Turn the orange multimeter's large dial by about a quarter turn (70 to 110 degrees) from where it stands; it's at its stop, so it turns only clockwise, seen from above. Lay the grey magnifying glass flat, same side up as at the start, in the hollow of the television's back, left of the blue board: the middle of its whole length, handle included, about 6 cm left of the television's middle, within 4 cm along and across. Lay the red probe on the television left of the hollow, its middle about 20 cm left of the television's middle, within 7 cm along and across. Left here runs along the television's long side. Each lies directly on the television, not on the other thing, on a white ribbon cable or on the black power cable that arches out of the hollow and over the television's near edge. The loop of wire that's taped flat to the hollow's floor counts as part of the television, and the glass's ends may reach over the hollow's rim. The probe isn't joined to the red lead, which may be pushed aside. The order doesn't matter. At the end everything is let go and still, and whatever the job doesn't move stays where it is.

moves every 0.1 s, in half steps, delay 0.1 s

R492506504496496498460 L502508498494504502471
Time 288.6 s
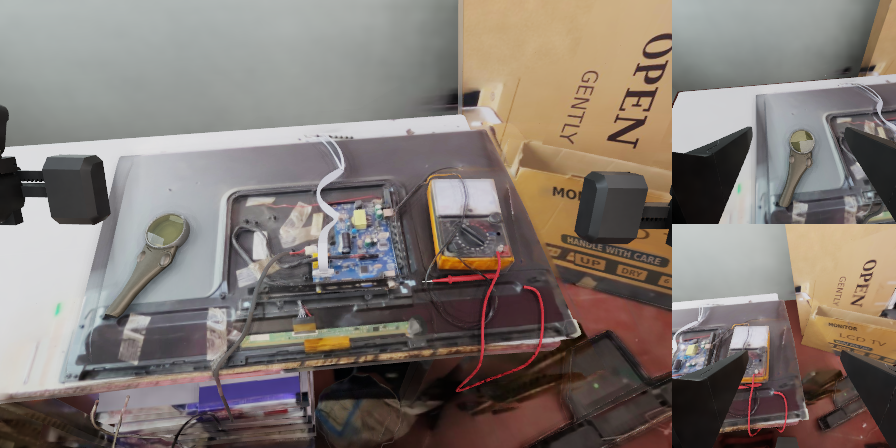C559 R581596313501567575600500499086 L427596321504567574600498497085

R486510507492492497460 L502516496488506503471
R469524514479480491460 L501538492474514508483
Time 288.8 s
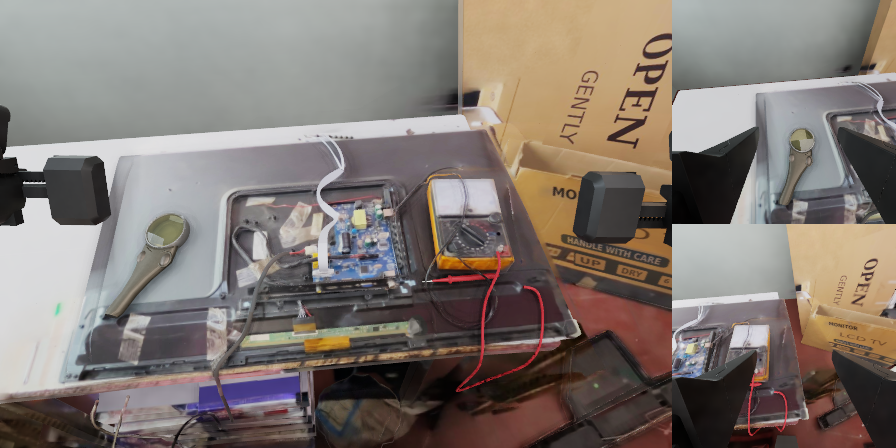C559 R580597314500569573600498501049 L427598320504570572600499495051

R455532523469472488473 L505554488463522510505
R442546528459462483495 L507574484451530515500
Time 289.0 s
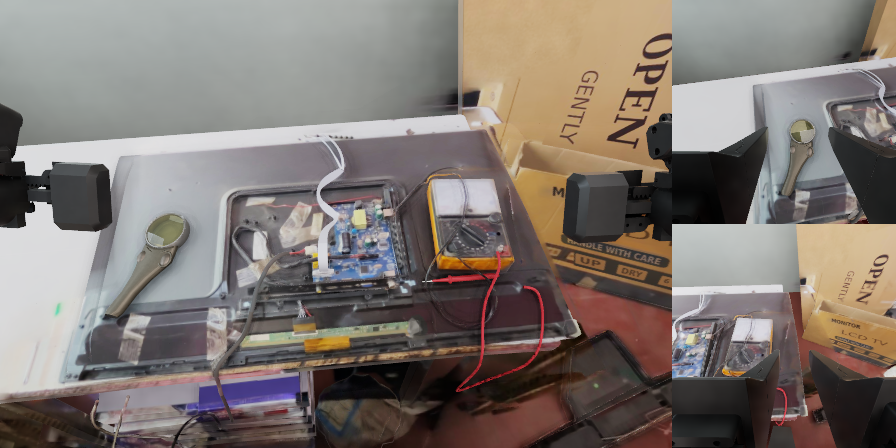C559 R577599316498574568600495508026 L427601319506576565600500490057

R438554530455458481500 L507588482447532515500
R438562528453454481500 L509602481445534518500
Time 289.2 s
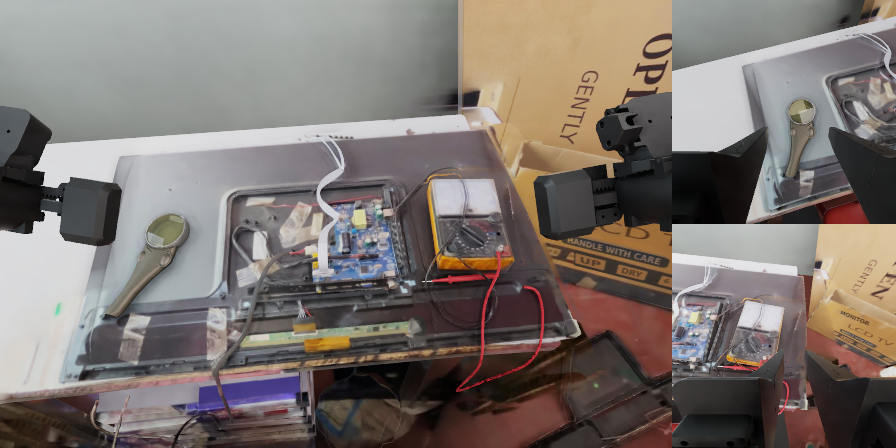C559 R571604318495583555597492522020 L428609317508586550598503479056

R444566528455456481500 L507608482443534518500
R448574525453456481500 L503602484451530515500
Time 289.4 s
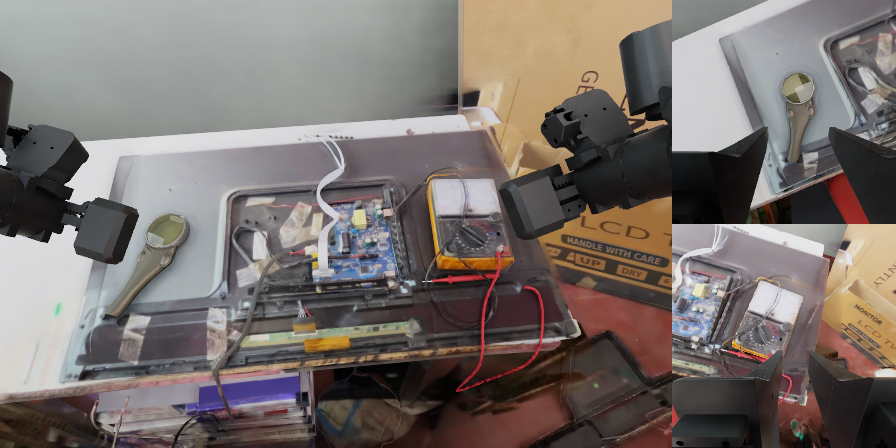C559 R564612322493593536590491543022 L429622315508596526593502464056

R451580523453456481500 L501592490459526513500
R459574519459460485500 L502564494474516508500
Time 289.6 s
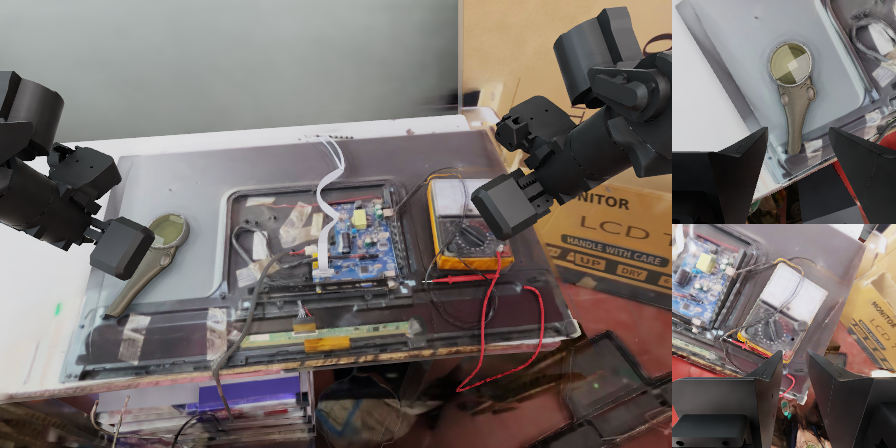C559 R559620324494598518582494558022 L429631313506599511589500455056

R469570514465466486500 L502542496484510505500
R481550511479478489500 L500516498494504502500
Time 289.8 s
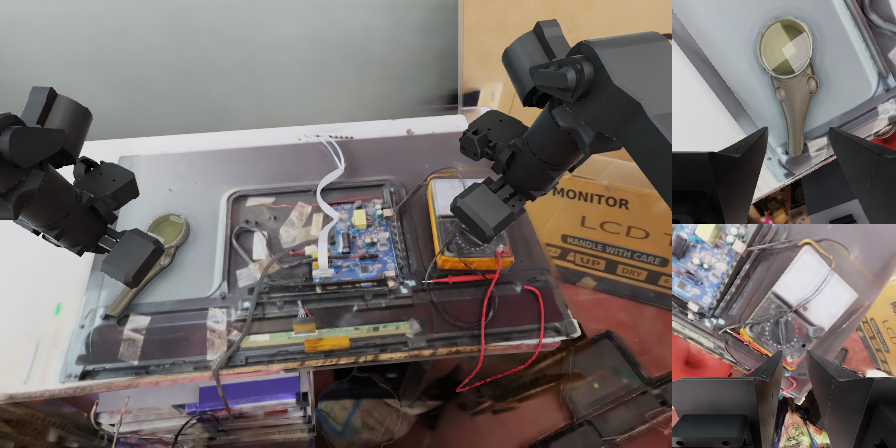C559 R556627325498600505573498568022 L430636313504600505588498452056

R486532507492484495500 L500506500
R494512504498492498500
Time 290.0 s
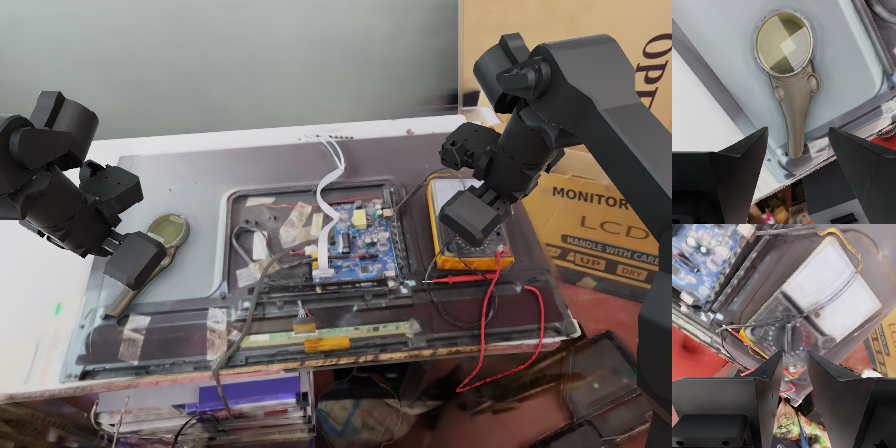C559 R555631326500600501570499571022 L430637312504600504588498452056

R498504502
hold
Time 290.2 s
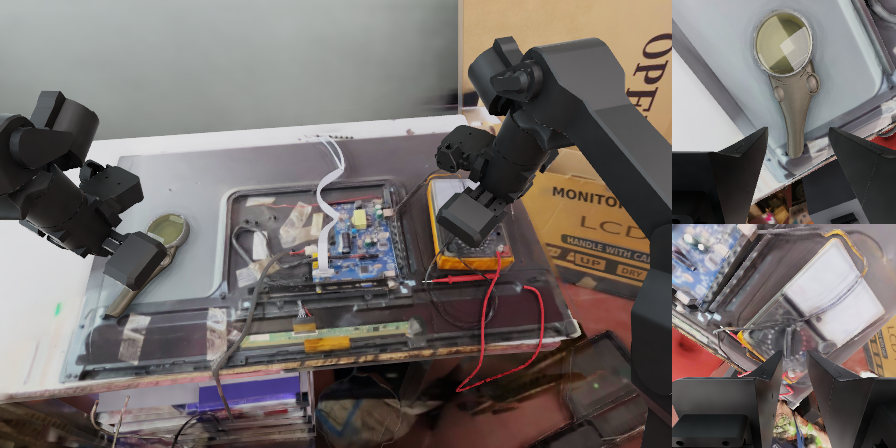C559 R554632326500600501568499573022 L430637312504600504588498452056

hold
hold
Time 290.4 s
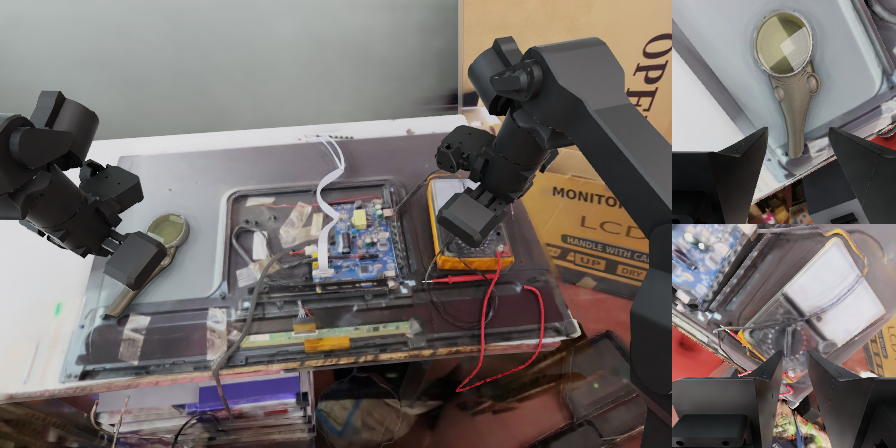C559 R554632326500600500568500573022 L430637313504600504588498452056

R500514498498502500500 L500512500
R500526494 L500520502
R499536492496502498500 L500542500
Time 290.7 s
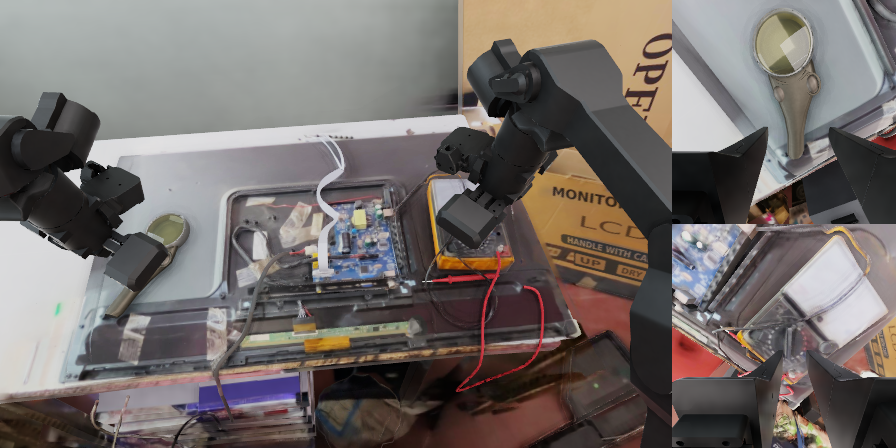C559 R554634326500600499569500573022 L430638313504600504587498452056

R500536496 L502556502500502500500
R500530496 L502552502
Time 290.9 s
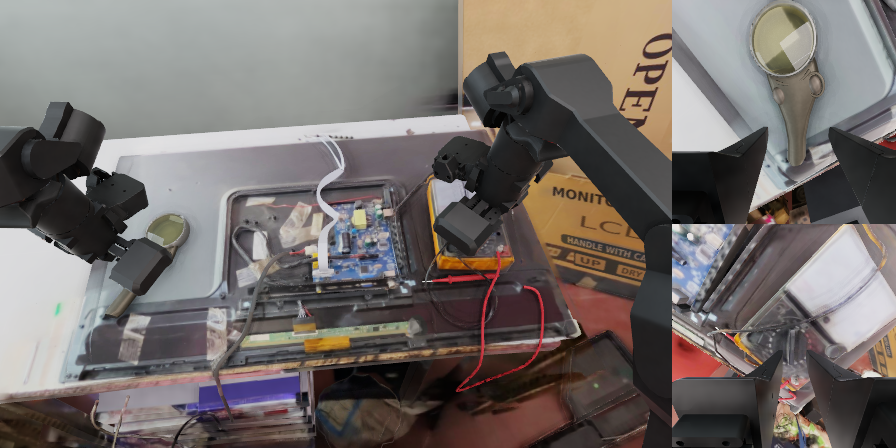C559 R554638325501600498569500572022 L430644313504600504587498451056

R500524498 L502538502
R500510500 L502528500
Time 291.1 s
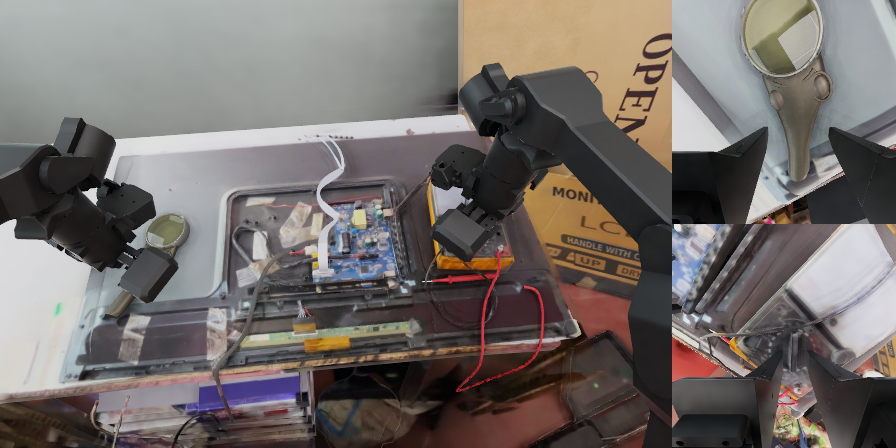C559 R554640325501600498569501572022 L430647313504600504587498451056

L502524500
L500512500
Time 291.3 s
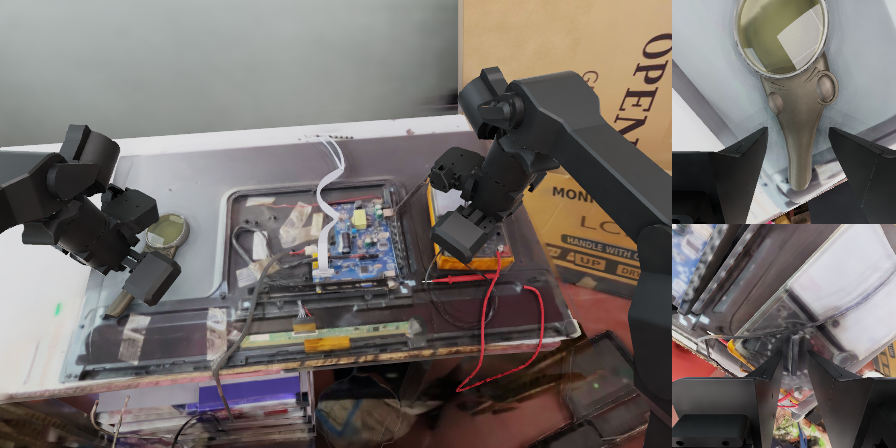C559 R554641325501600498569500572022 L430650313504600504587498451056

L500504500
hold
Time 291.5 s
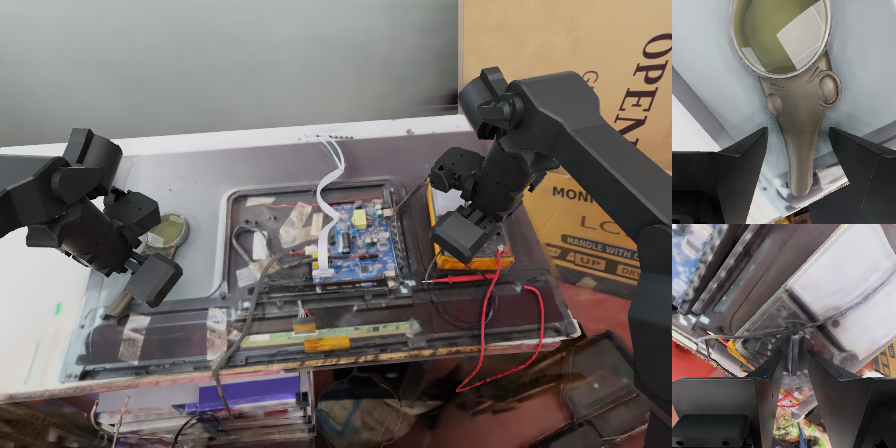C559 R554641325501600498569500572022 L430651313504600504587498451056

hold
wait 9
R500500498498500500478 L500500500500502500460
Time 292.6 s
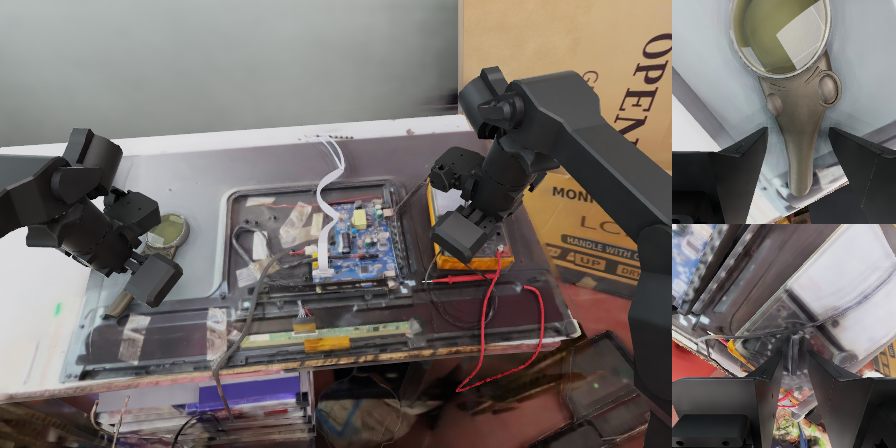C559 R554641325501600498569500572022 L430651313504600504587498451056

R502500500496500500478 L500500500500502500460
R502500500498500500492 L500500500500500500460
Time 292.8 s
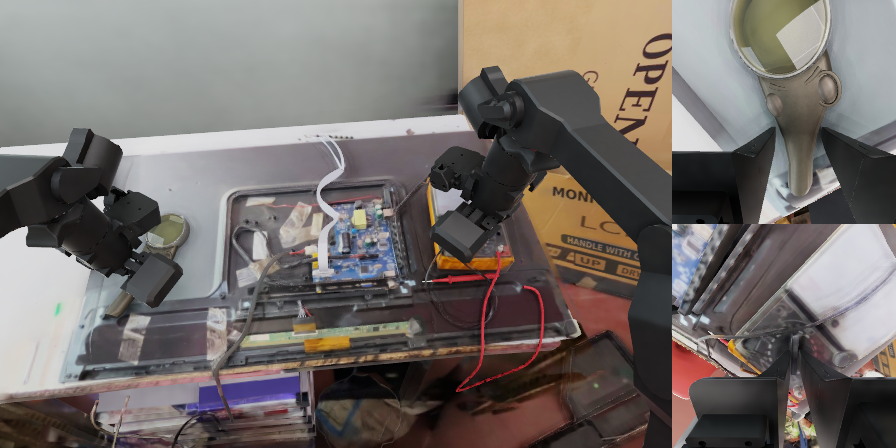C559 R554641325501600498569501572006 L430651313504600504587498450039

L500500500500500500465
R500502500500516500500 L500488500500500500465
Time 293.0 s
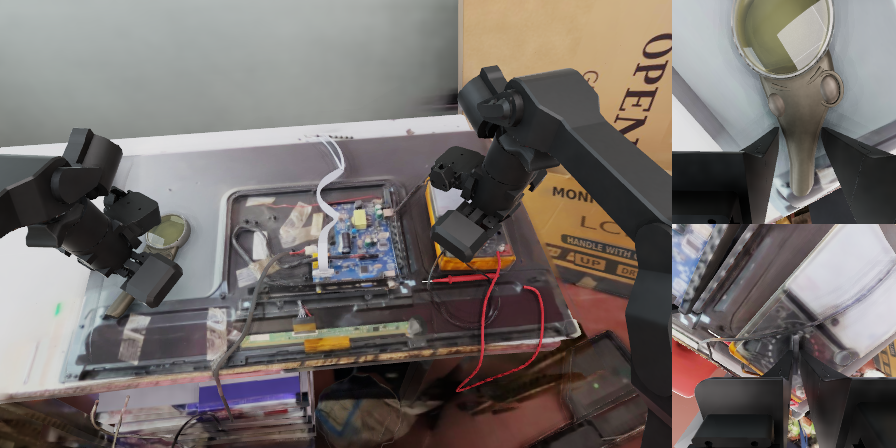C559 R554641325501600498569501572004 L430651313504600504587498450035

R500502500498530500500 L500474500500500500465
R500502500498546500496 L506442504
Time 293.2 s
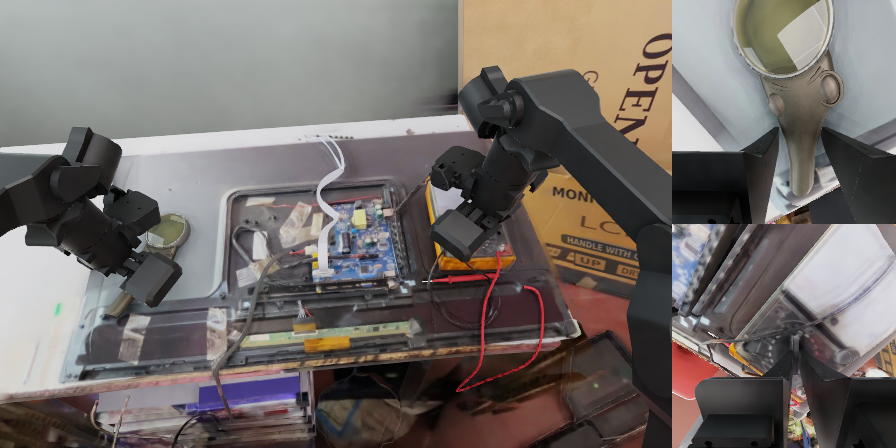C559 R554641325501600498574501568004 L430649313504600503587498450035

R500500500498552500496 L510416505
R498500500500560500496 L555436519498500502490
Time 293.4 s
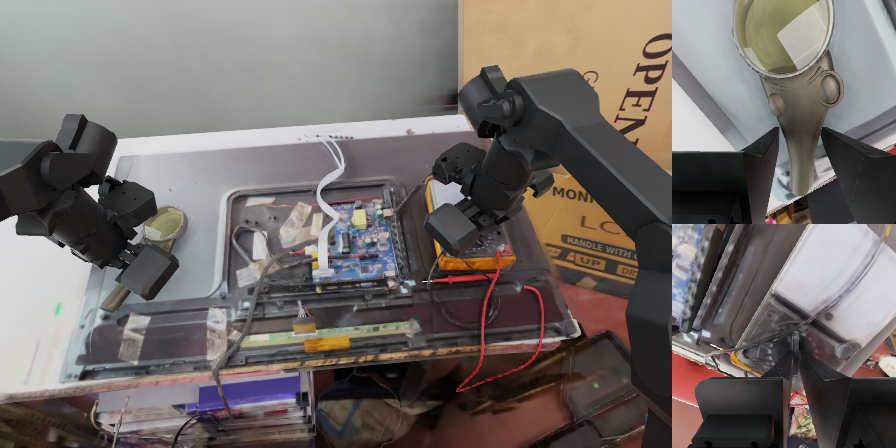C559 R554641325501600498586500551004 L431641314504600504587498450035

R498500500500564500496 L598468530494498504490
R498500500498568500496 L623492536494498504490
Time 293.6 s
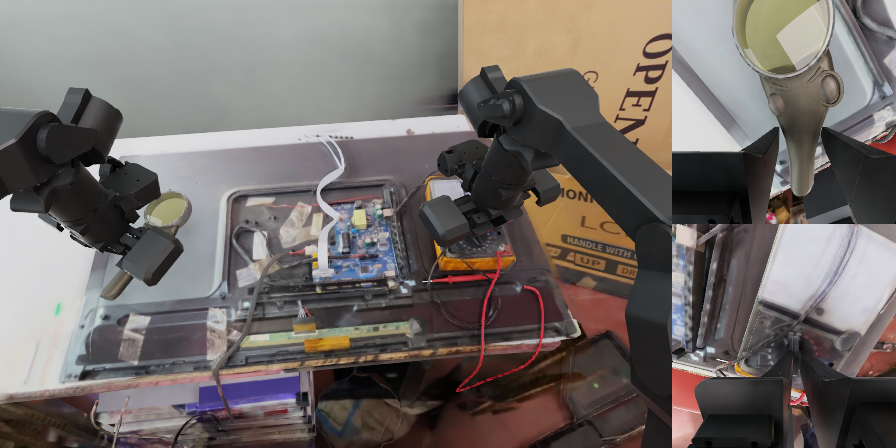C559 R554641325501600498593500536004 L437637315503600502587499450035

R498502502498570500496 L623498536494496502490
R500502502498572500496 L621500536494496502490
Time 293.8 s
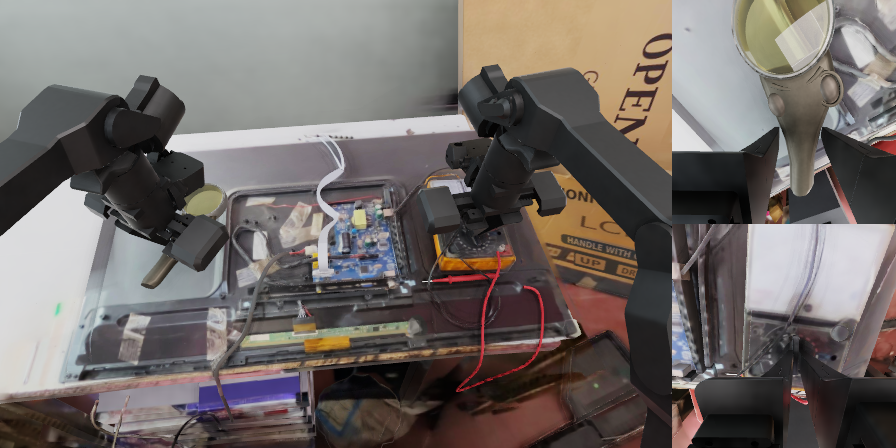C559 R554641325501600497599499513004 L450637319501600500587499451035

R498500500500570500496 L621500538496496502490
R498500502500568500496 L602512532496496504490
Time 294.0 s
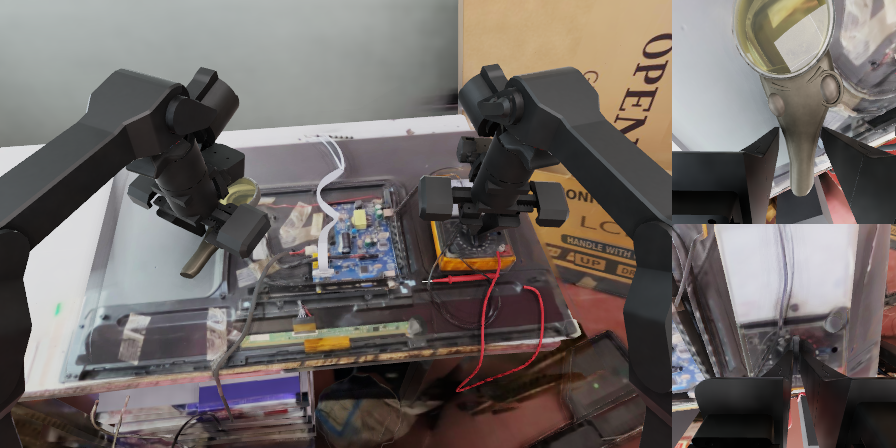C559 R554641326501600497598498481004 L465638324500600498588499452035

R500500502498568500496 L586524527
R500500500498562500496 L545538515
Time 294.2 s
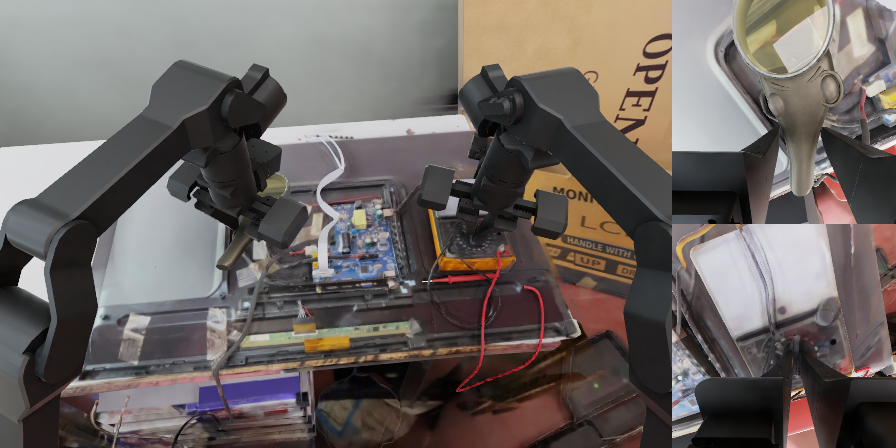C559 R554641326501600497593498465004 L472639326498600497588500453035

R500502500500556500496 L514544505
R498500500500548500496 L498540500
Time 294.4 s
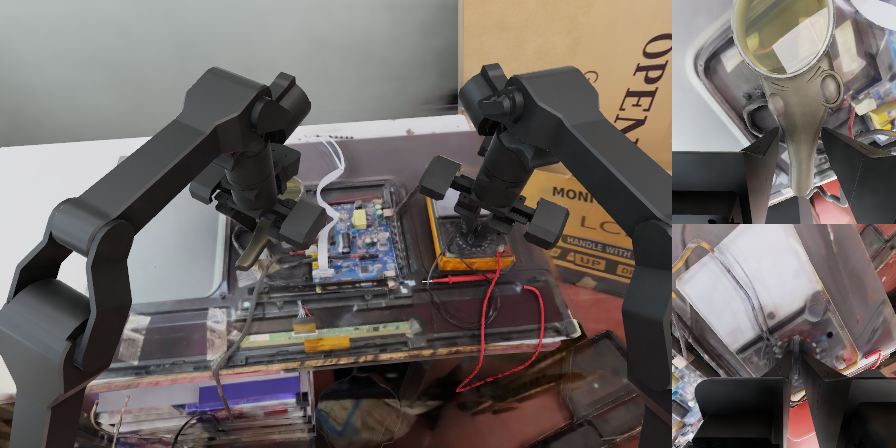C559 R554641326501600497581497442004 L476645327498600496588500453035

R498500500498542500496 L498524500
R498500500498524500496 L500508502
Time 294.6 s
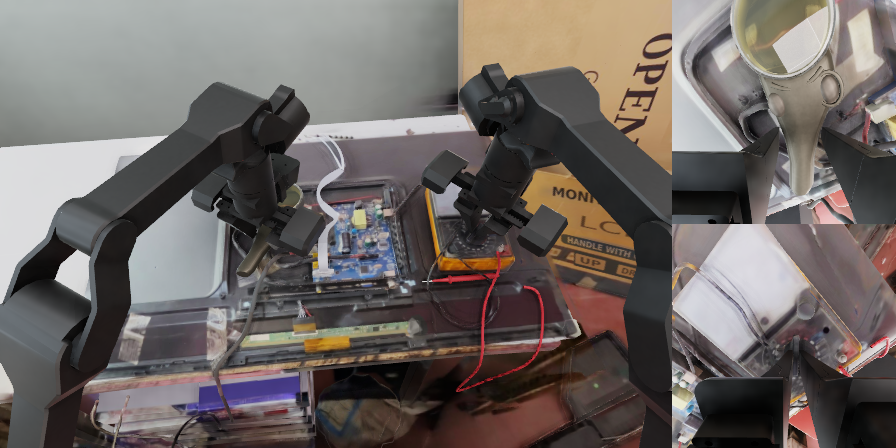C559 R554641326501600497571497430004 L476647327498600497589500454035

R498502500498508500496 L500504500
hold
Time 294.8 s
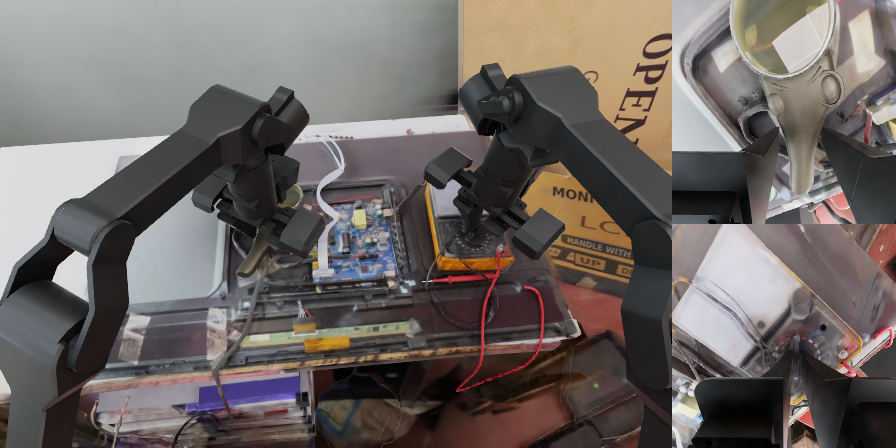C559 R554641326501600497568497427004 L476648327498600497589500454035

hold
hold
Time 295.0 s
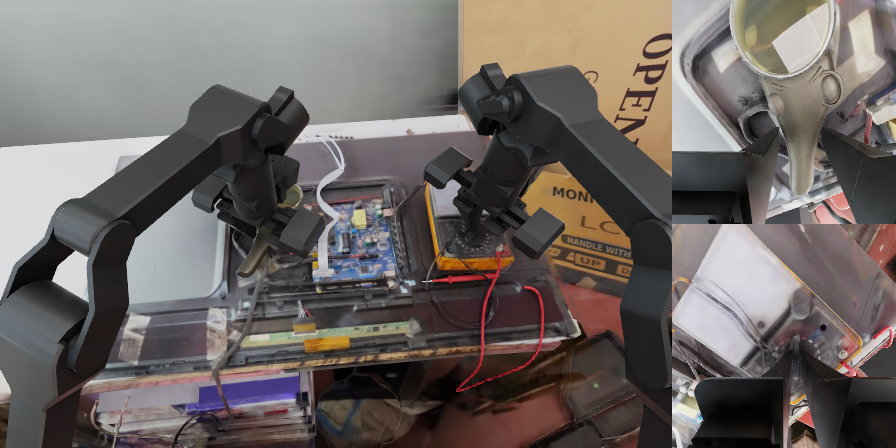C559 R554641326502600497568497427004 L476648327498600497589500454035

hold
R500500500500500500520 L500502500498500500514
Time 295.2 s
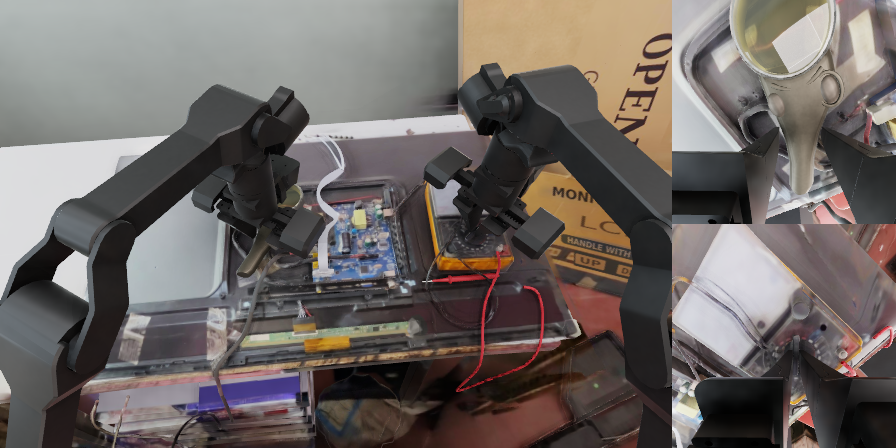C559 R554641326502600497569497427004 L476648327498600497589500454035

R500500500500500500520 L500502500498500500512
R500502498500500500516 L500500500500500500511
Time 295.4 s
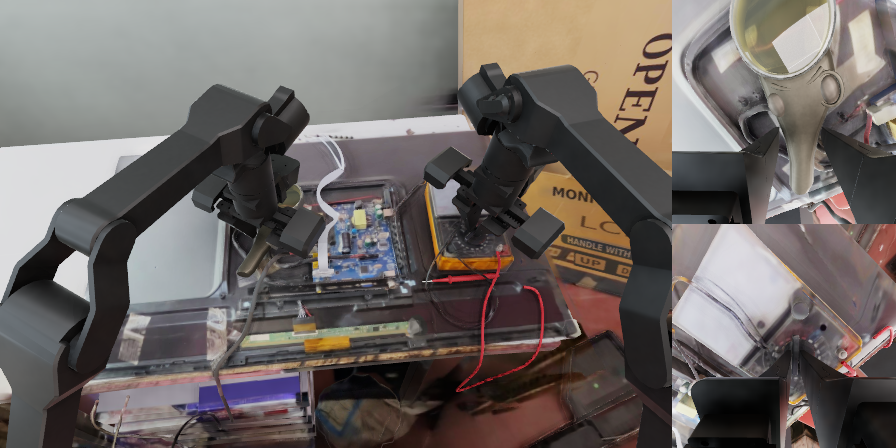C559 R554641326501600497569497427027 L476648327497600496589501453047

hold
hold
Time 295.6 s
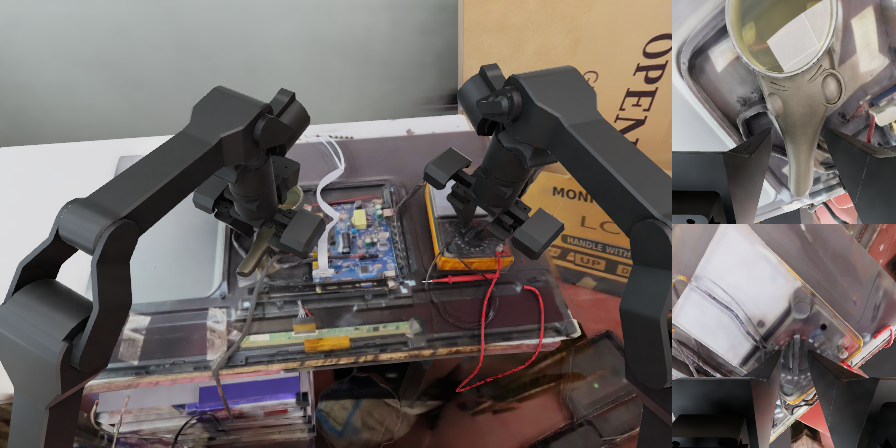C559 R554641326501600497569497427024 L476648327497600496589501453046

hold
hold
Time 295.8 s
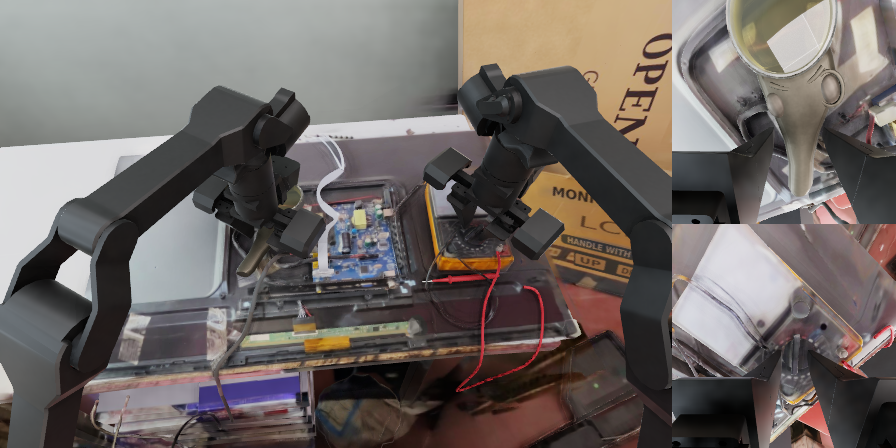C559 R554641326501600497569497427024 L476648327498600496589501453045

hold
R500490500 L500490500
R502482500 L500480500
R500462500504500502500 L500464500
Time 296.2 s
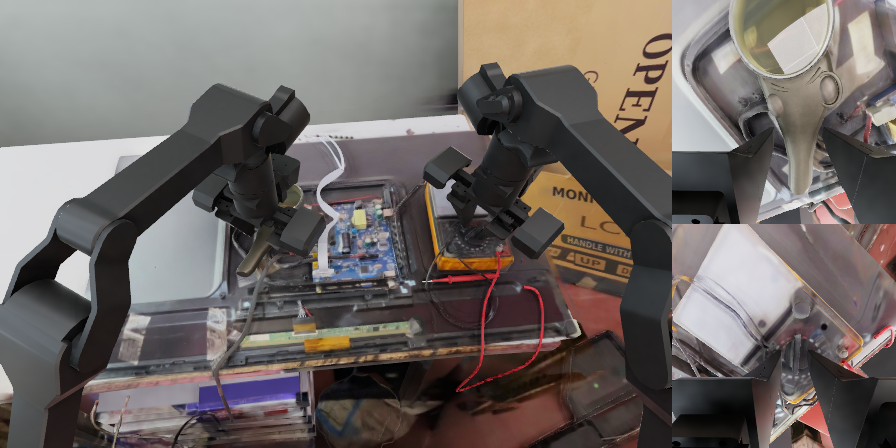C559 R554640327501600497569497427024 L476647327498600497589501453045

R500448500506500502500 L500448500
R516420495518490497500 L526434492507512492500
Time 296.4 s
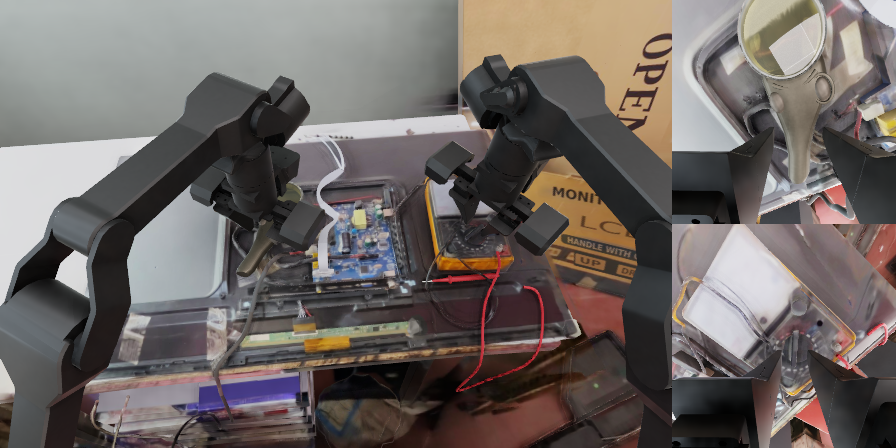C559 R553635326501600499569499427024 L476641327498600497589501453045

R529400488525480490500 L551428485513522483500
R547410479535466482500 L588454472519540477500
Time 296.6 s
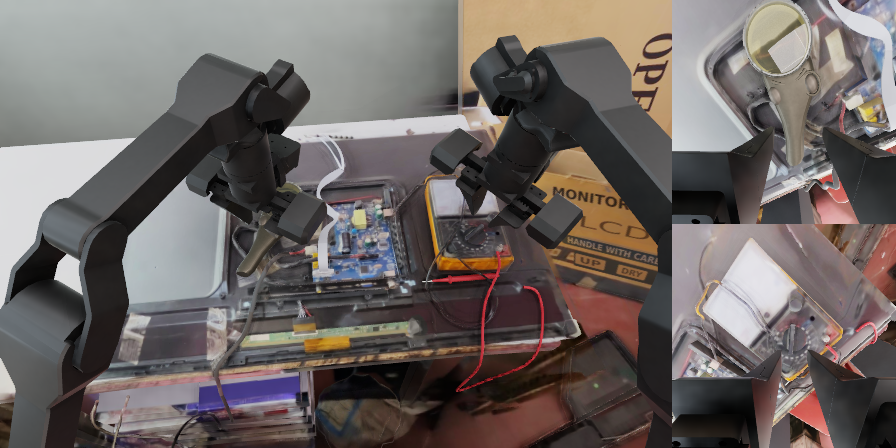C559 R555628326502600505572502430024 L479636326501600499586499449045

R556428474541458477500 L610478463520550473500
R560436472547454477500 L620498458520554471500
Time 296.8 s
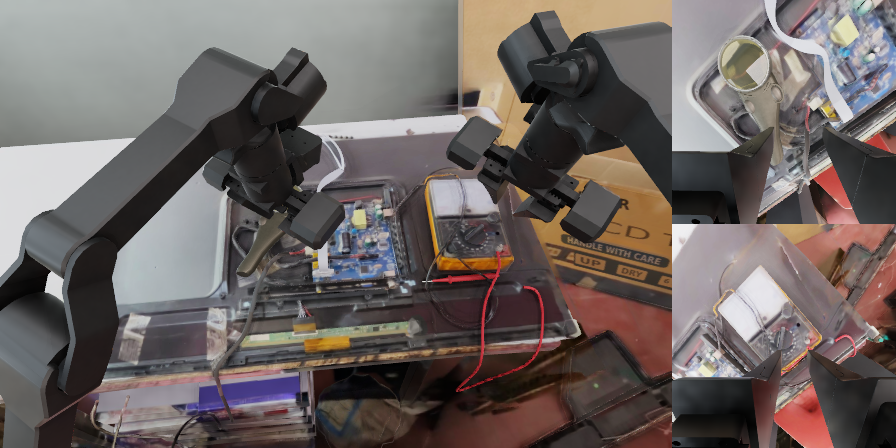C559 R560619323507598517580505441024 L488631323510599505578495437045

R560434474551454479500 L622500458522554469500
R560438472551454477500 L620506460522550469500
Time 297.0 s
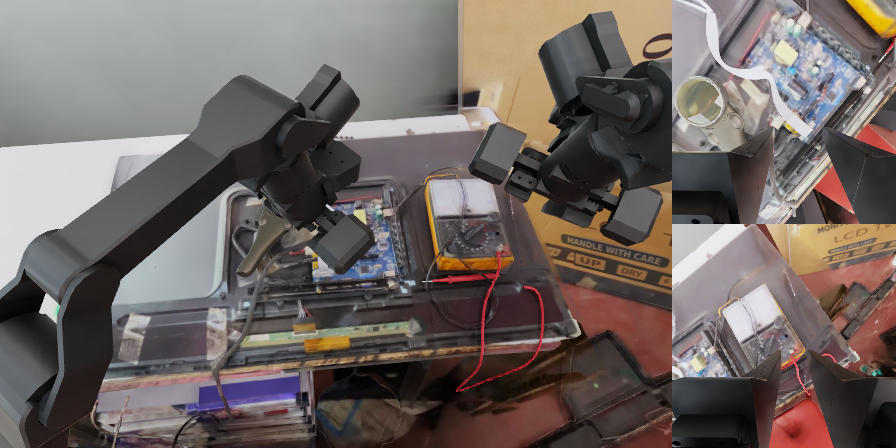C559 R567611320509592539591508460024 L504631318526596510560492420045

R558436472551454477500 L620512458522548471500
R554442474547458479500 L610516461520542475500
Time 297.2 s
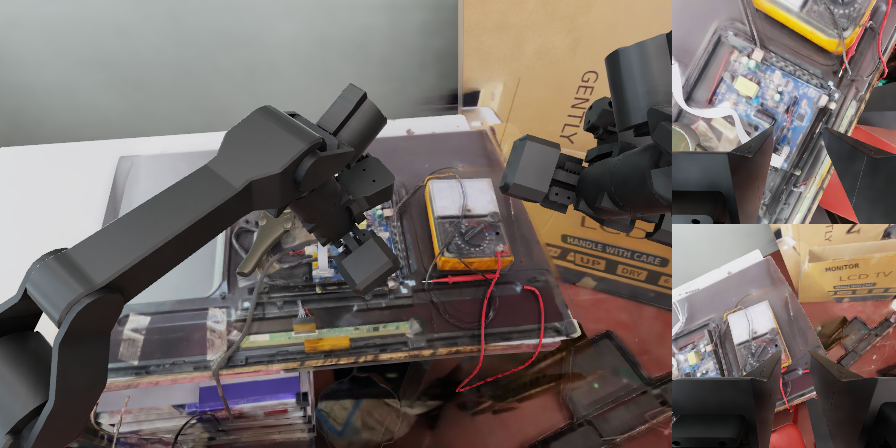C559 R572607318509585552596507472024 L513632315535593511548492413045

R549444475543460483500 L598518466519538479500
R533460482529472488500 L567514478511526485500
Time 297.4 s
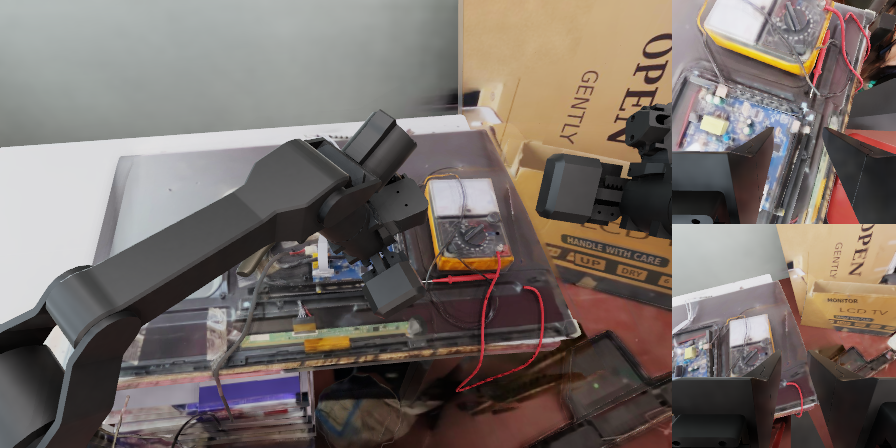C559 R577601315506575566599503488024 L523634311545589512535495406045

R521474489519482491500 L539514485505516492500
R508490494508494497500 L516508495502506496500
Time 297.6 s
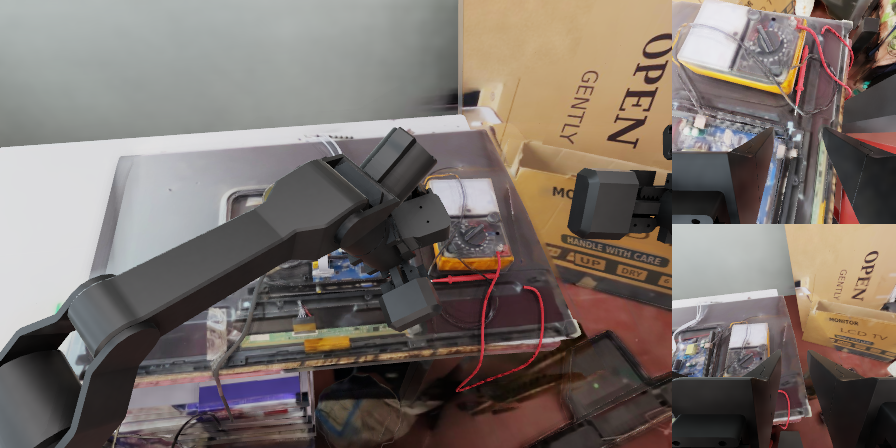C559 R581597314502568573600500497024 L530635309550586511526497404045

R504494498 L504504500
L502502498
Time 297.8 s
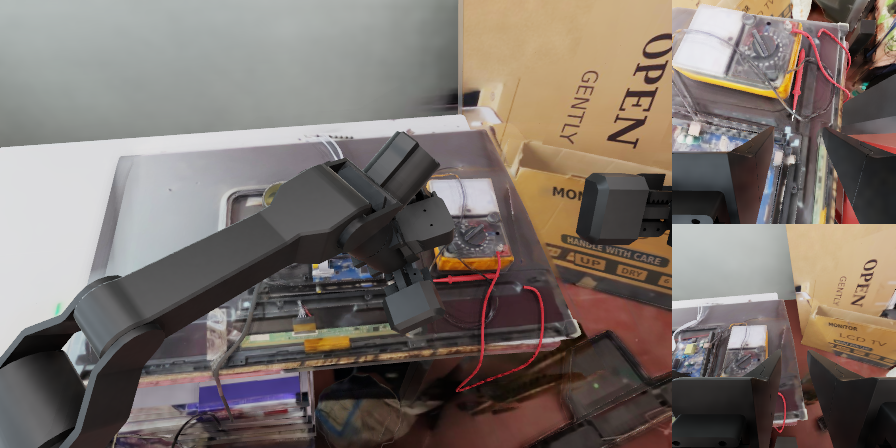C559 R581596314501567574600500499024 L531636308551585510525497403045

hold
L500504500
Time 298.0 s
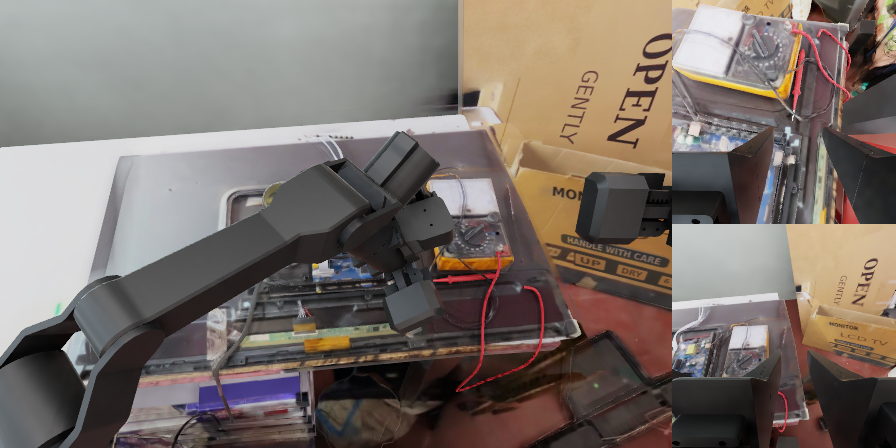C559 R581596313501567574600500499024 L531636308551585510525497403045

L500506500
hold
hold
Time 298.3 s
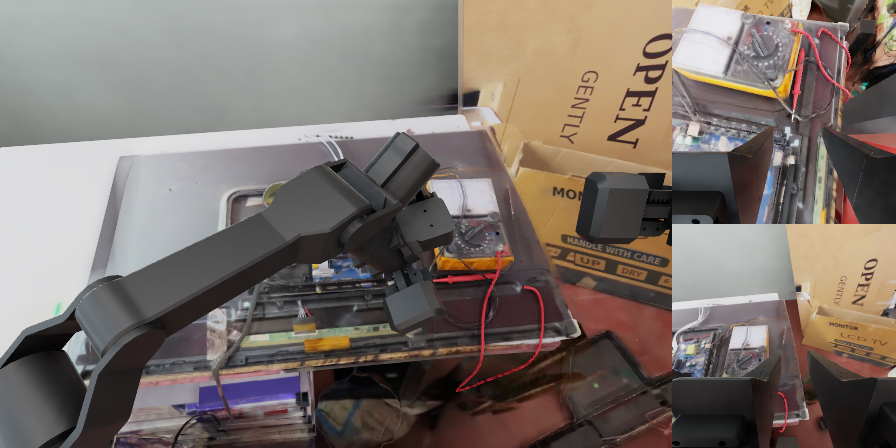C559 R581596313501567575600500499024 L531636308551585510525497403045

hold
hold
L506508504500498500479
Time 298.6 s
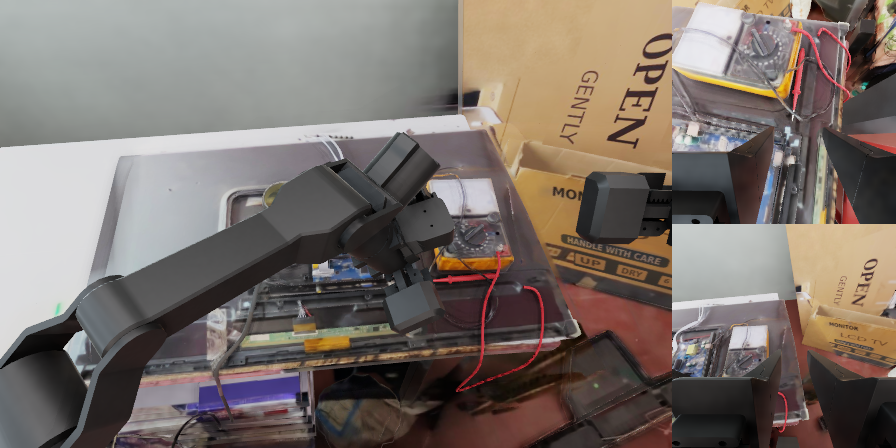C559 R581596313501567575600500499024 L531636308551585510525497403045

L516518503502498500479
L532536506502496502490
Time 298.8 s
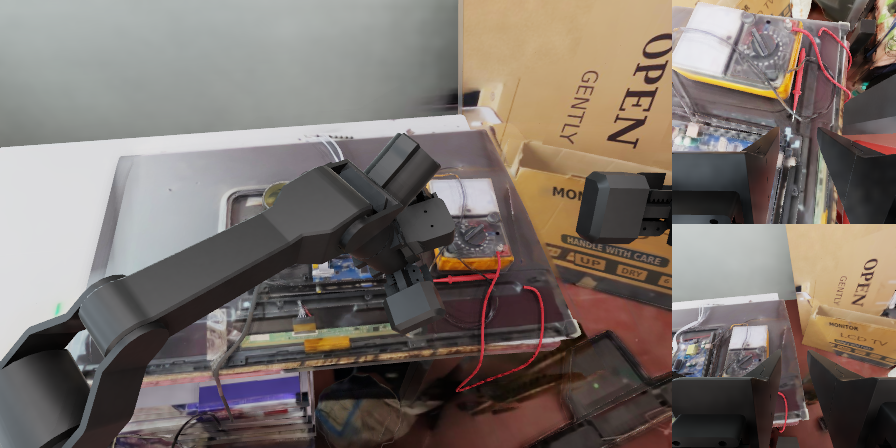C559 R581596314501567575600500499024 L532637308551585510525497403024

L543548507500496504510
L537544508
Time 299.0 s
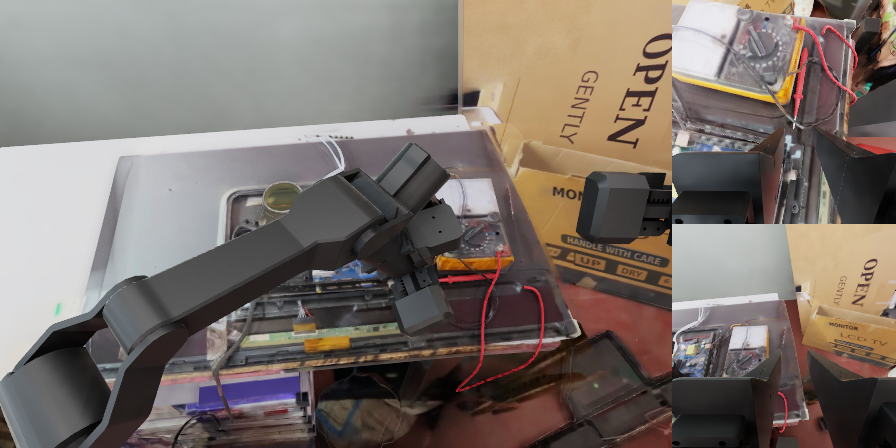C559 R581596314501567575600500499024 L535641309550586512526498403026

L527530508
L516520505
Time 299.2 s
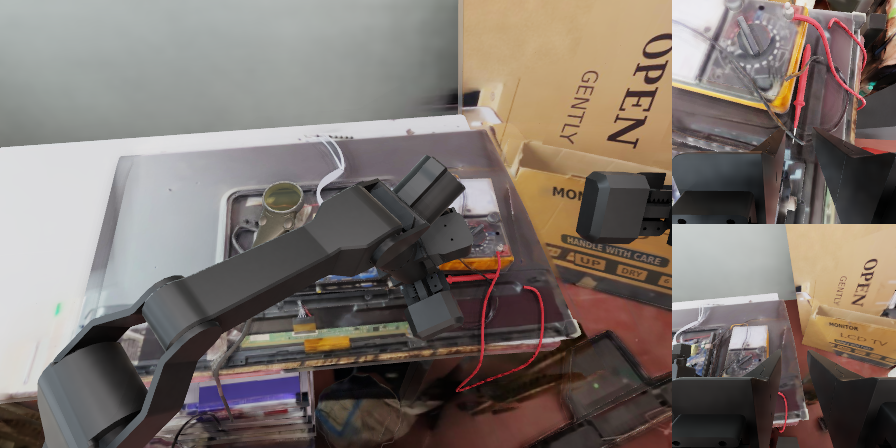C559 R581596314501567575600500499024 L538646309549586512527498404024

L514516503
L506512502
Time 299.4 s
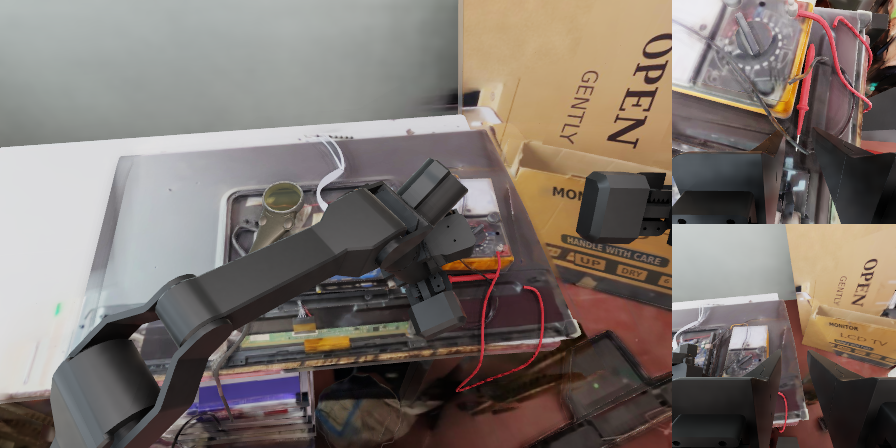C559 R581596314501567575600500499024 L540648310549586512527498404024

hold
hold
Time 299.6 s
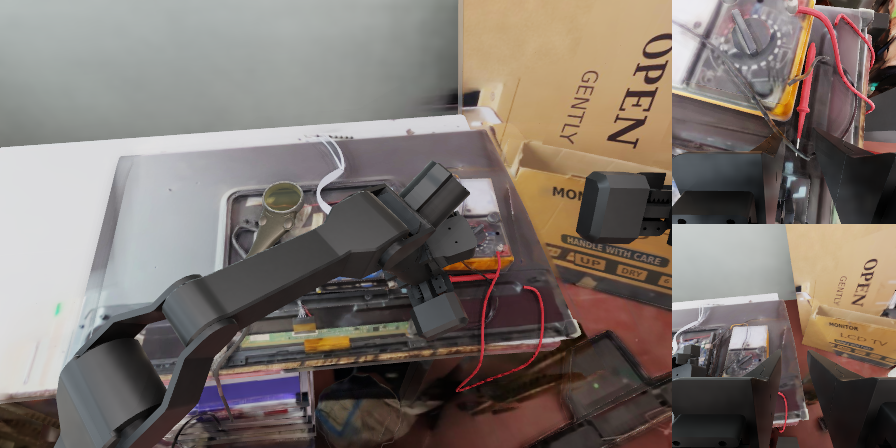C559 R581596314501567575600500499024 L540649310549586512527498404024

hold
hold
L500500498500500500476
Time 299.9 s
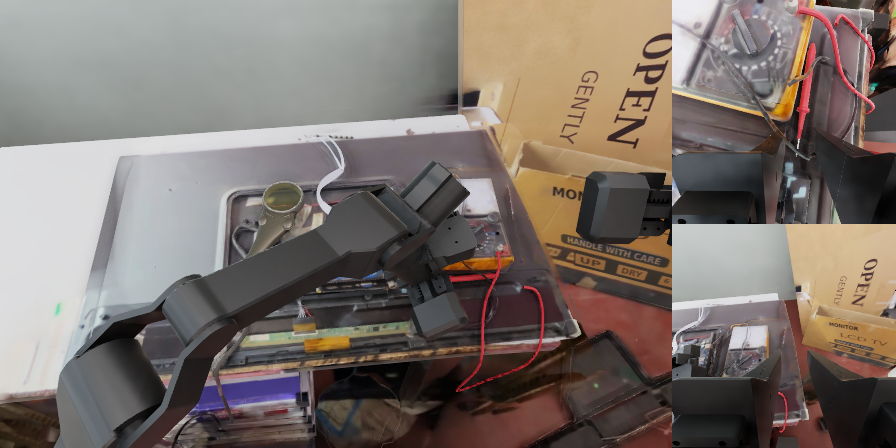C559 R581596314501567575600500499024 L540649310549586512527498404024

L500500500500500500476
L500500500500500500489
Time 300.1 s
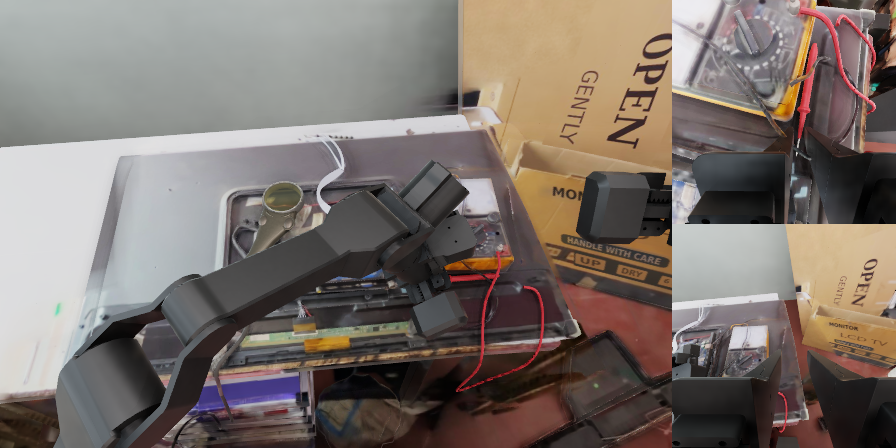C559 R581596314501567575600500499024 L540649310549586512527498404004

hold
hold
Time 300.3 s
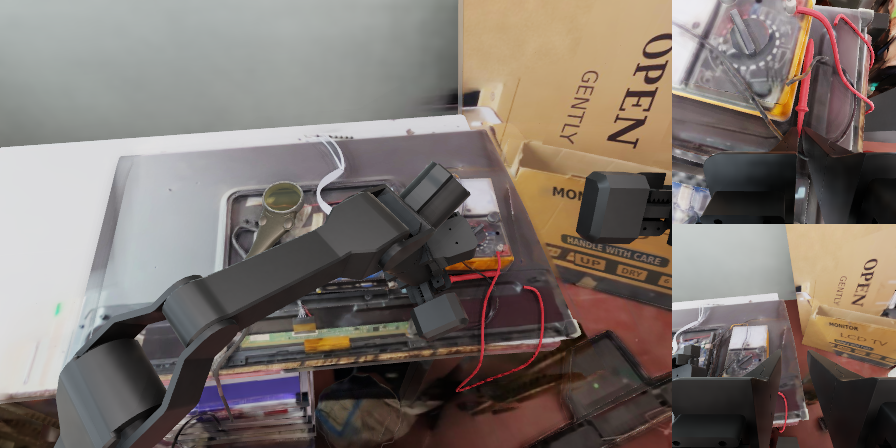C559 R581596314501567575600500499024 L540649310549586512527498404004

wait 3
L494494504
L489486513
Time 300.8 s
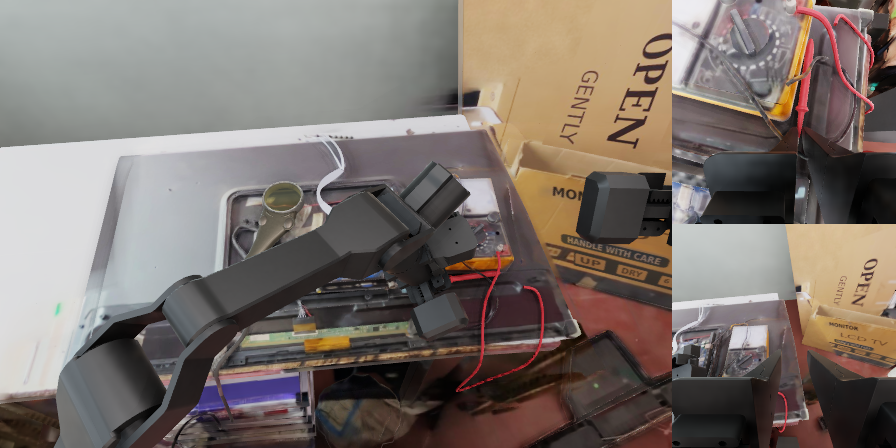C559 R581596313501567575600500499024 L540649310549586512527498404004

L476472528
L462462538
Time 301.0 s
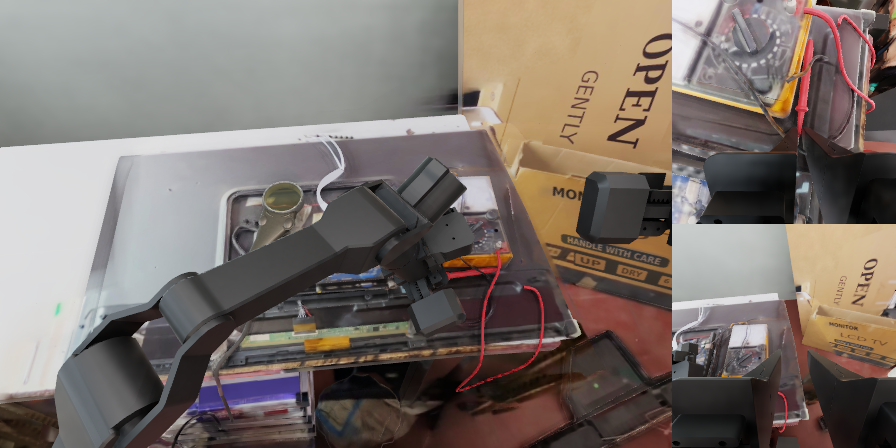C559 R581596313501567575600500499024 L538647312549586512527497404004

L454458539
L454456535502498500497
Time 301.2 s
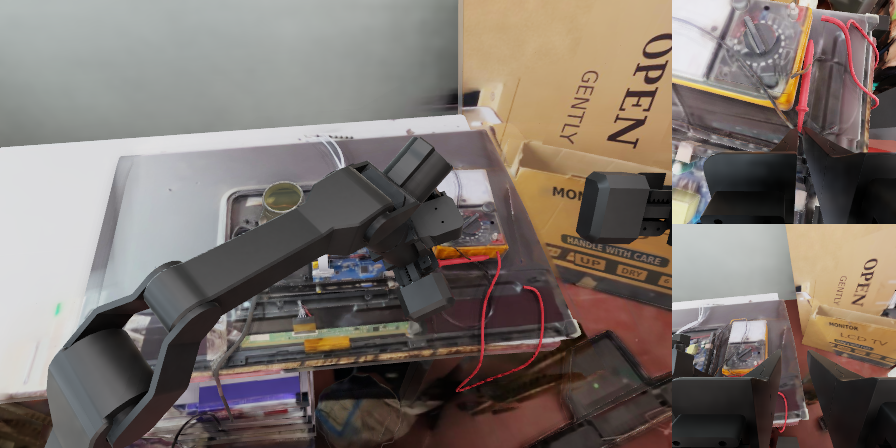C559 R581596313501567575600500499024 L534643317549586512528497404004

L435448522502490500497
L417442513500484500497
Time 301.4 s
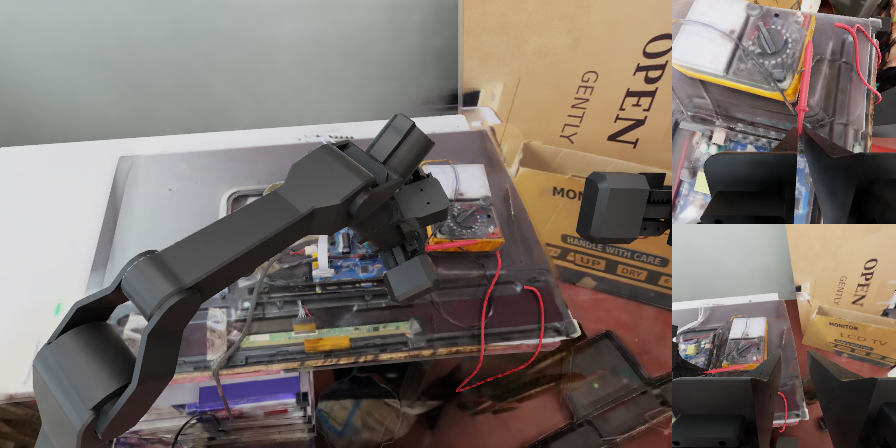C559 R581596313501567575600500499024 L530639319549586513529498404004

L396464507500474500497
L382490505500466500497
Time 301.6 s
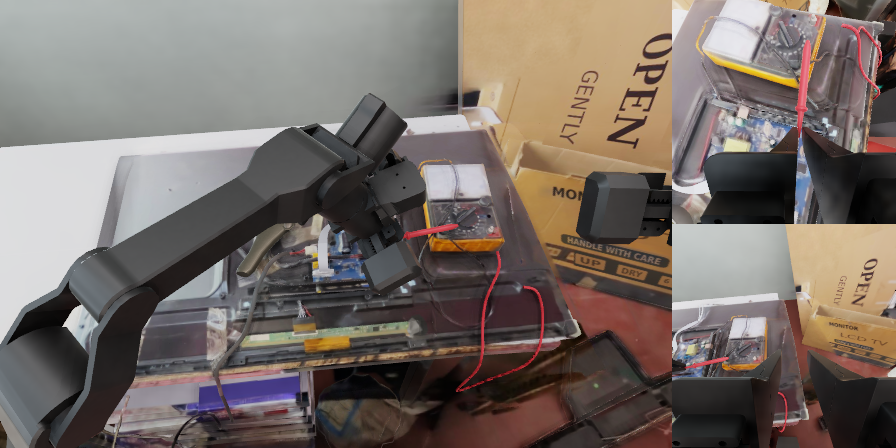C559 R581596313501567575600500499024 L521633320548586516535498406004

L378506504500462500497
L376504508500462500497
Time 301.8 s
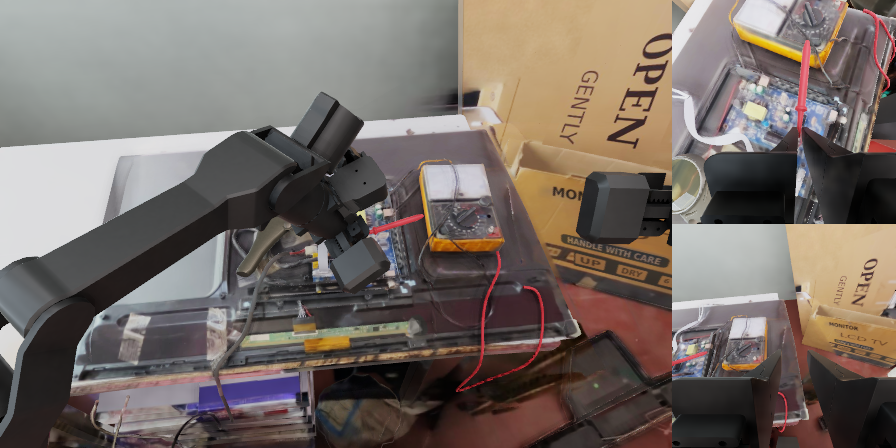C559 R581596313501567575600500499024 L505633321544586524550498413004

L376502508500462500497
L376502508500460500497
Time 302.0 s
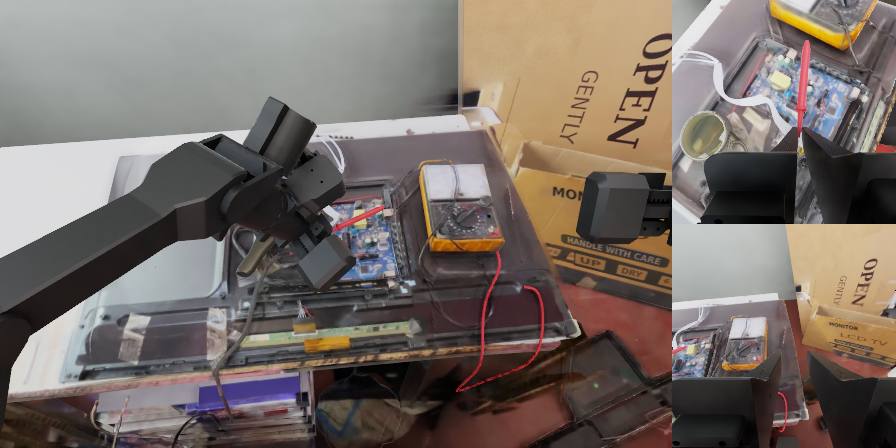C559 R581596313501567575600500499024 L496633322542586528558498419004

L378504506500460500497
L376504508500462500497
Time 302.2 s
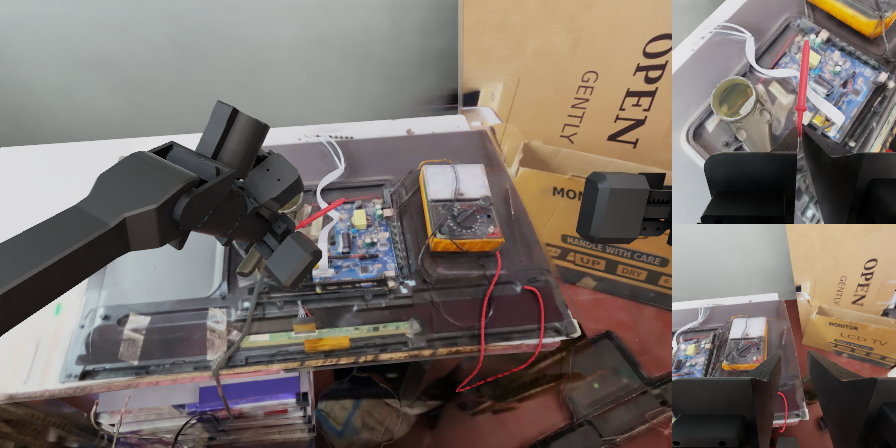C559 R581596313501567575600500499024 L484633322537586534569498427004

L376504508502462500497
L378504506502462500497
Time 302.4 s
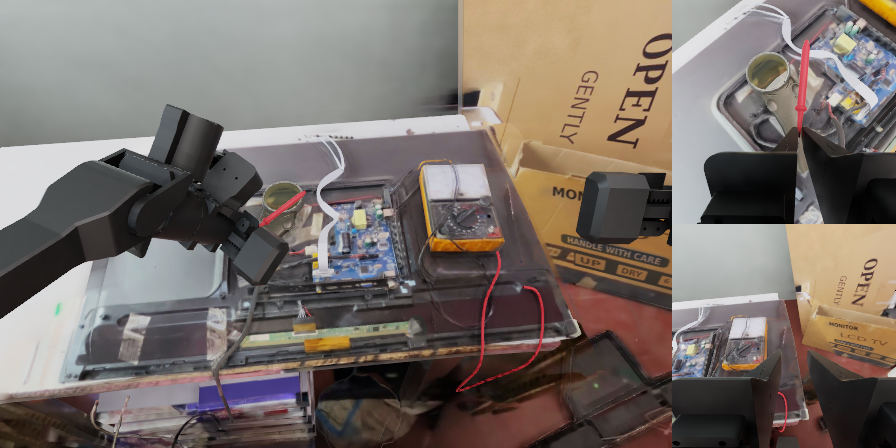C559 R581596313501567575600500499024 L468633324531586540580499440003

L390520505500468500497
L402536504500474500497
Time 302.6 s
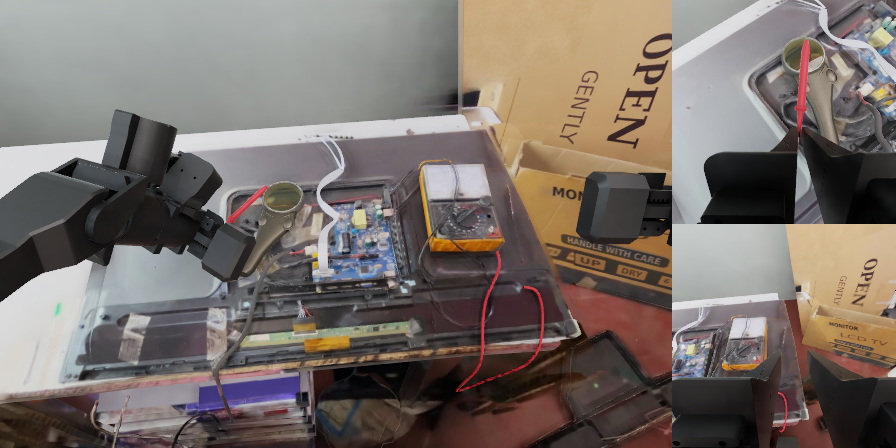C559 R581596313501567575600500499024 L459634324527586543586499448003

L424556503500484500497
L440562502500490500497
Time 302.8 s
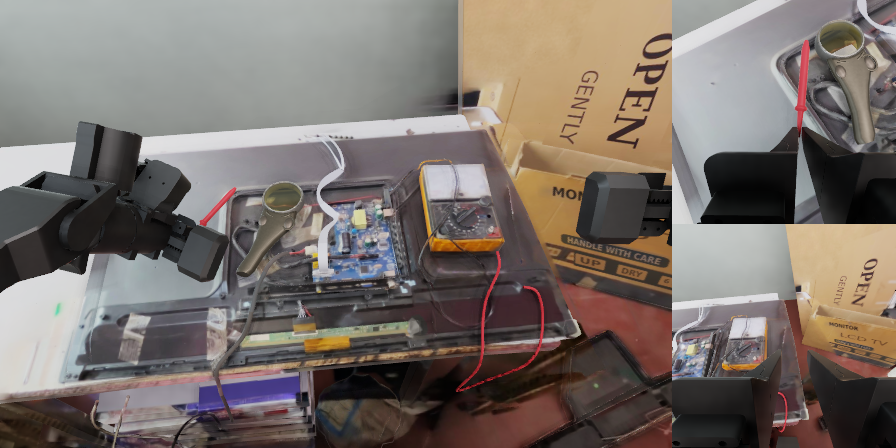C559 R581596313501567575600500499024 L450638324523586545590499456003

L464552500
L480540499500496500497
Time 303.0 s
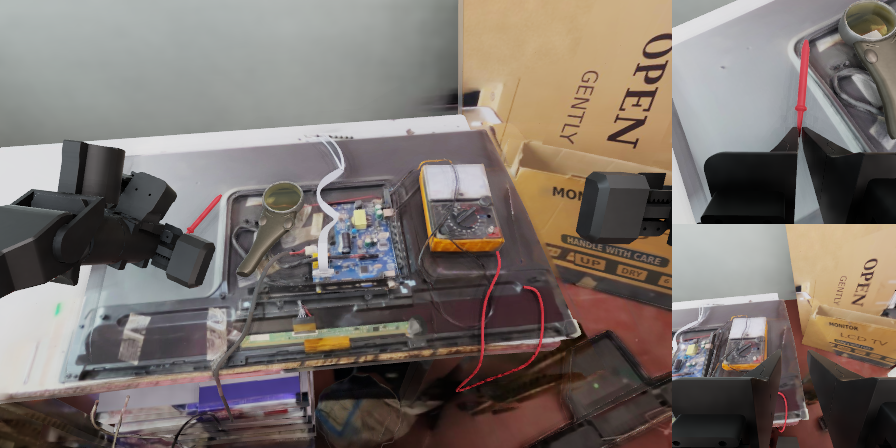C559 R581596313501567575600500499024 L443646324522586546591499459003

L494526500
L498522502
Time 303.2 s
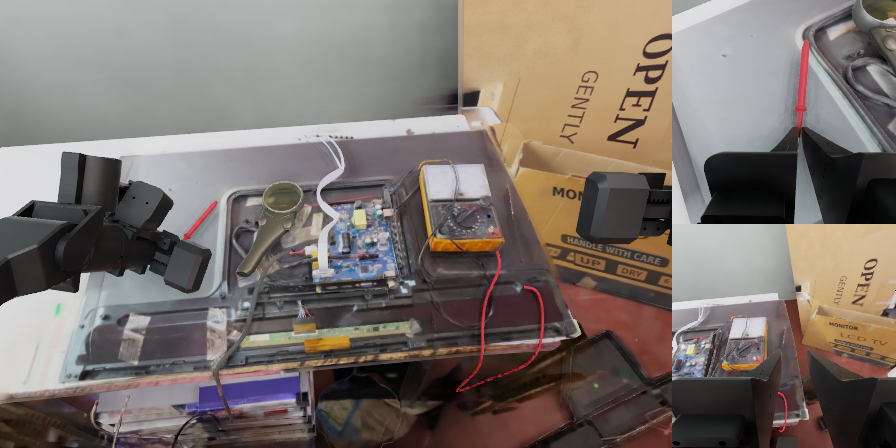C559 R581596313501567575600500499024 L443648324522586546591499459003

L500512500
hold
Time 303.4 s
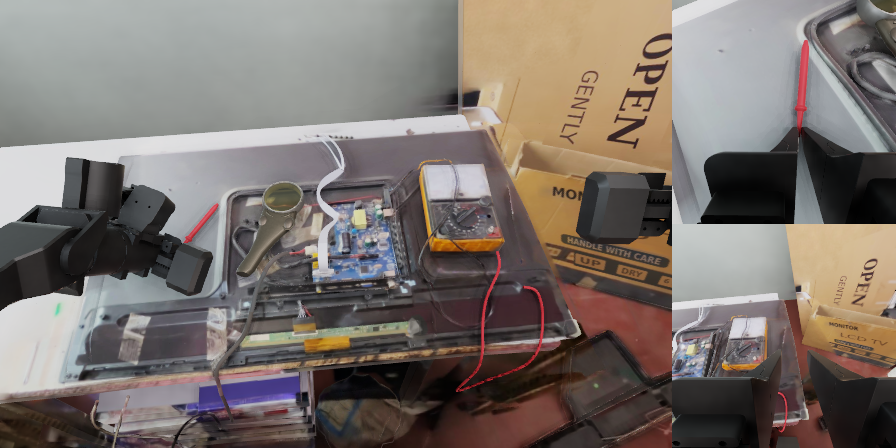C559 R581596313501567575600500499024 L443650324521586546591499459003

hold
hold
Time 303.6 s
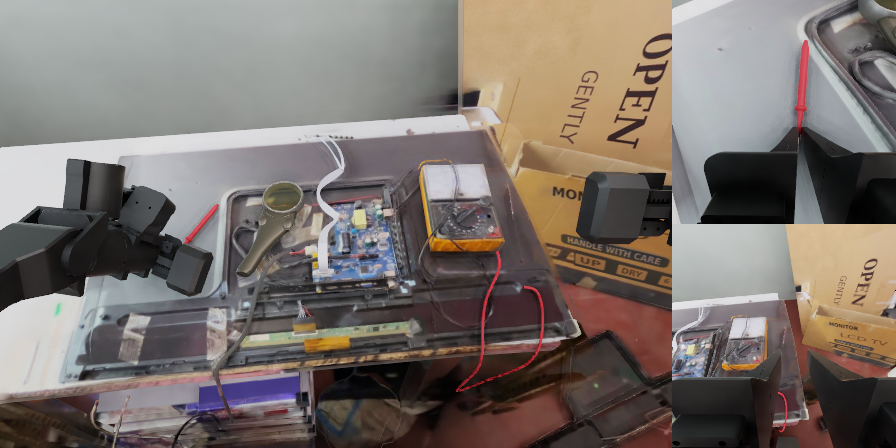C559 R581596313501567575600500499024 L443650324521586546591499460003

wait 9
L500500500500502500525
L498500500500500500525
L500500500500500500521
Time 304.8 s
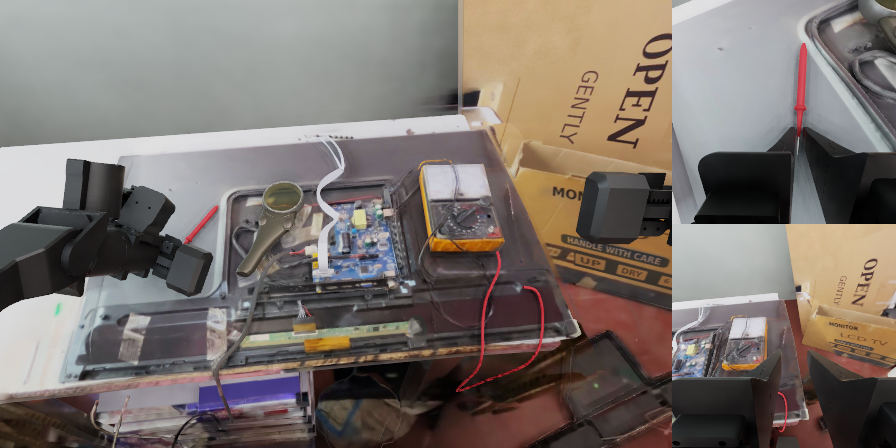C559 R581596313501567575600500499024 L442650324521586546591499460018

hold
hold
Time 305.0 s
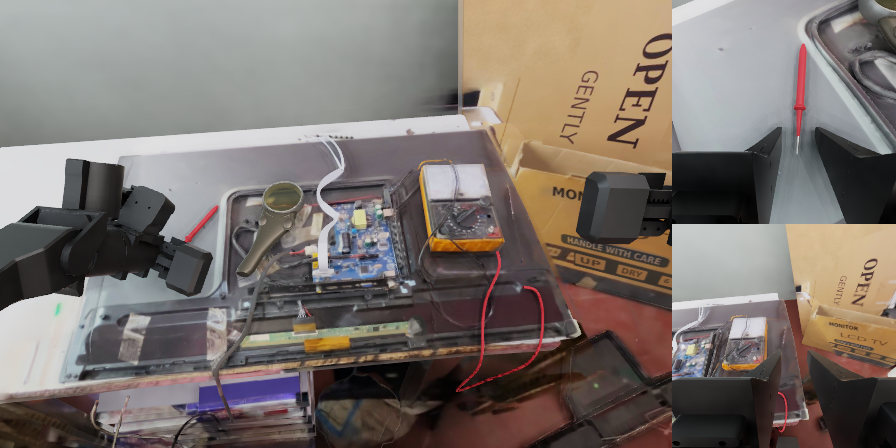C559 R581596313501567575600500499024 L443650324521586546591499459028

hold
hold
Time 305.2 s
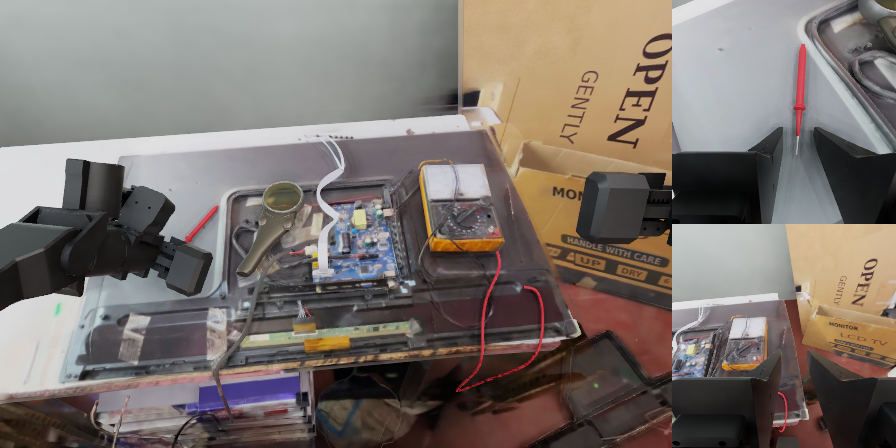C559 R581596313501567575600500499024 L443650324521586546591499459028

hold
L500494500
L500486500
L497474492
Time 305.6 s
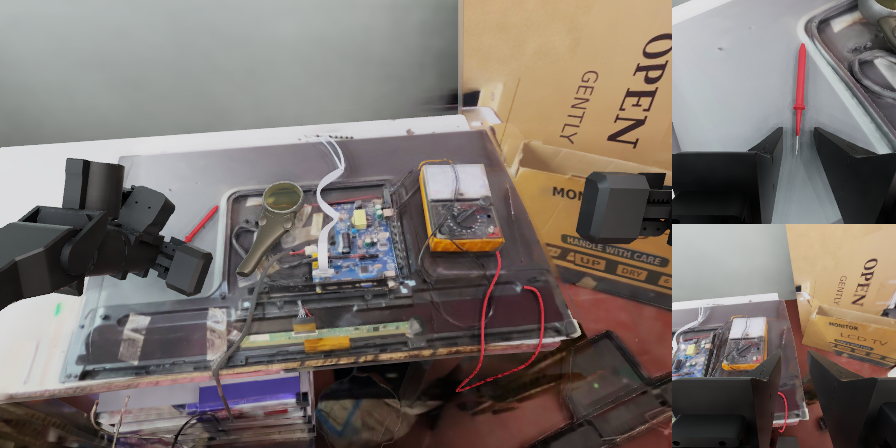C559 R581596313501567574600500499024 L443649324521586545591499459028

L493464486
L486440473
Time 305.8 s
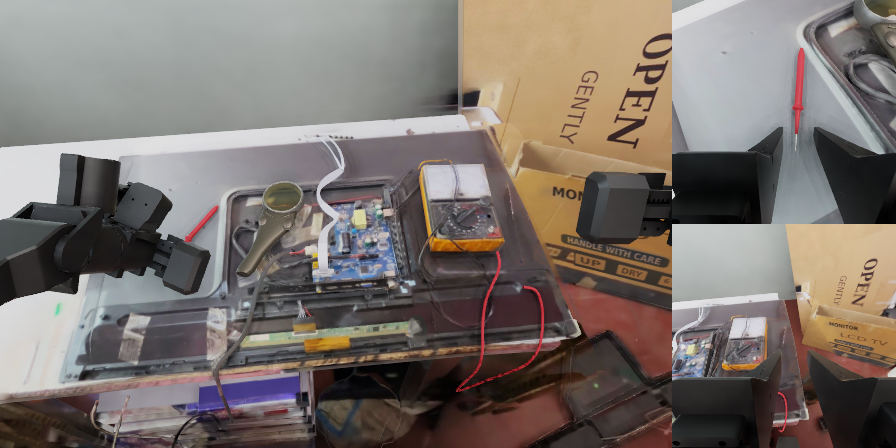C559 R581596313501567574600500499024 L442646323521586545591499459028

L481426461
L481422459
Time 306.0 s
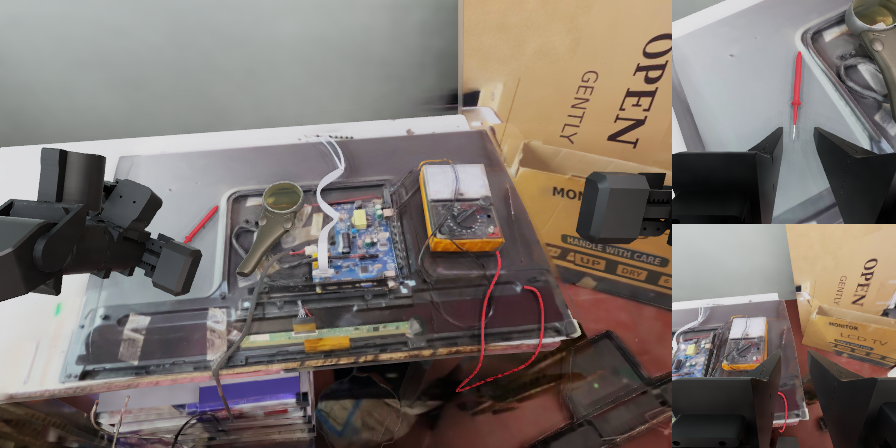C559 R581596313501567574600500499024 L440638319522586546591499459028

L481430461
L486450475
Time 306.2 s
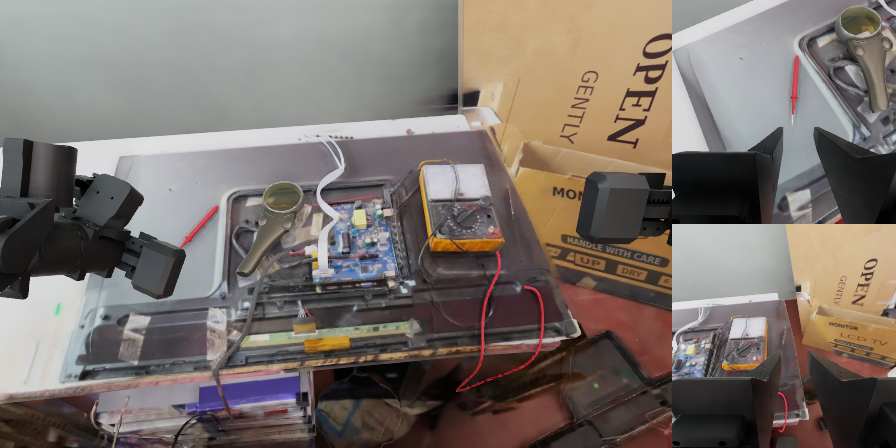C559 R581596313501567574600500499024 L439633316522586546591499459028

L491468485
L498486494
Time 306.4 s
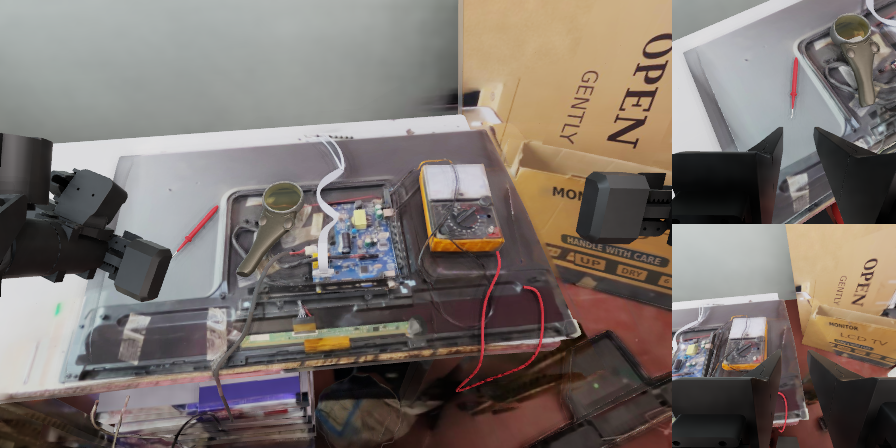C559 R581596313501567574600500499024 L437628314522586546591499459028

L500492498
hold
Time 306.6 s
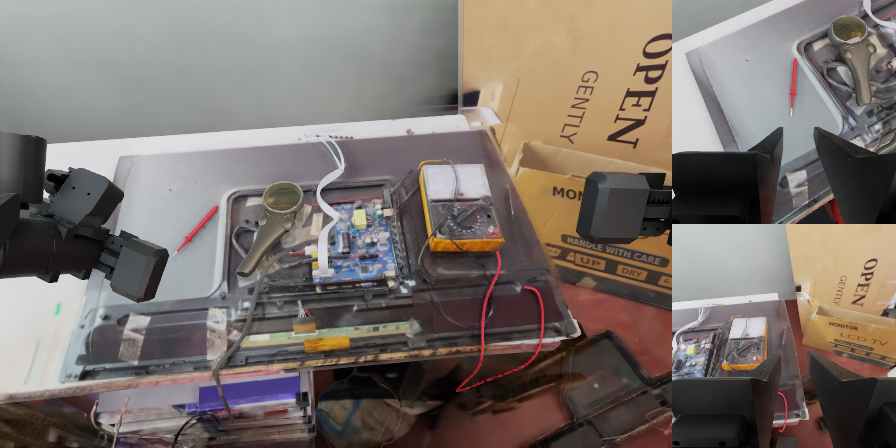C559 R581596313501567574600500499024 L437627314522586546591499459028

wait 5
R488508507494504502494
R479514515488510505494
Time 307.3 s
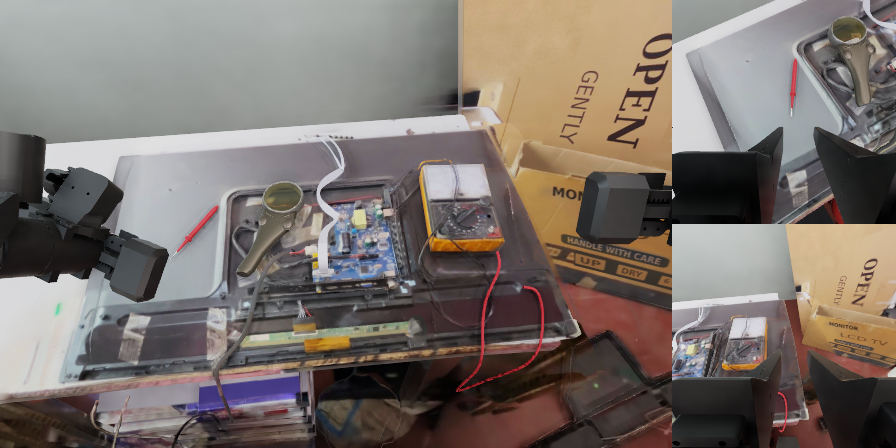C559 R581596314501567574600500499021 L437627314522586546591499459028

R458532533473528514500
R441546548463540520500
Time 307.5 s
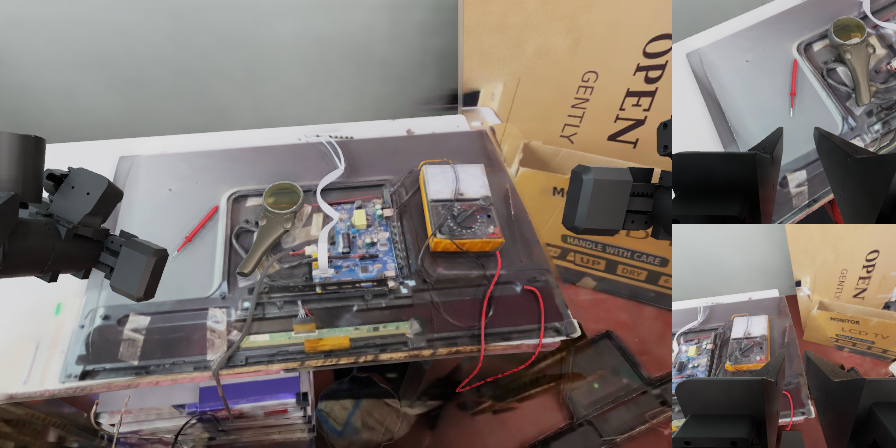C559 R578598316503571570600502494017 L437627314522586546591499459028

R427560555455548525500
R425568555451552525500
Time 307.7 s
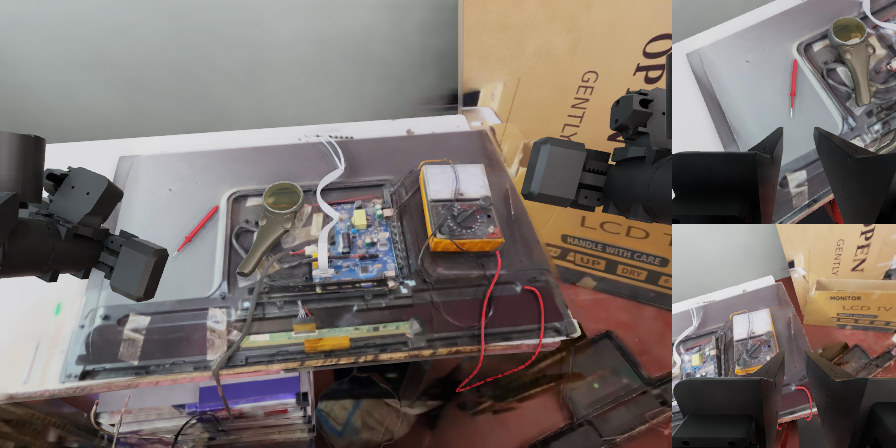C559 R569605322508583555596509474018 L437627314522586546591499459028

R429578553449554525500
R435586548448554527500
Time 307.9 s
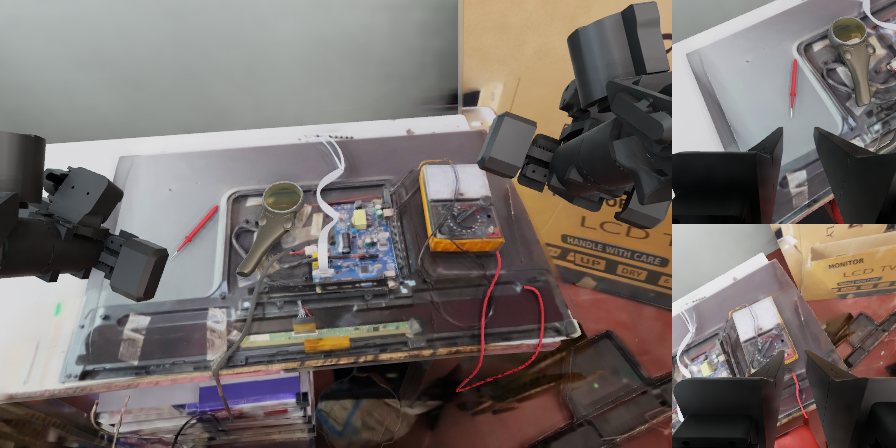C559 R564611327509590542590510459018 L437627314522586546591499459028

R446588539456548527500
R452588533462546526500
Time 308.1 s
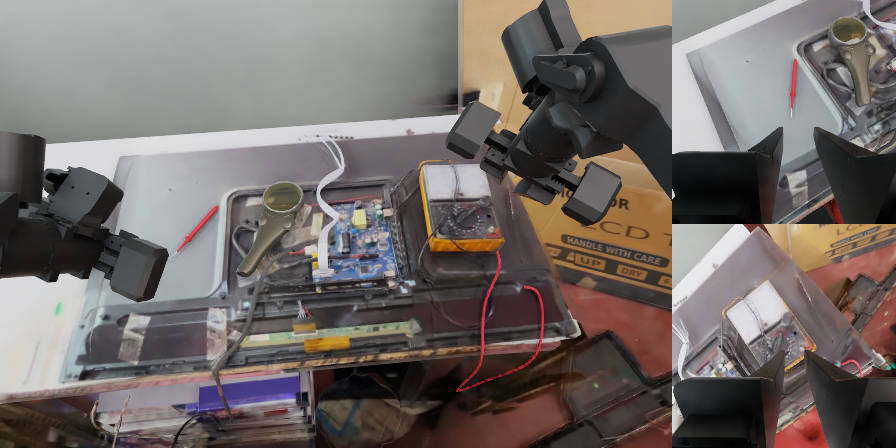C559 R556622332505598520577509437018 L437627314522586546591499459028

R467566524477532519500
R481544513487520513500
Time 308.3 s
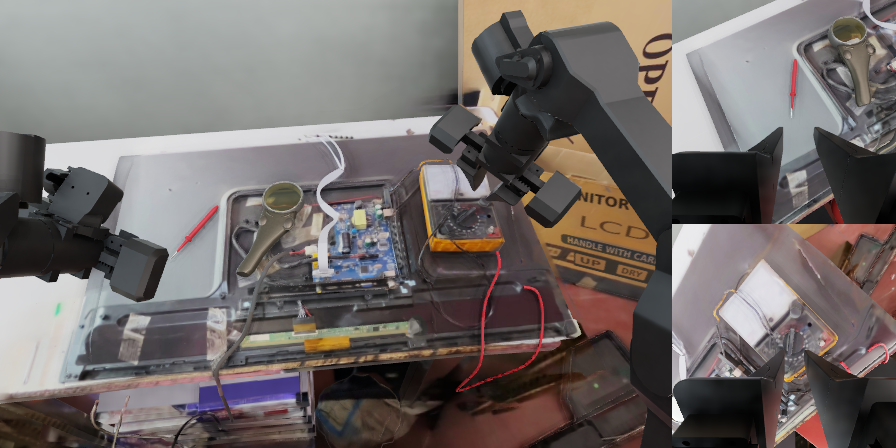C559 R553628334502599512570507429018 L437627314522586546591499459028

R492518506496508506500
R498506502
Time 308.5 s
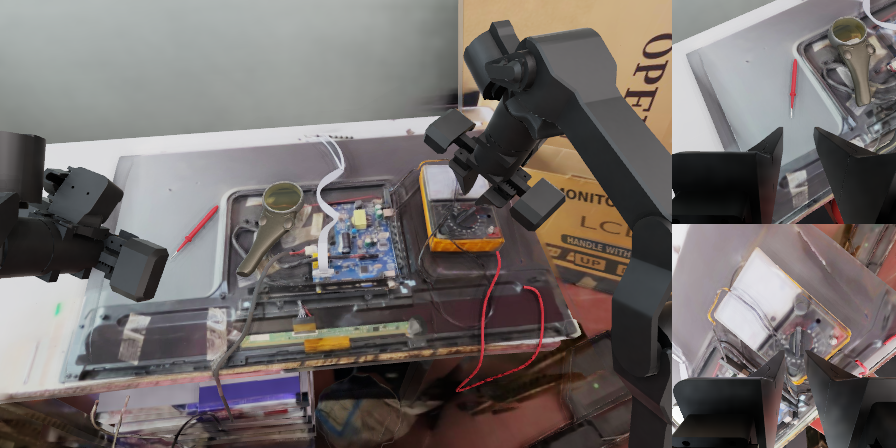C559 R552631335499600509566507425018 L437627314522586546591499459028

hold
hold
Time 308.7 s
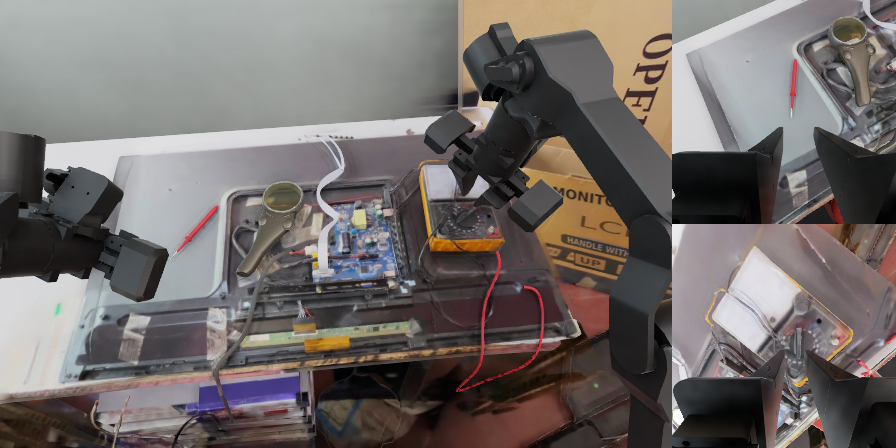C559 R552632335499600509565507424018 L437627314522586546591499459028

hold
R500514498496500498500
R498528496492500499500
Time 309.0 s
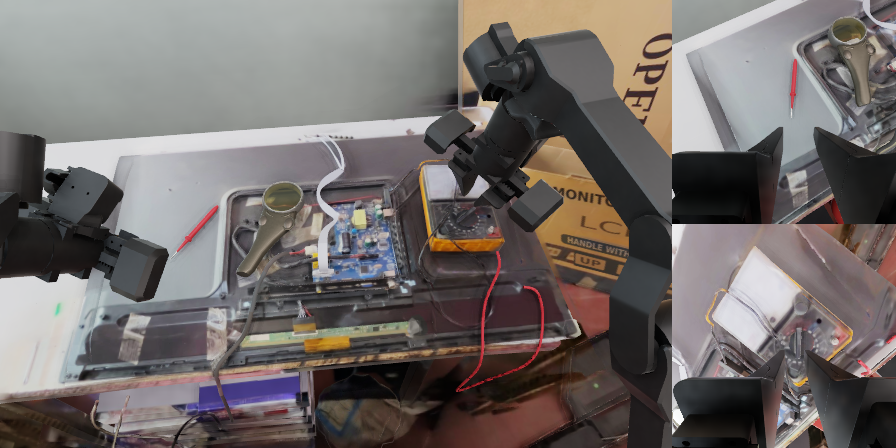C559 R552632335499600508565507424018 L437627314522586546591499459028

R500538496490502499500
R500540496490502499500
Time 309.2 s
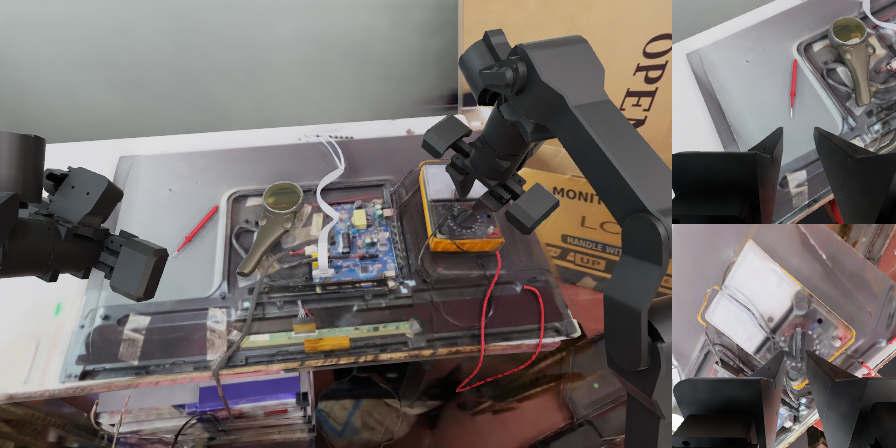C559 R552636335500600504565504424018 L437627314522586546591499459028

R500532498494500498500
R500524500
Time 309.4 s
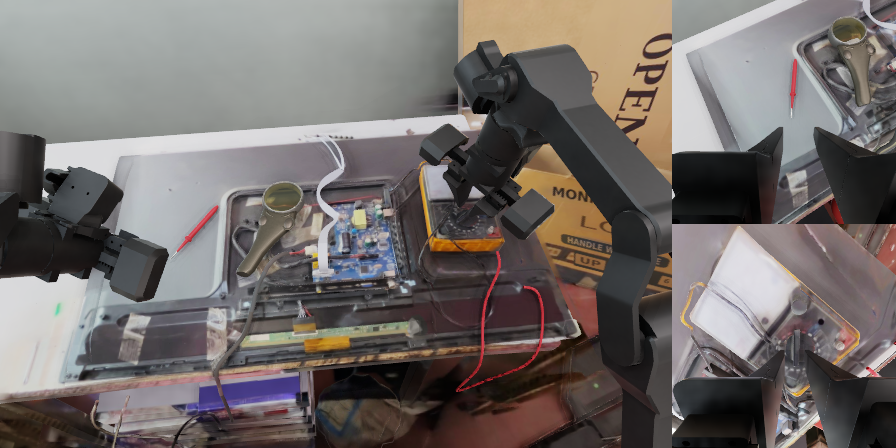C559 R552639334500600502565502424018 L437627314522586546591499459028

R500512502
R500504502
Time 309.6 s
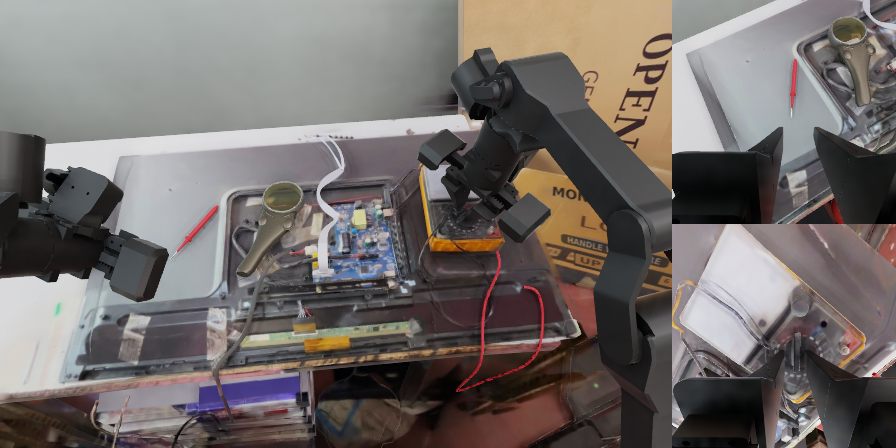C559 R552641334500600502565501424018 L437627314522586546591499459028

hold
hold
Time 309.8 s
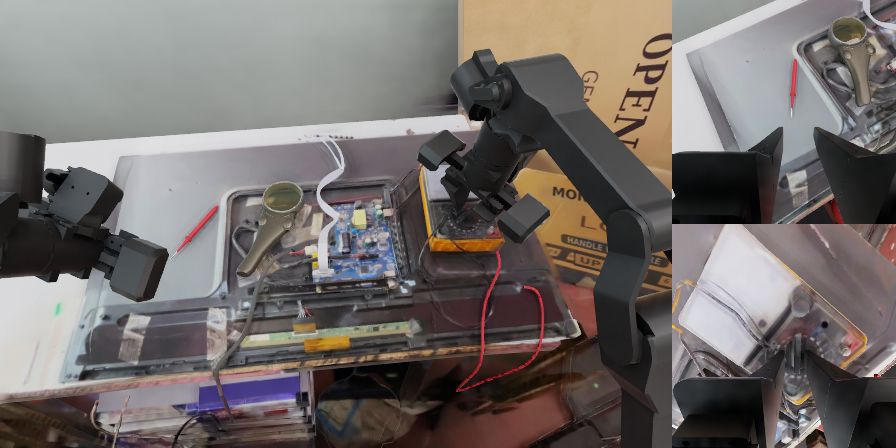C559 R552641334500600502565501424018 L437627314522586546591499459028

R502500500498502500482
R502500500496500500482
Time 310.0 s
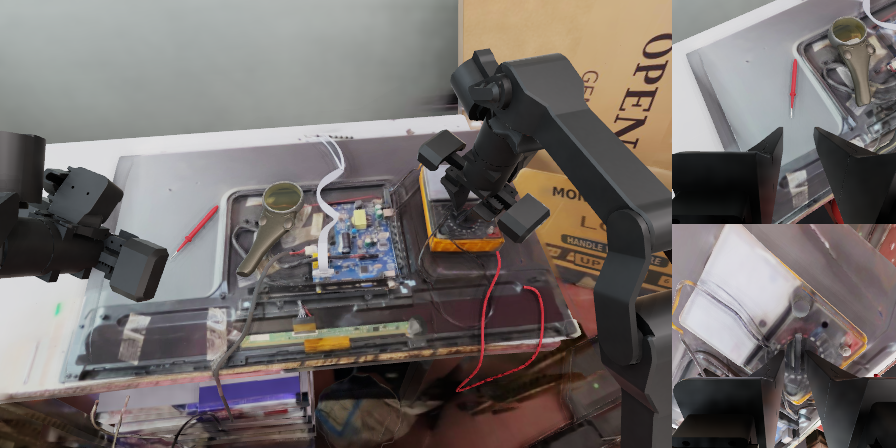C559 R552641334500600502565501424011 L437627314522586546591499459028

R502502500498500498495
R500502498
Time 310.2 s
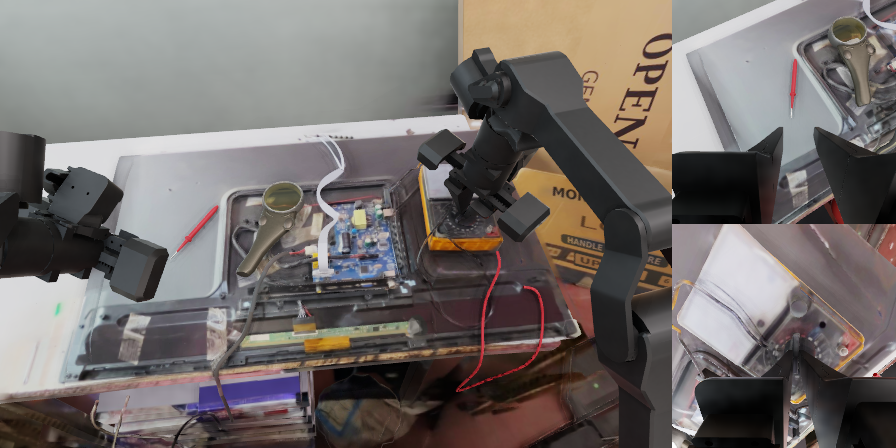C559 R551641334500600501565501424004 L437627314522586546591499459028

hold
hold
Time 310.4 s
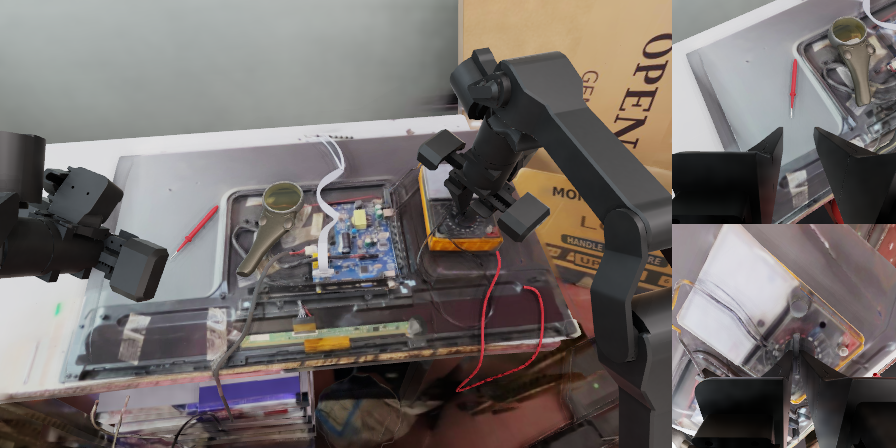C559 R551641334500600501565501424004 L437627314522586546591499459028

R503502492
R503500486500496500496
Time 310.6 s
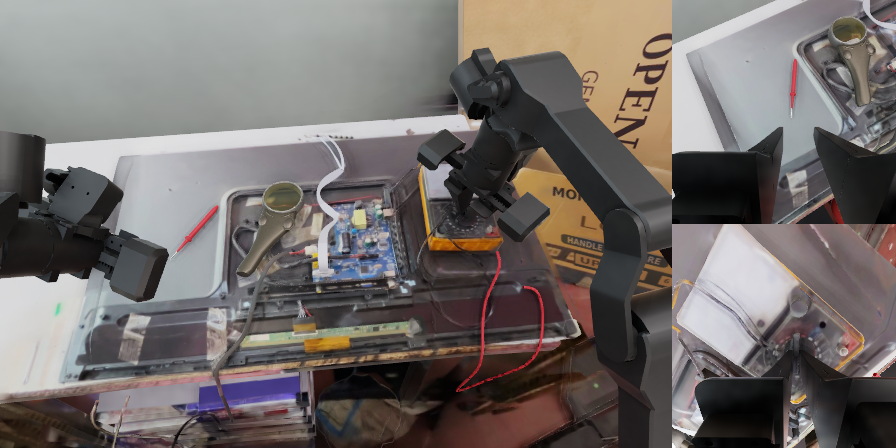C559 R552641334500600501565501424004 L437627314522586546591499459028

R505500480
R505502478498494500496
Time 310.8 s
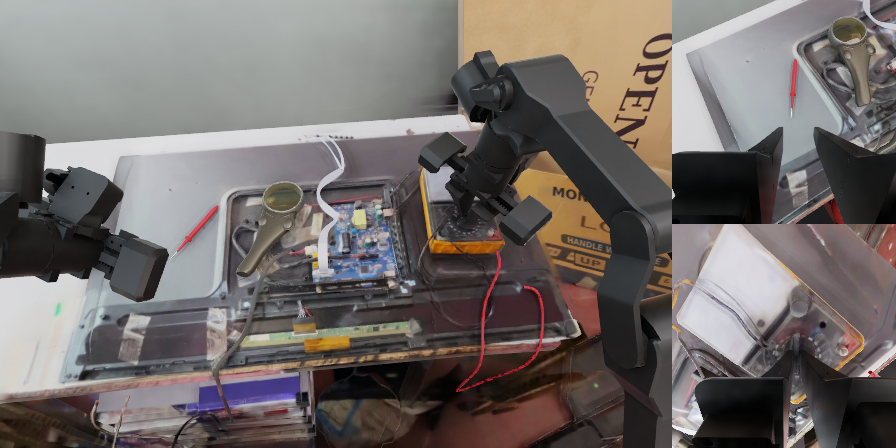C559 R552641333500600501566501425004 L437627314522586546591499459028

R505502478
R505500480500496500496
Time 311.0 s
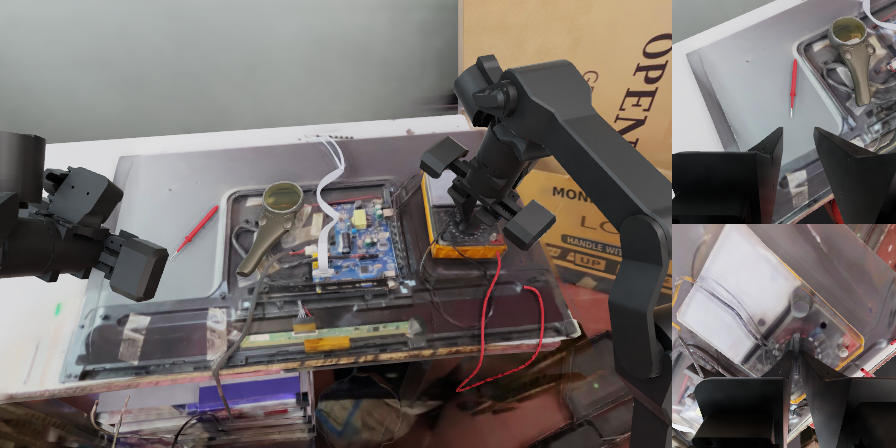C559 R552641330500600501568501426004 L437627314522586546591499459028

R503502480500494500496
R503502480
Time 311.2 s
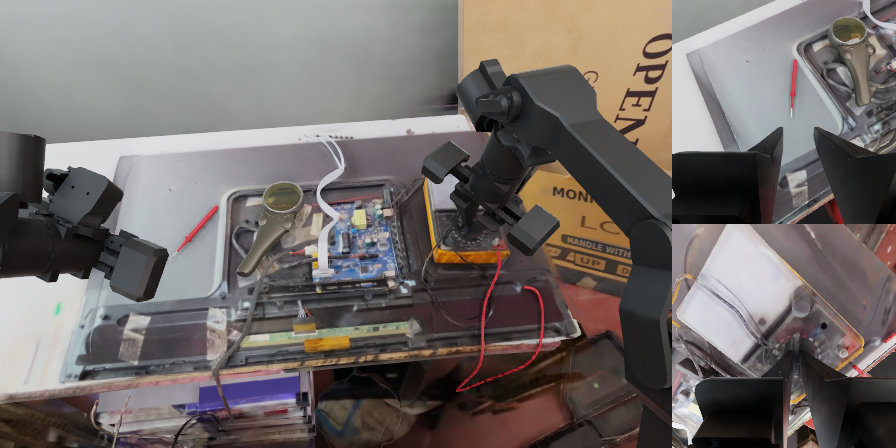C559 R553641328500600501568501427004 L437627314522586546591499459028

R503502488
R502502496
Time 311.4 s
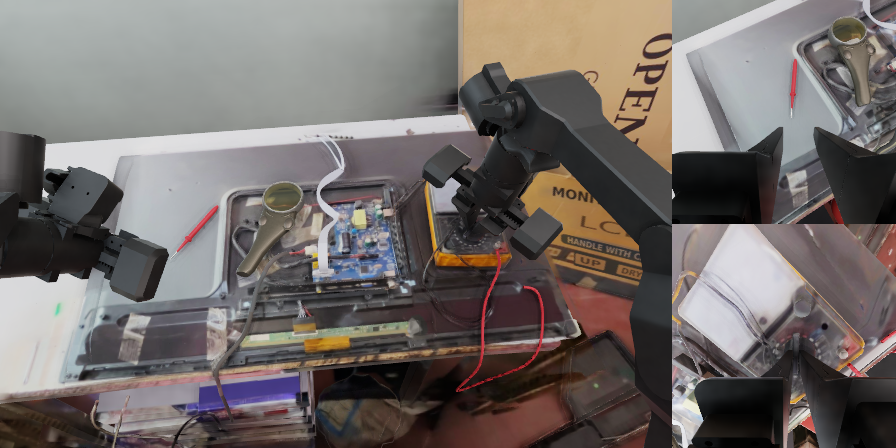C559 R553640327500600502570501428004 L437627314522586546591499459028

hold
hold
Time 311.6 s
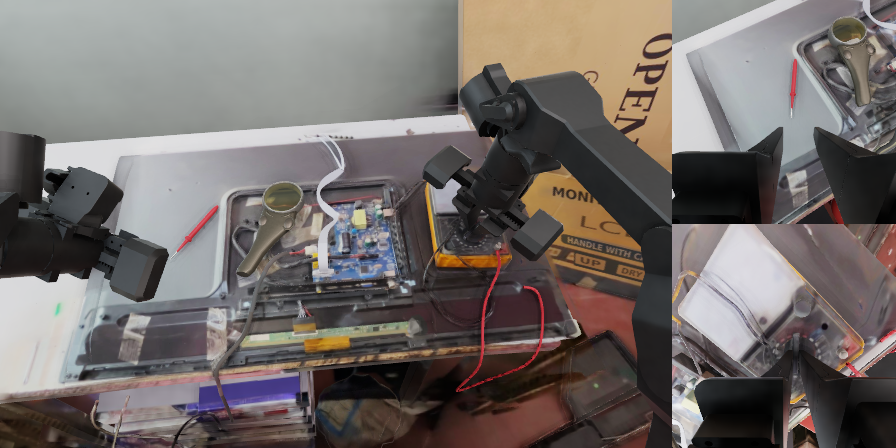C559 R553640327500600502570501428004 L437627314522586546591499459028

R500502498498498500520
R500502498498498500520
R502500500500500500517
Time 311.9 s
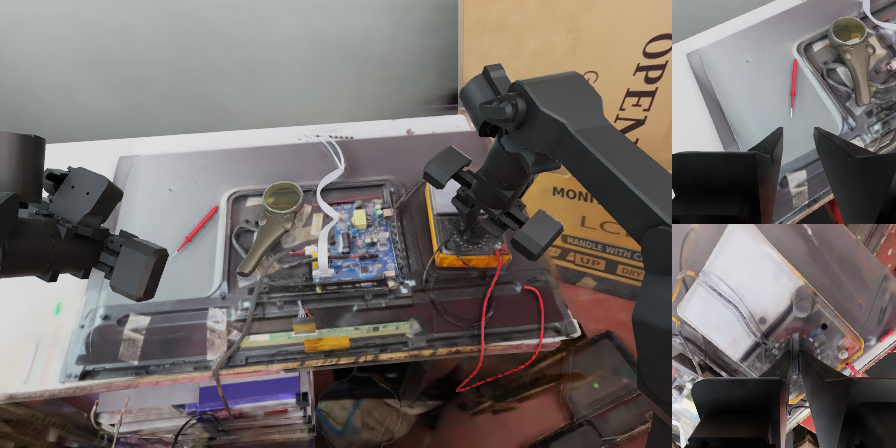C559 R553641327500600501570501428026 L437627314522586546591499459028

R500500500
hold
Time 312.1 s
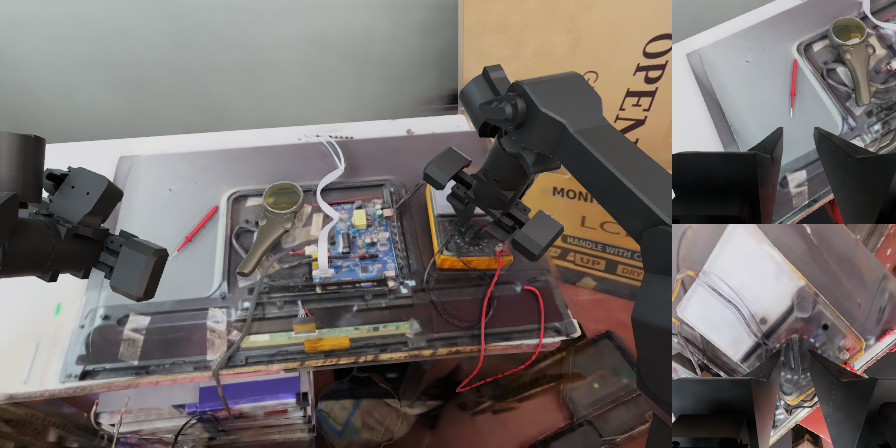C559 R553641327500600501570501428024 L437627314522586546591499459028

hold
hold
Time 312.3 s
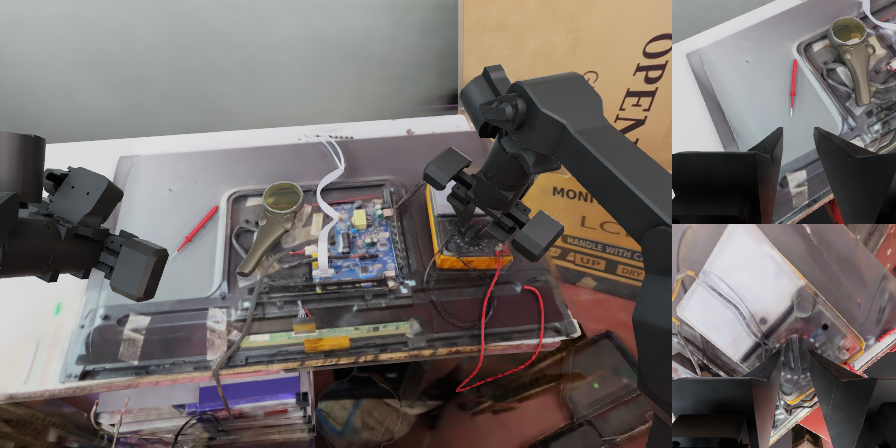C559 R553641327500600501570501428024 L437627314522586546591499459028

R500490498
R502482500
R505462488
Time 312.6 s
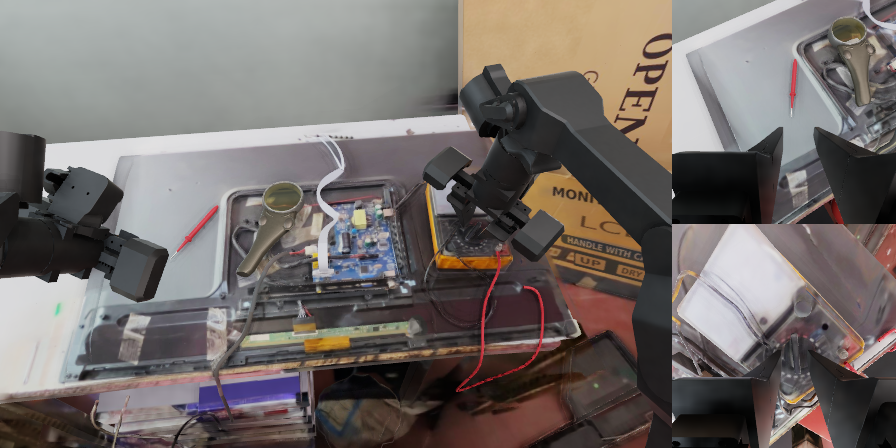C559 R553639326500600501570500428024 L437627314522586546591499459028

R508450475
R512432461
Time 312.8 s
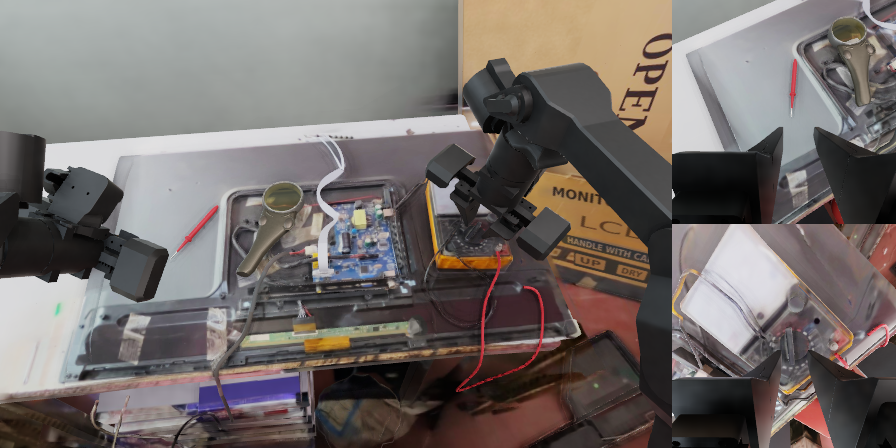C559 R554636324500600500570500428024 L437627314522586546591499459028

R513420451504500502500
R510436461506500502500
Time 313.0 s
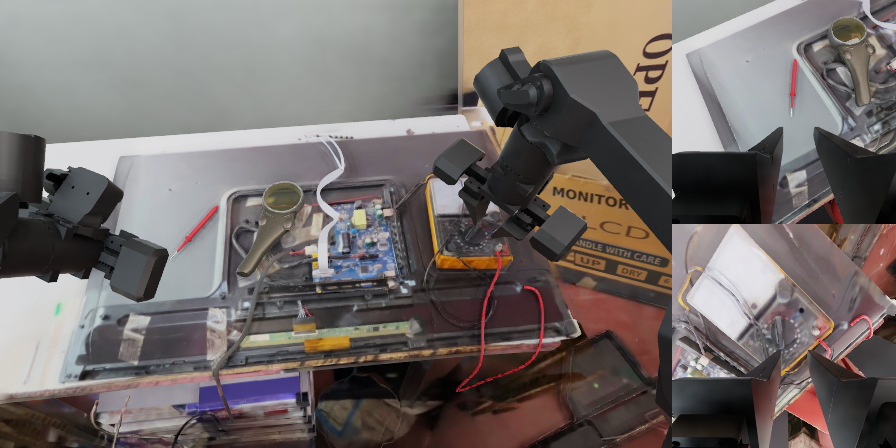C559 R555629321500600501570501428024 L437627314522586546591499459028

R506460476508500501500
R503484492
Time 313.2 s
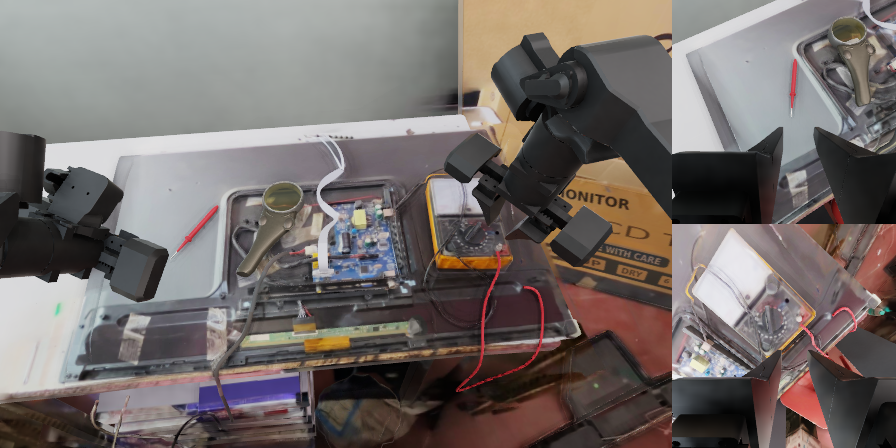C559 R556623317500600503570502428024 L437627314522586546591499459028

R502492498
hold
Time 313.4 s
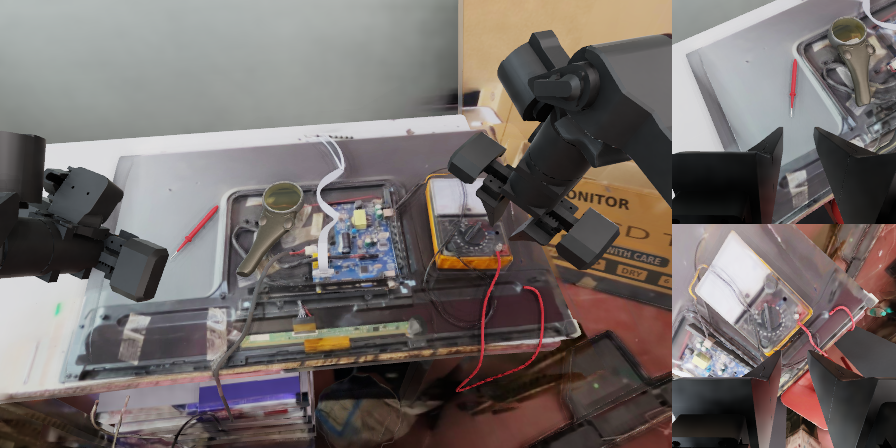C559 R556622316499600504570503428024 L437627314522586546591499459028

hold
hold
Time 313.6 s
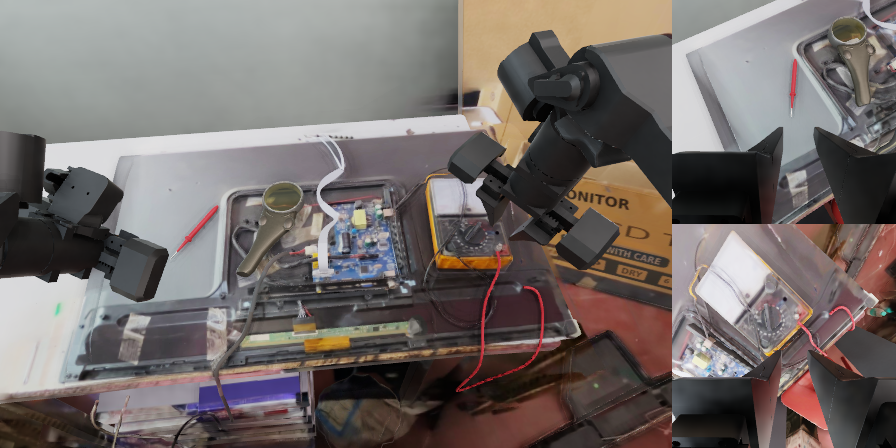C559 R556622316499600504570503428024 L437627314522586546591499459028

hold
hold
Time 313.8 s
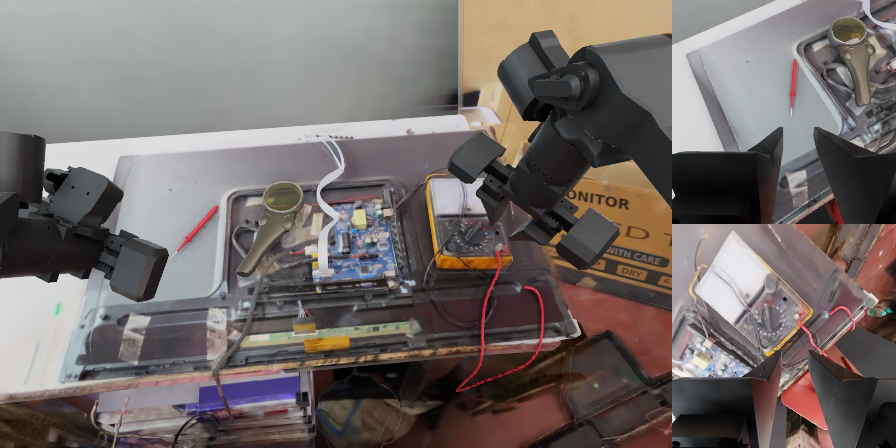C559 R556622316499600504570504428024 L437627314522586546591499459028

hold
hold
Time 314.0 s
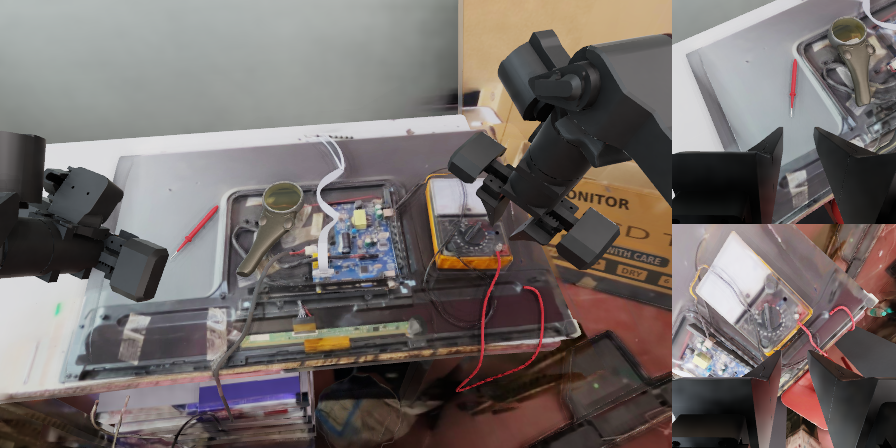C559 R556622316499600504570504428024 L437627314522586546591499459028

hold
hold
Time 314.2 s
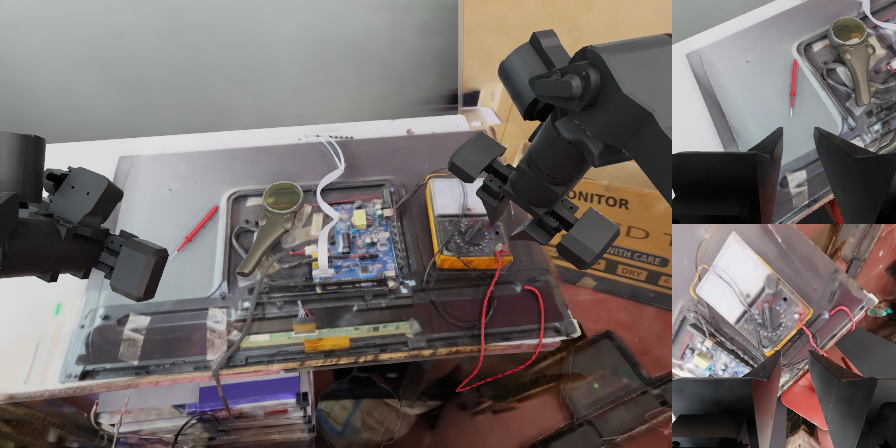C559 R556622316499600505570504428024 L437627314522586546591499459028

hold
hold
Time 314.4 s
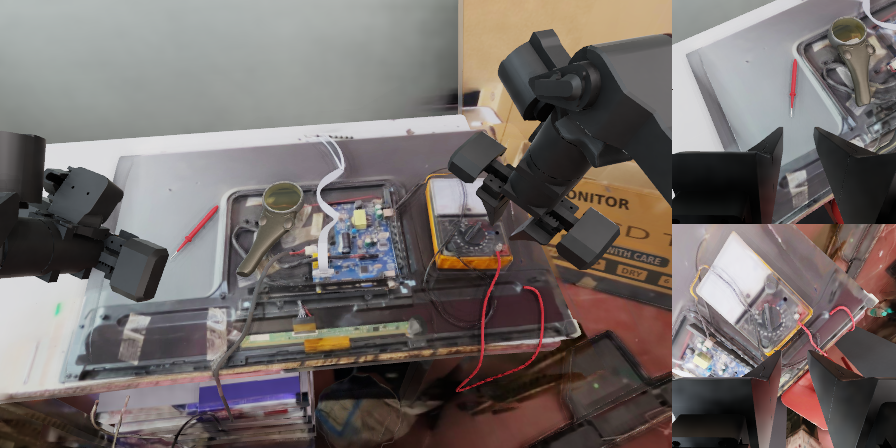C559 R556622316499600505570504428024 L437627314522586546591499459028

hold
hold
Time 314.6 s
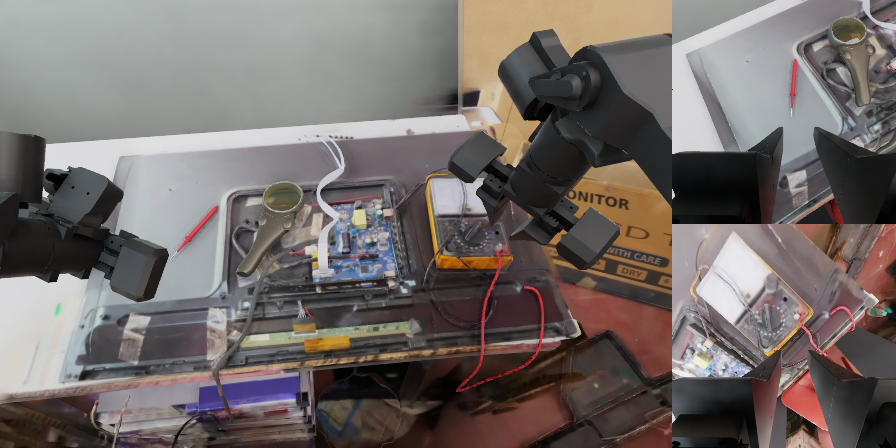C559 R556622316499600505570504428024 L437627314522586546591499459028

done
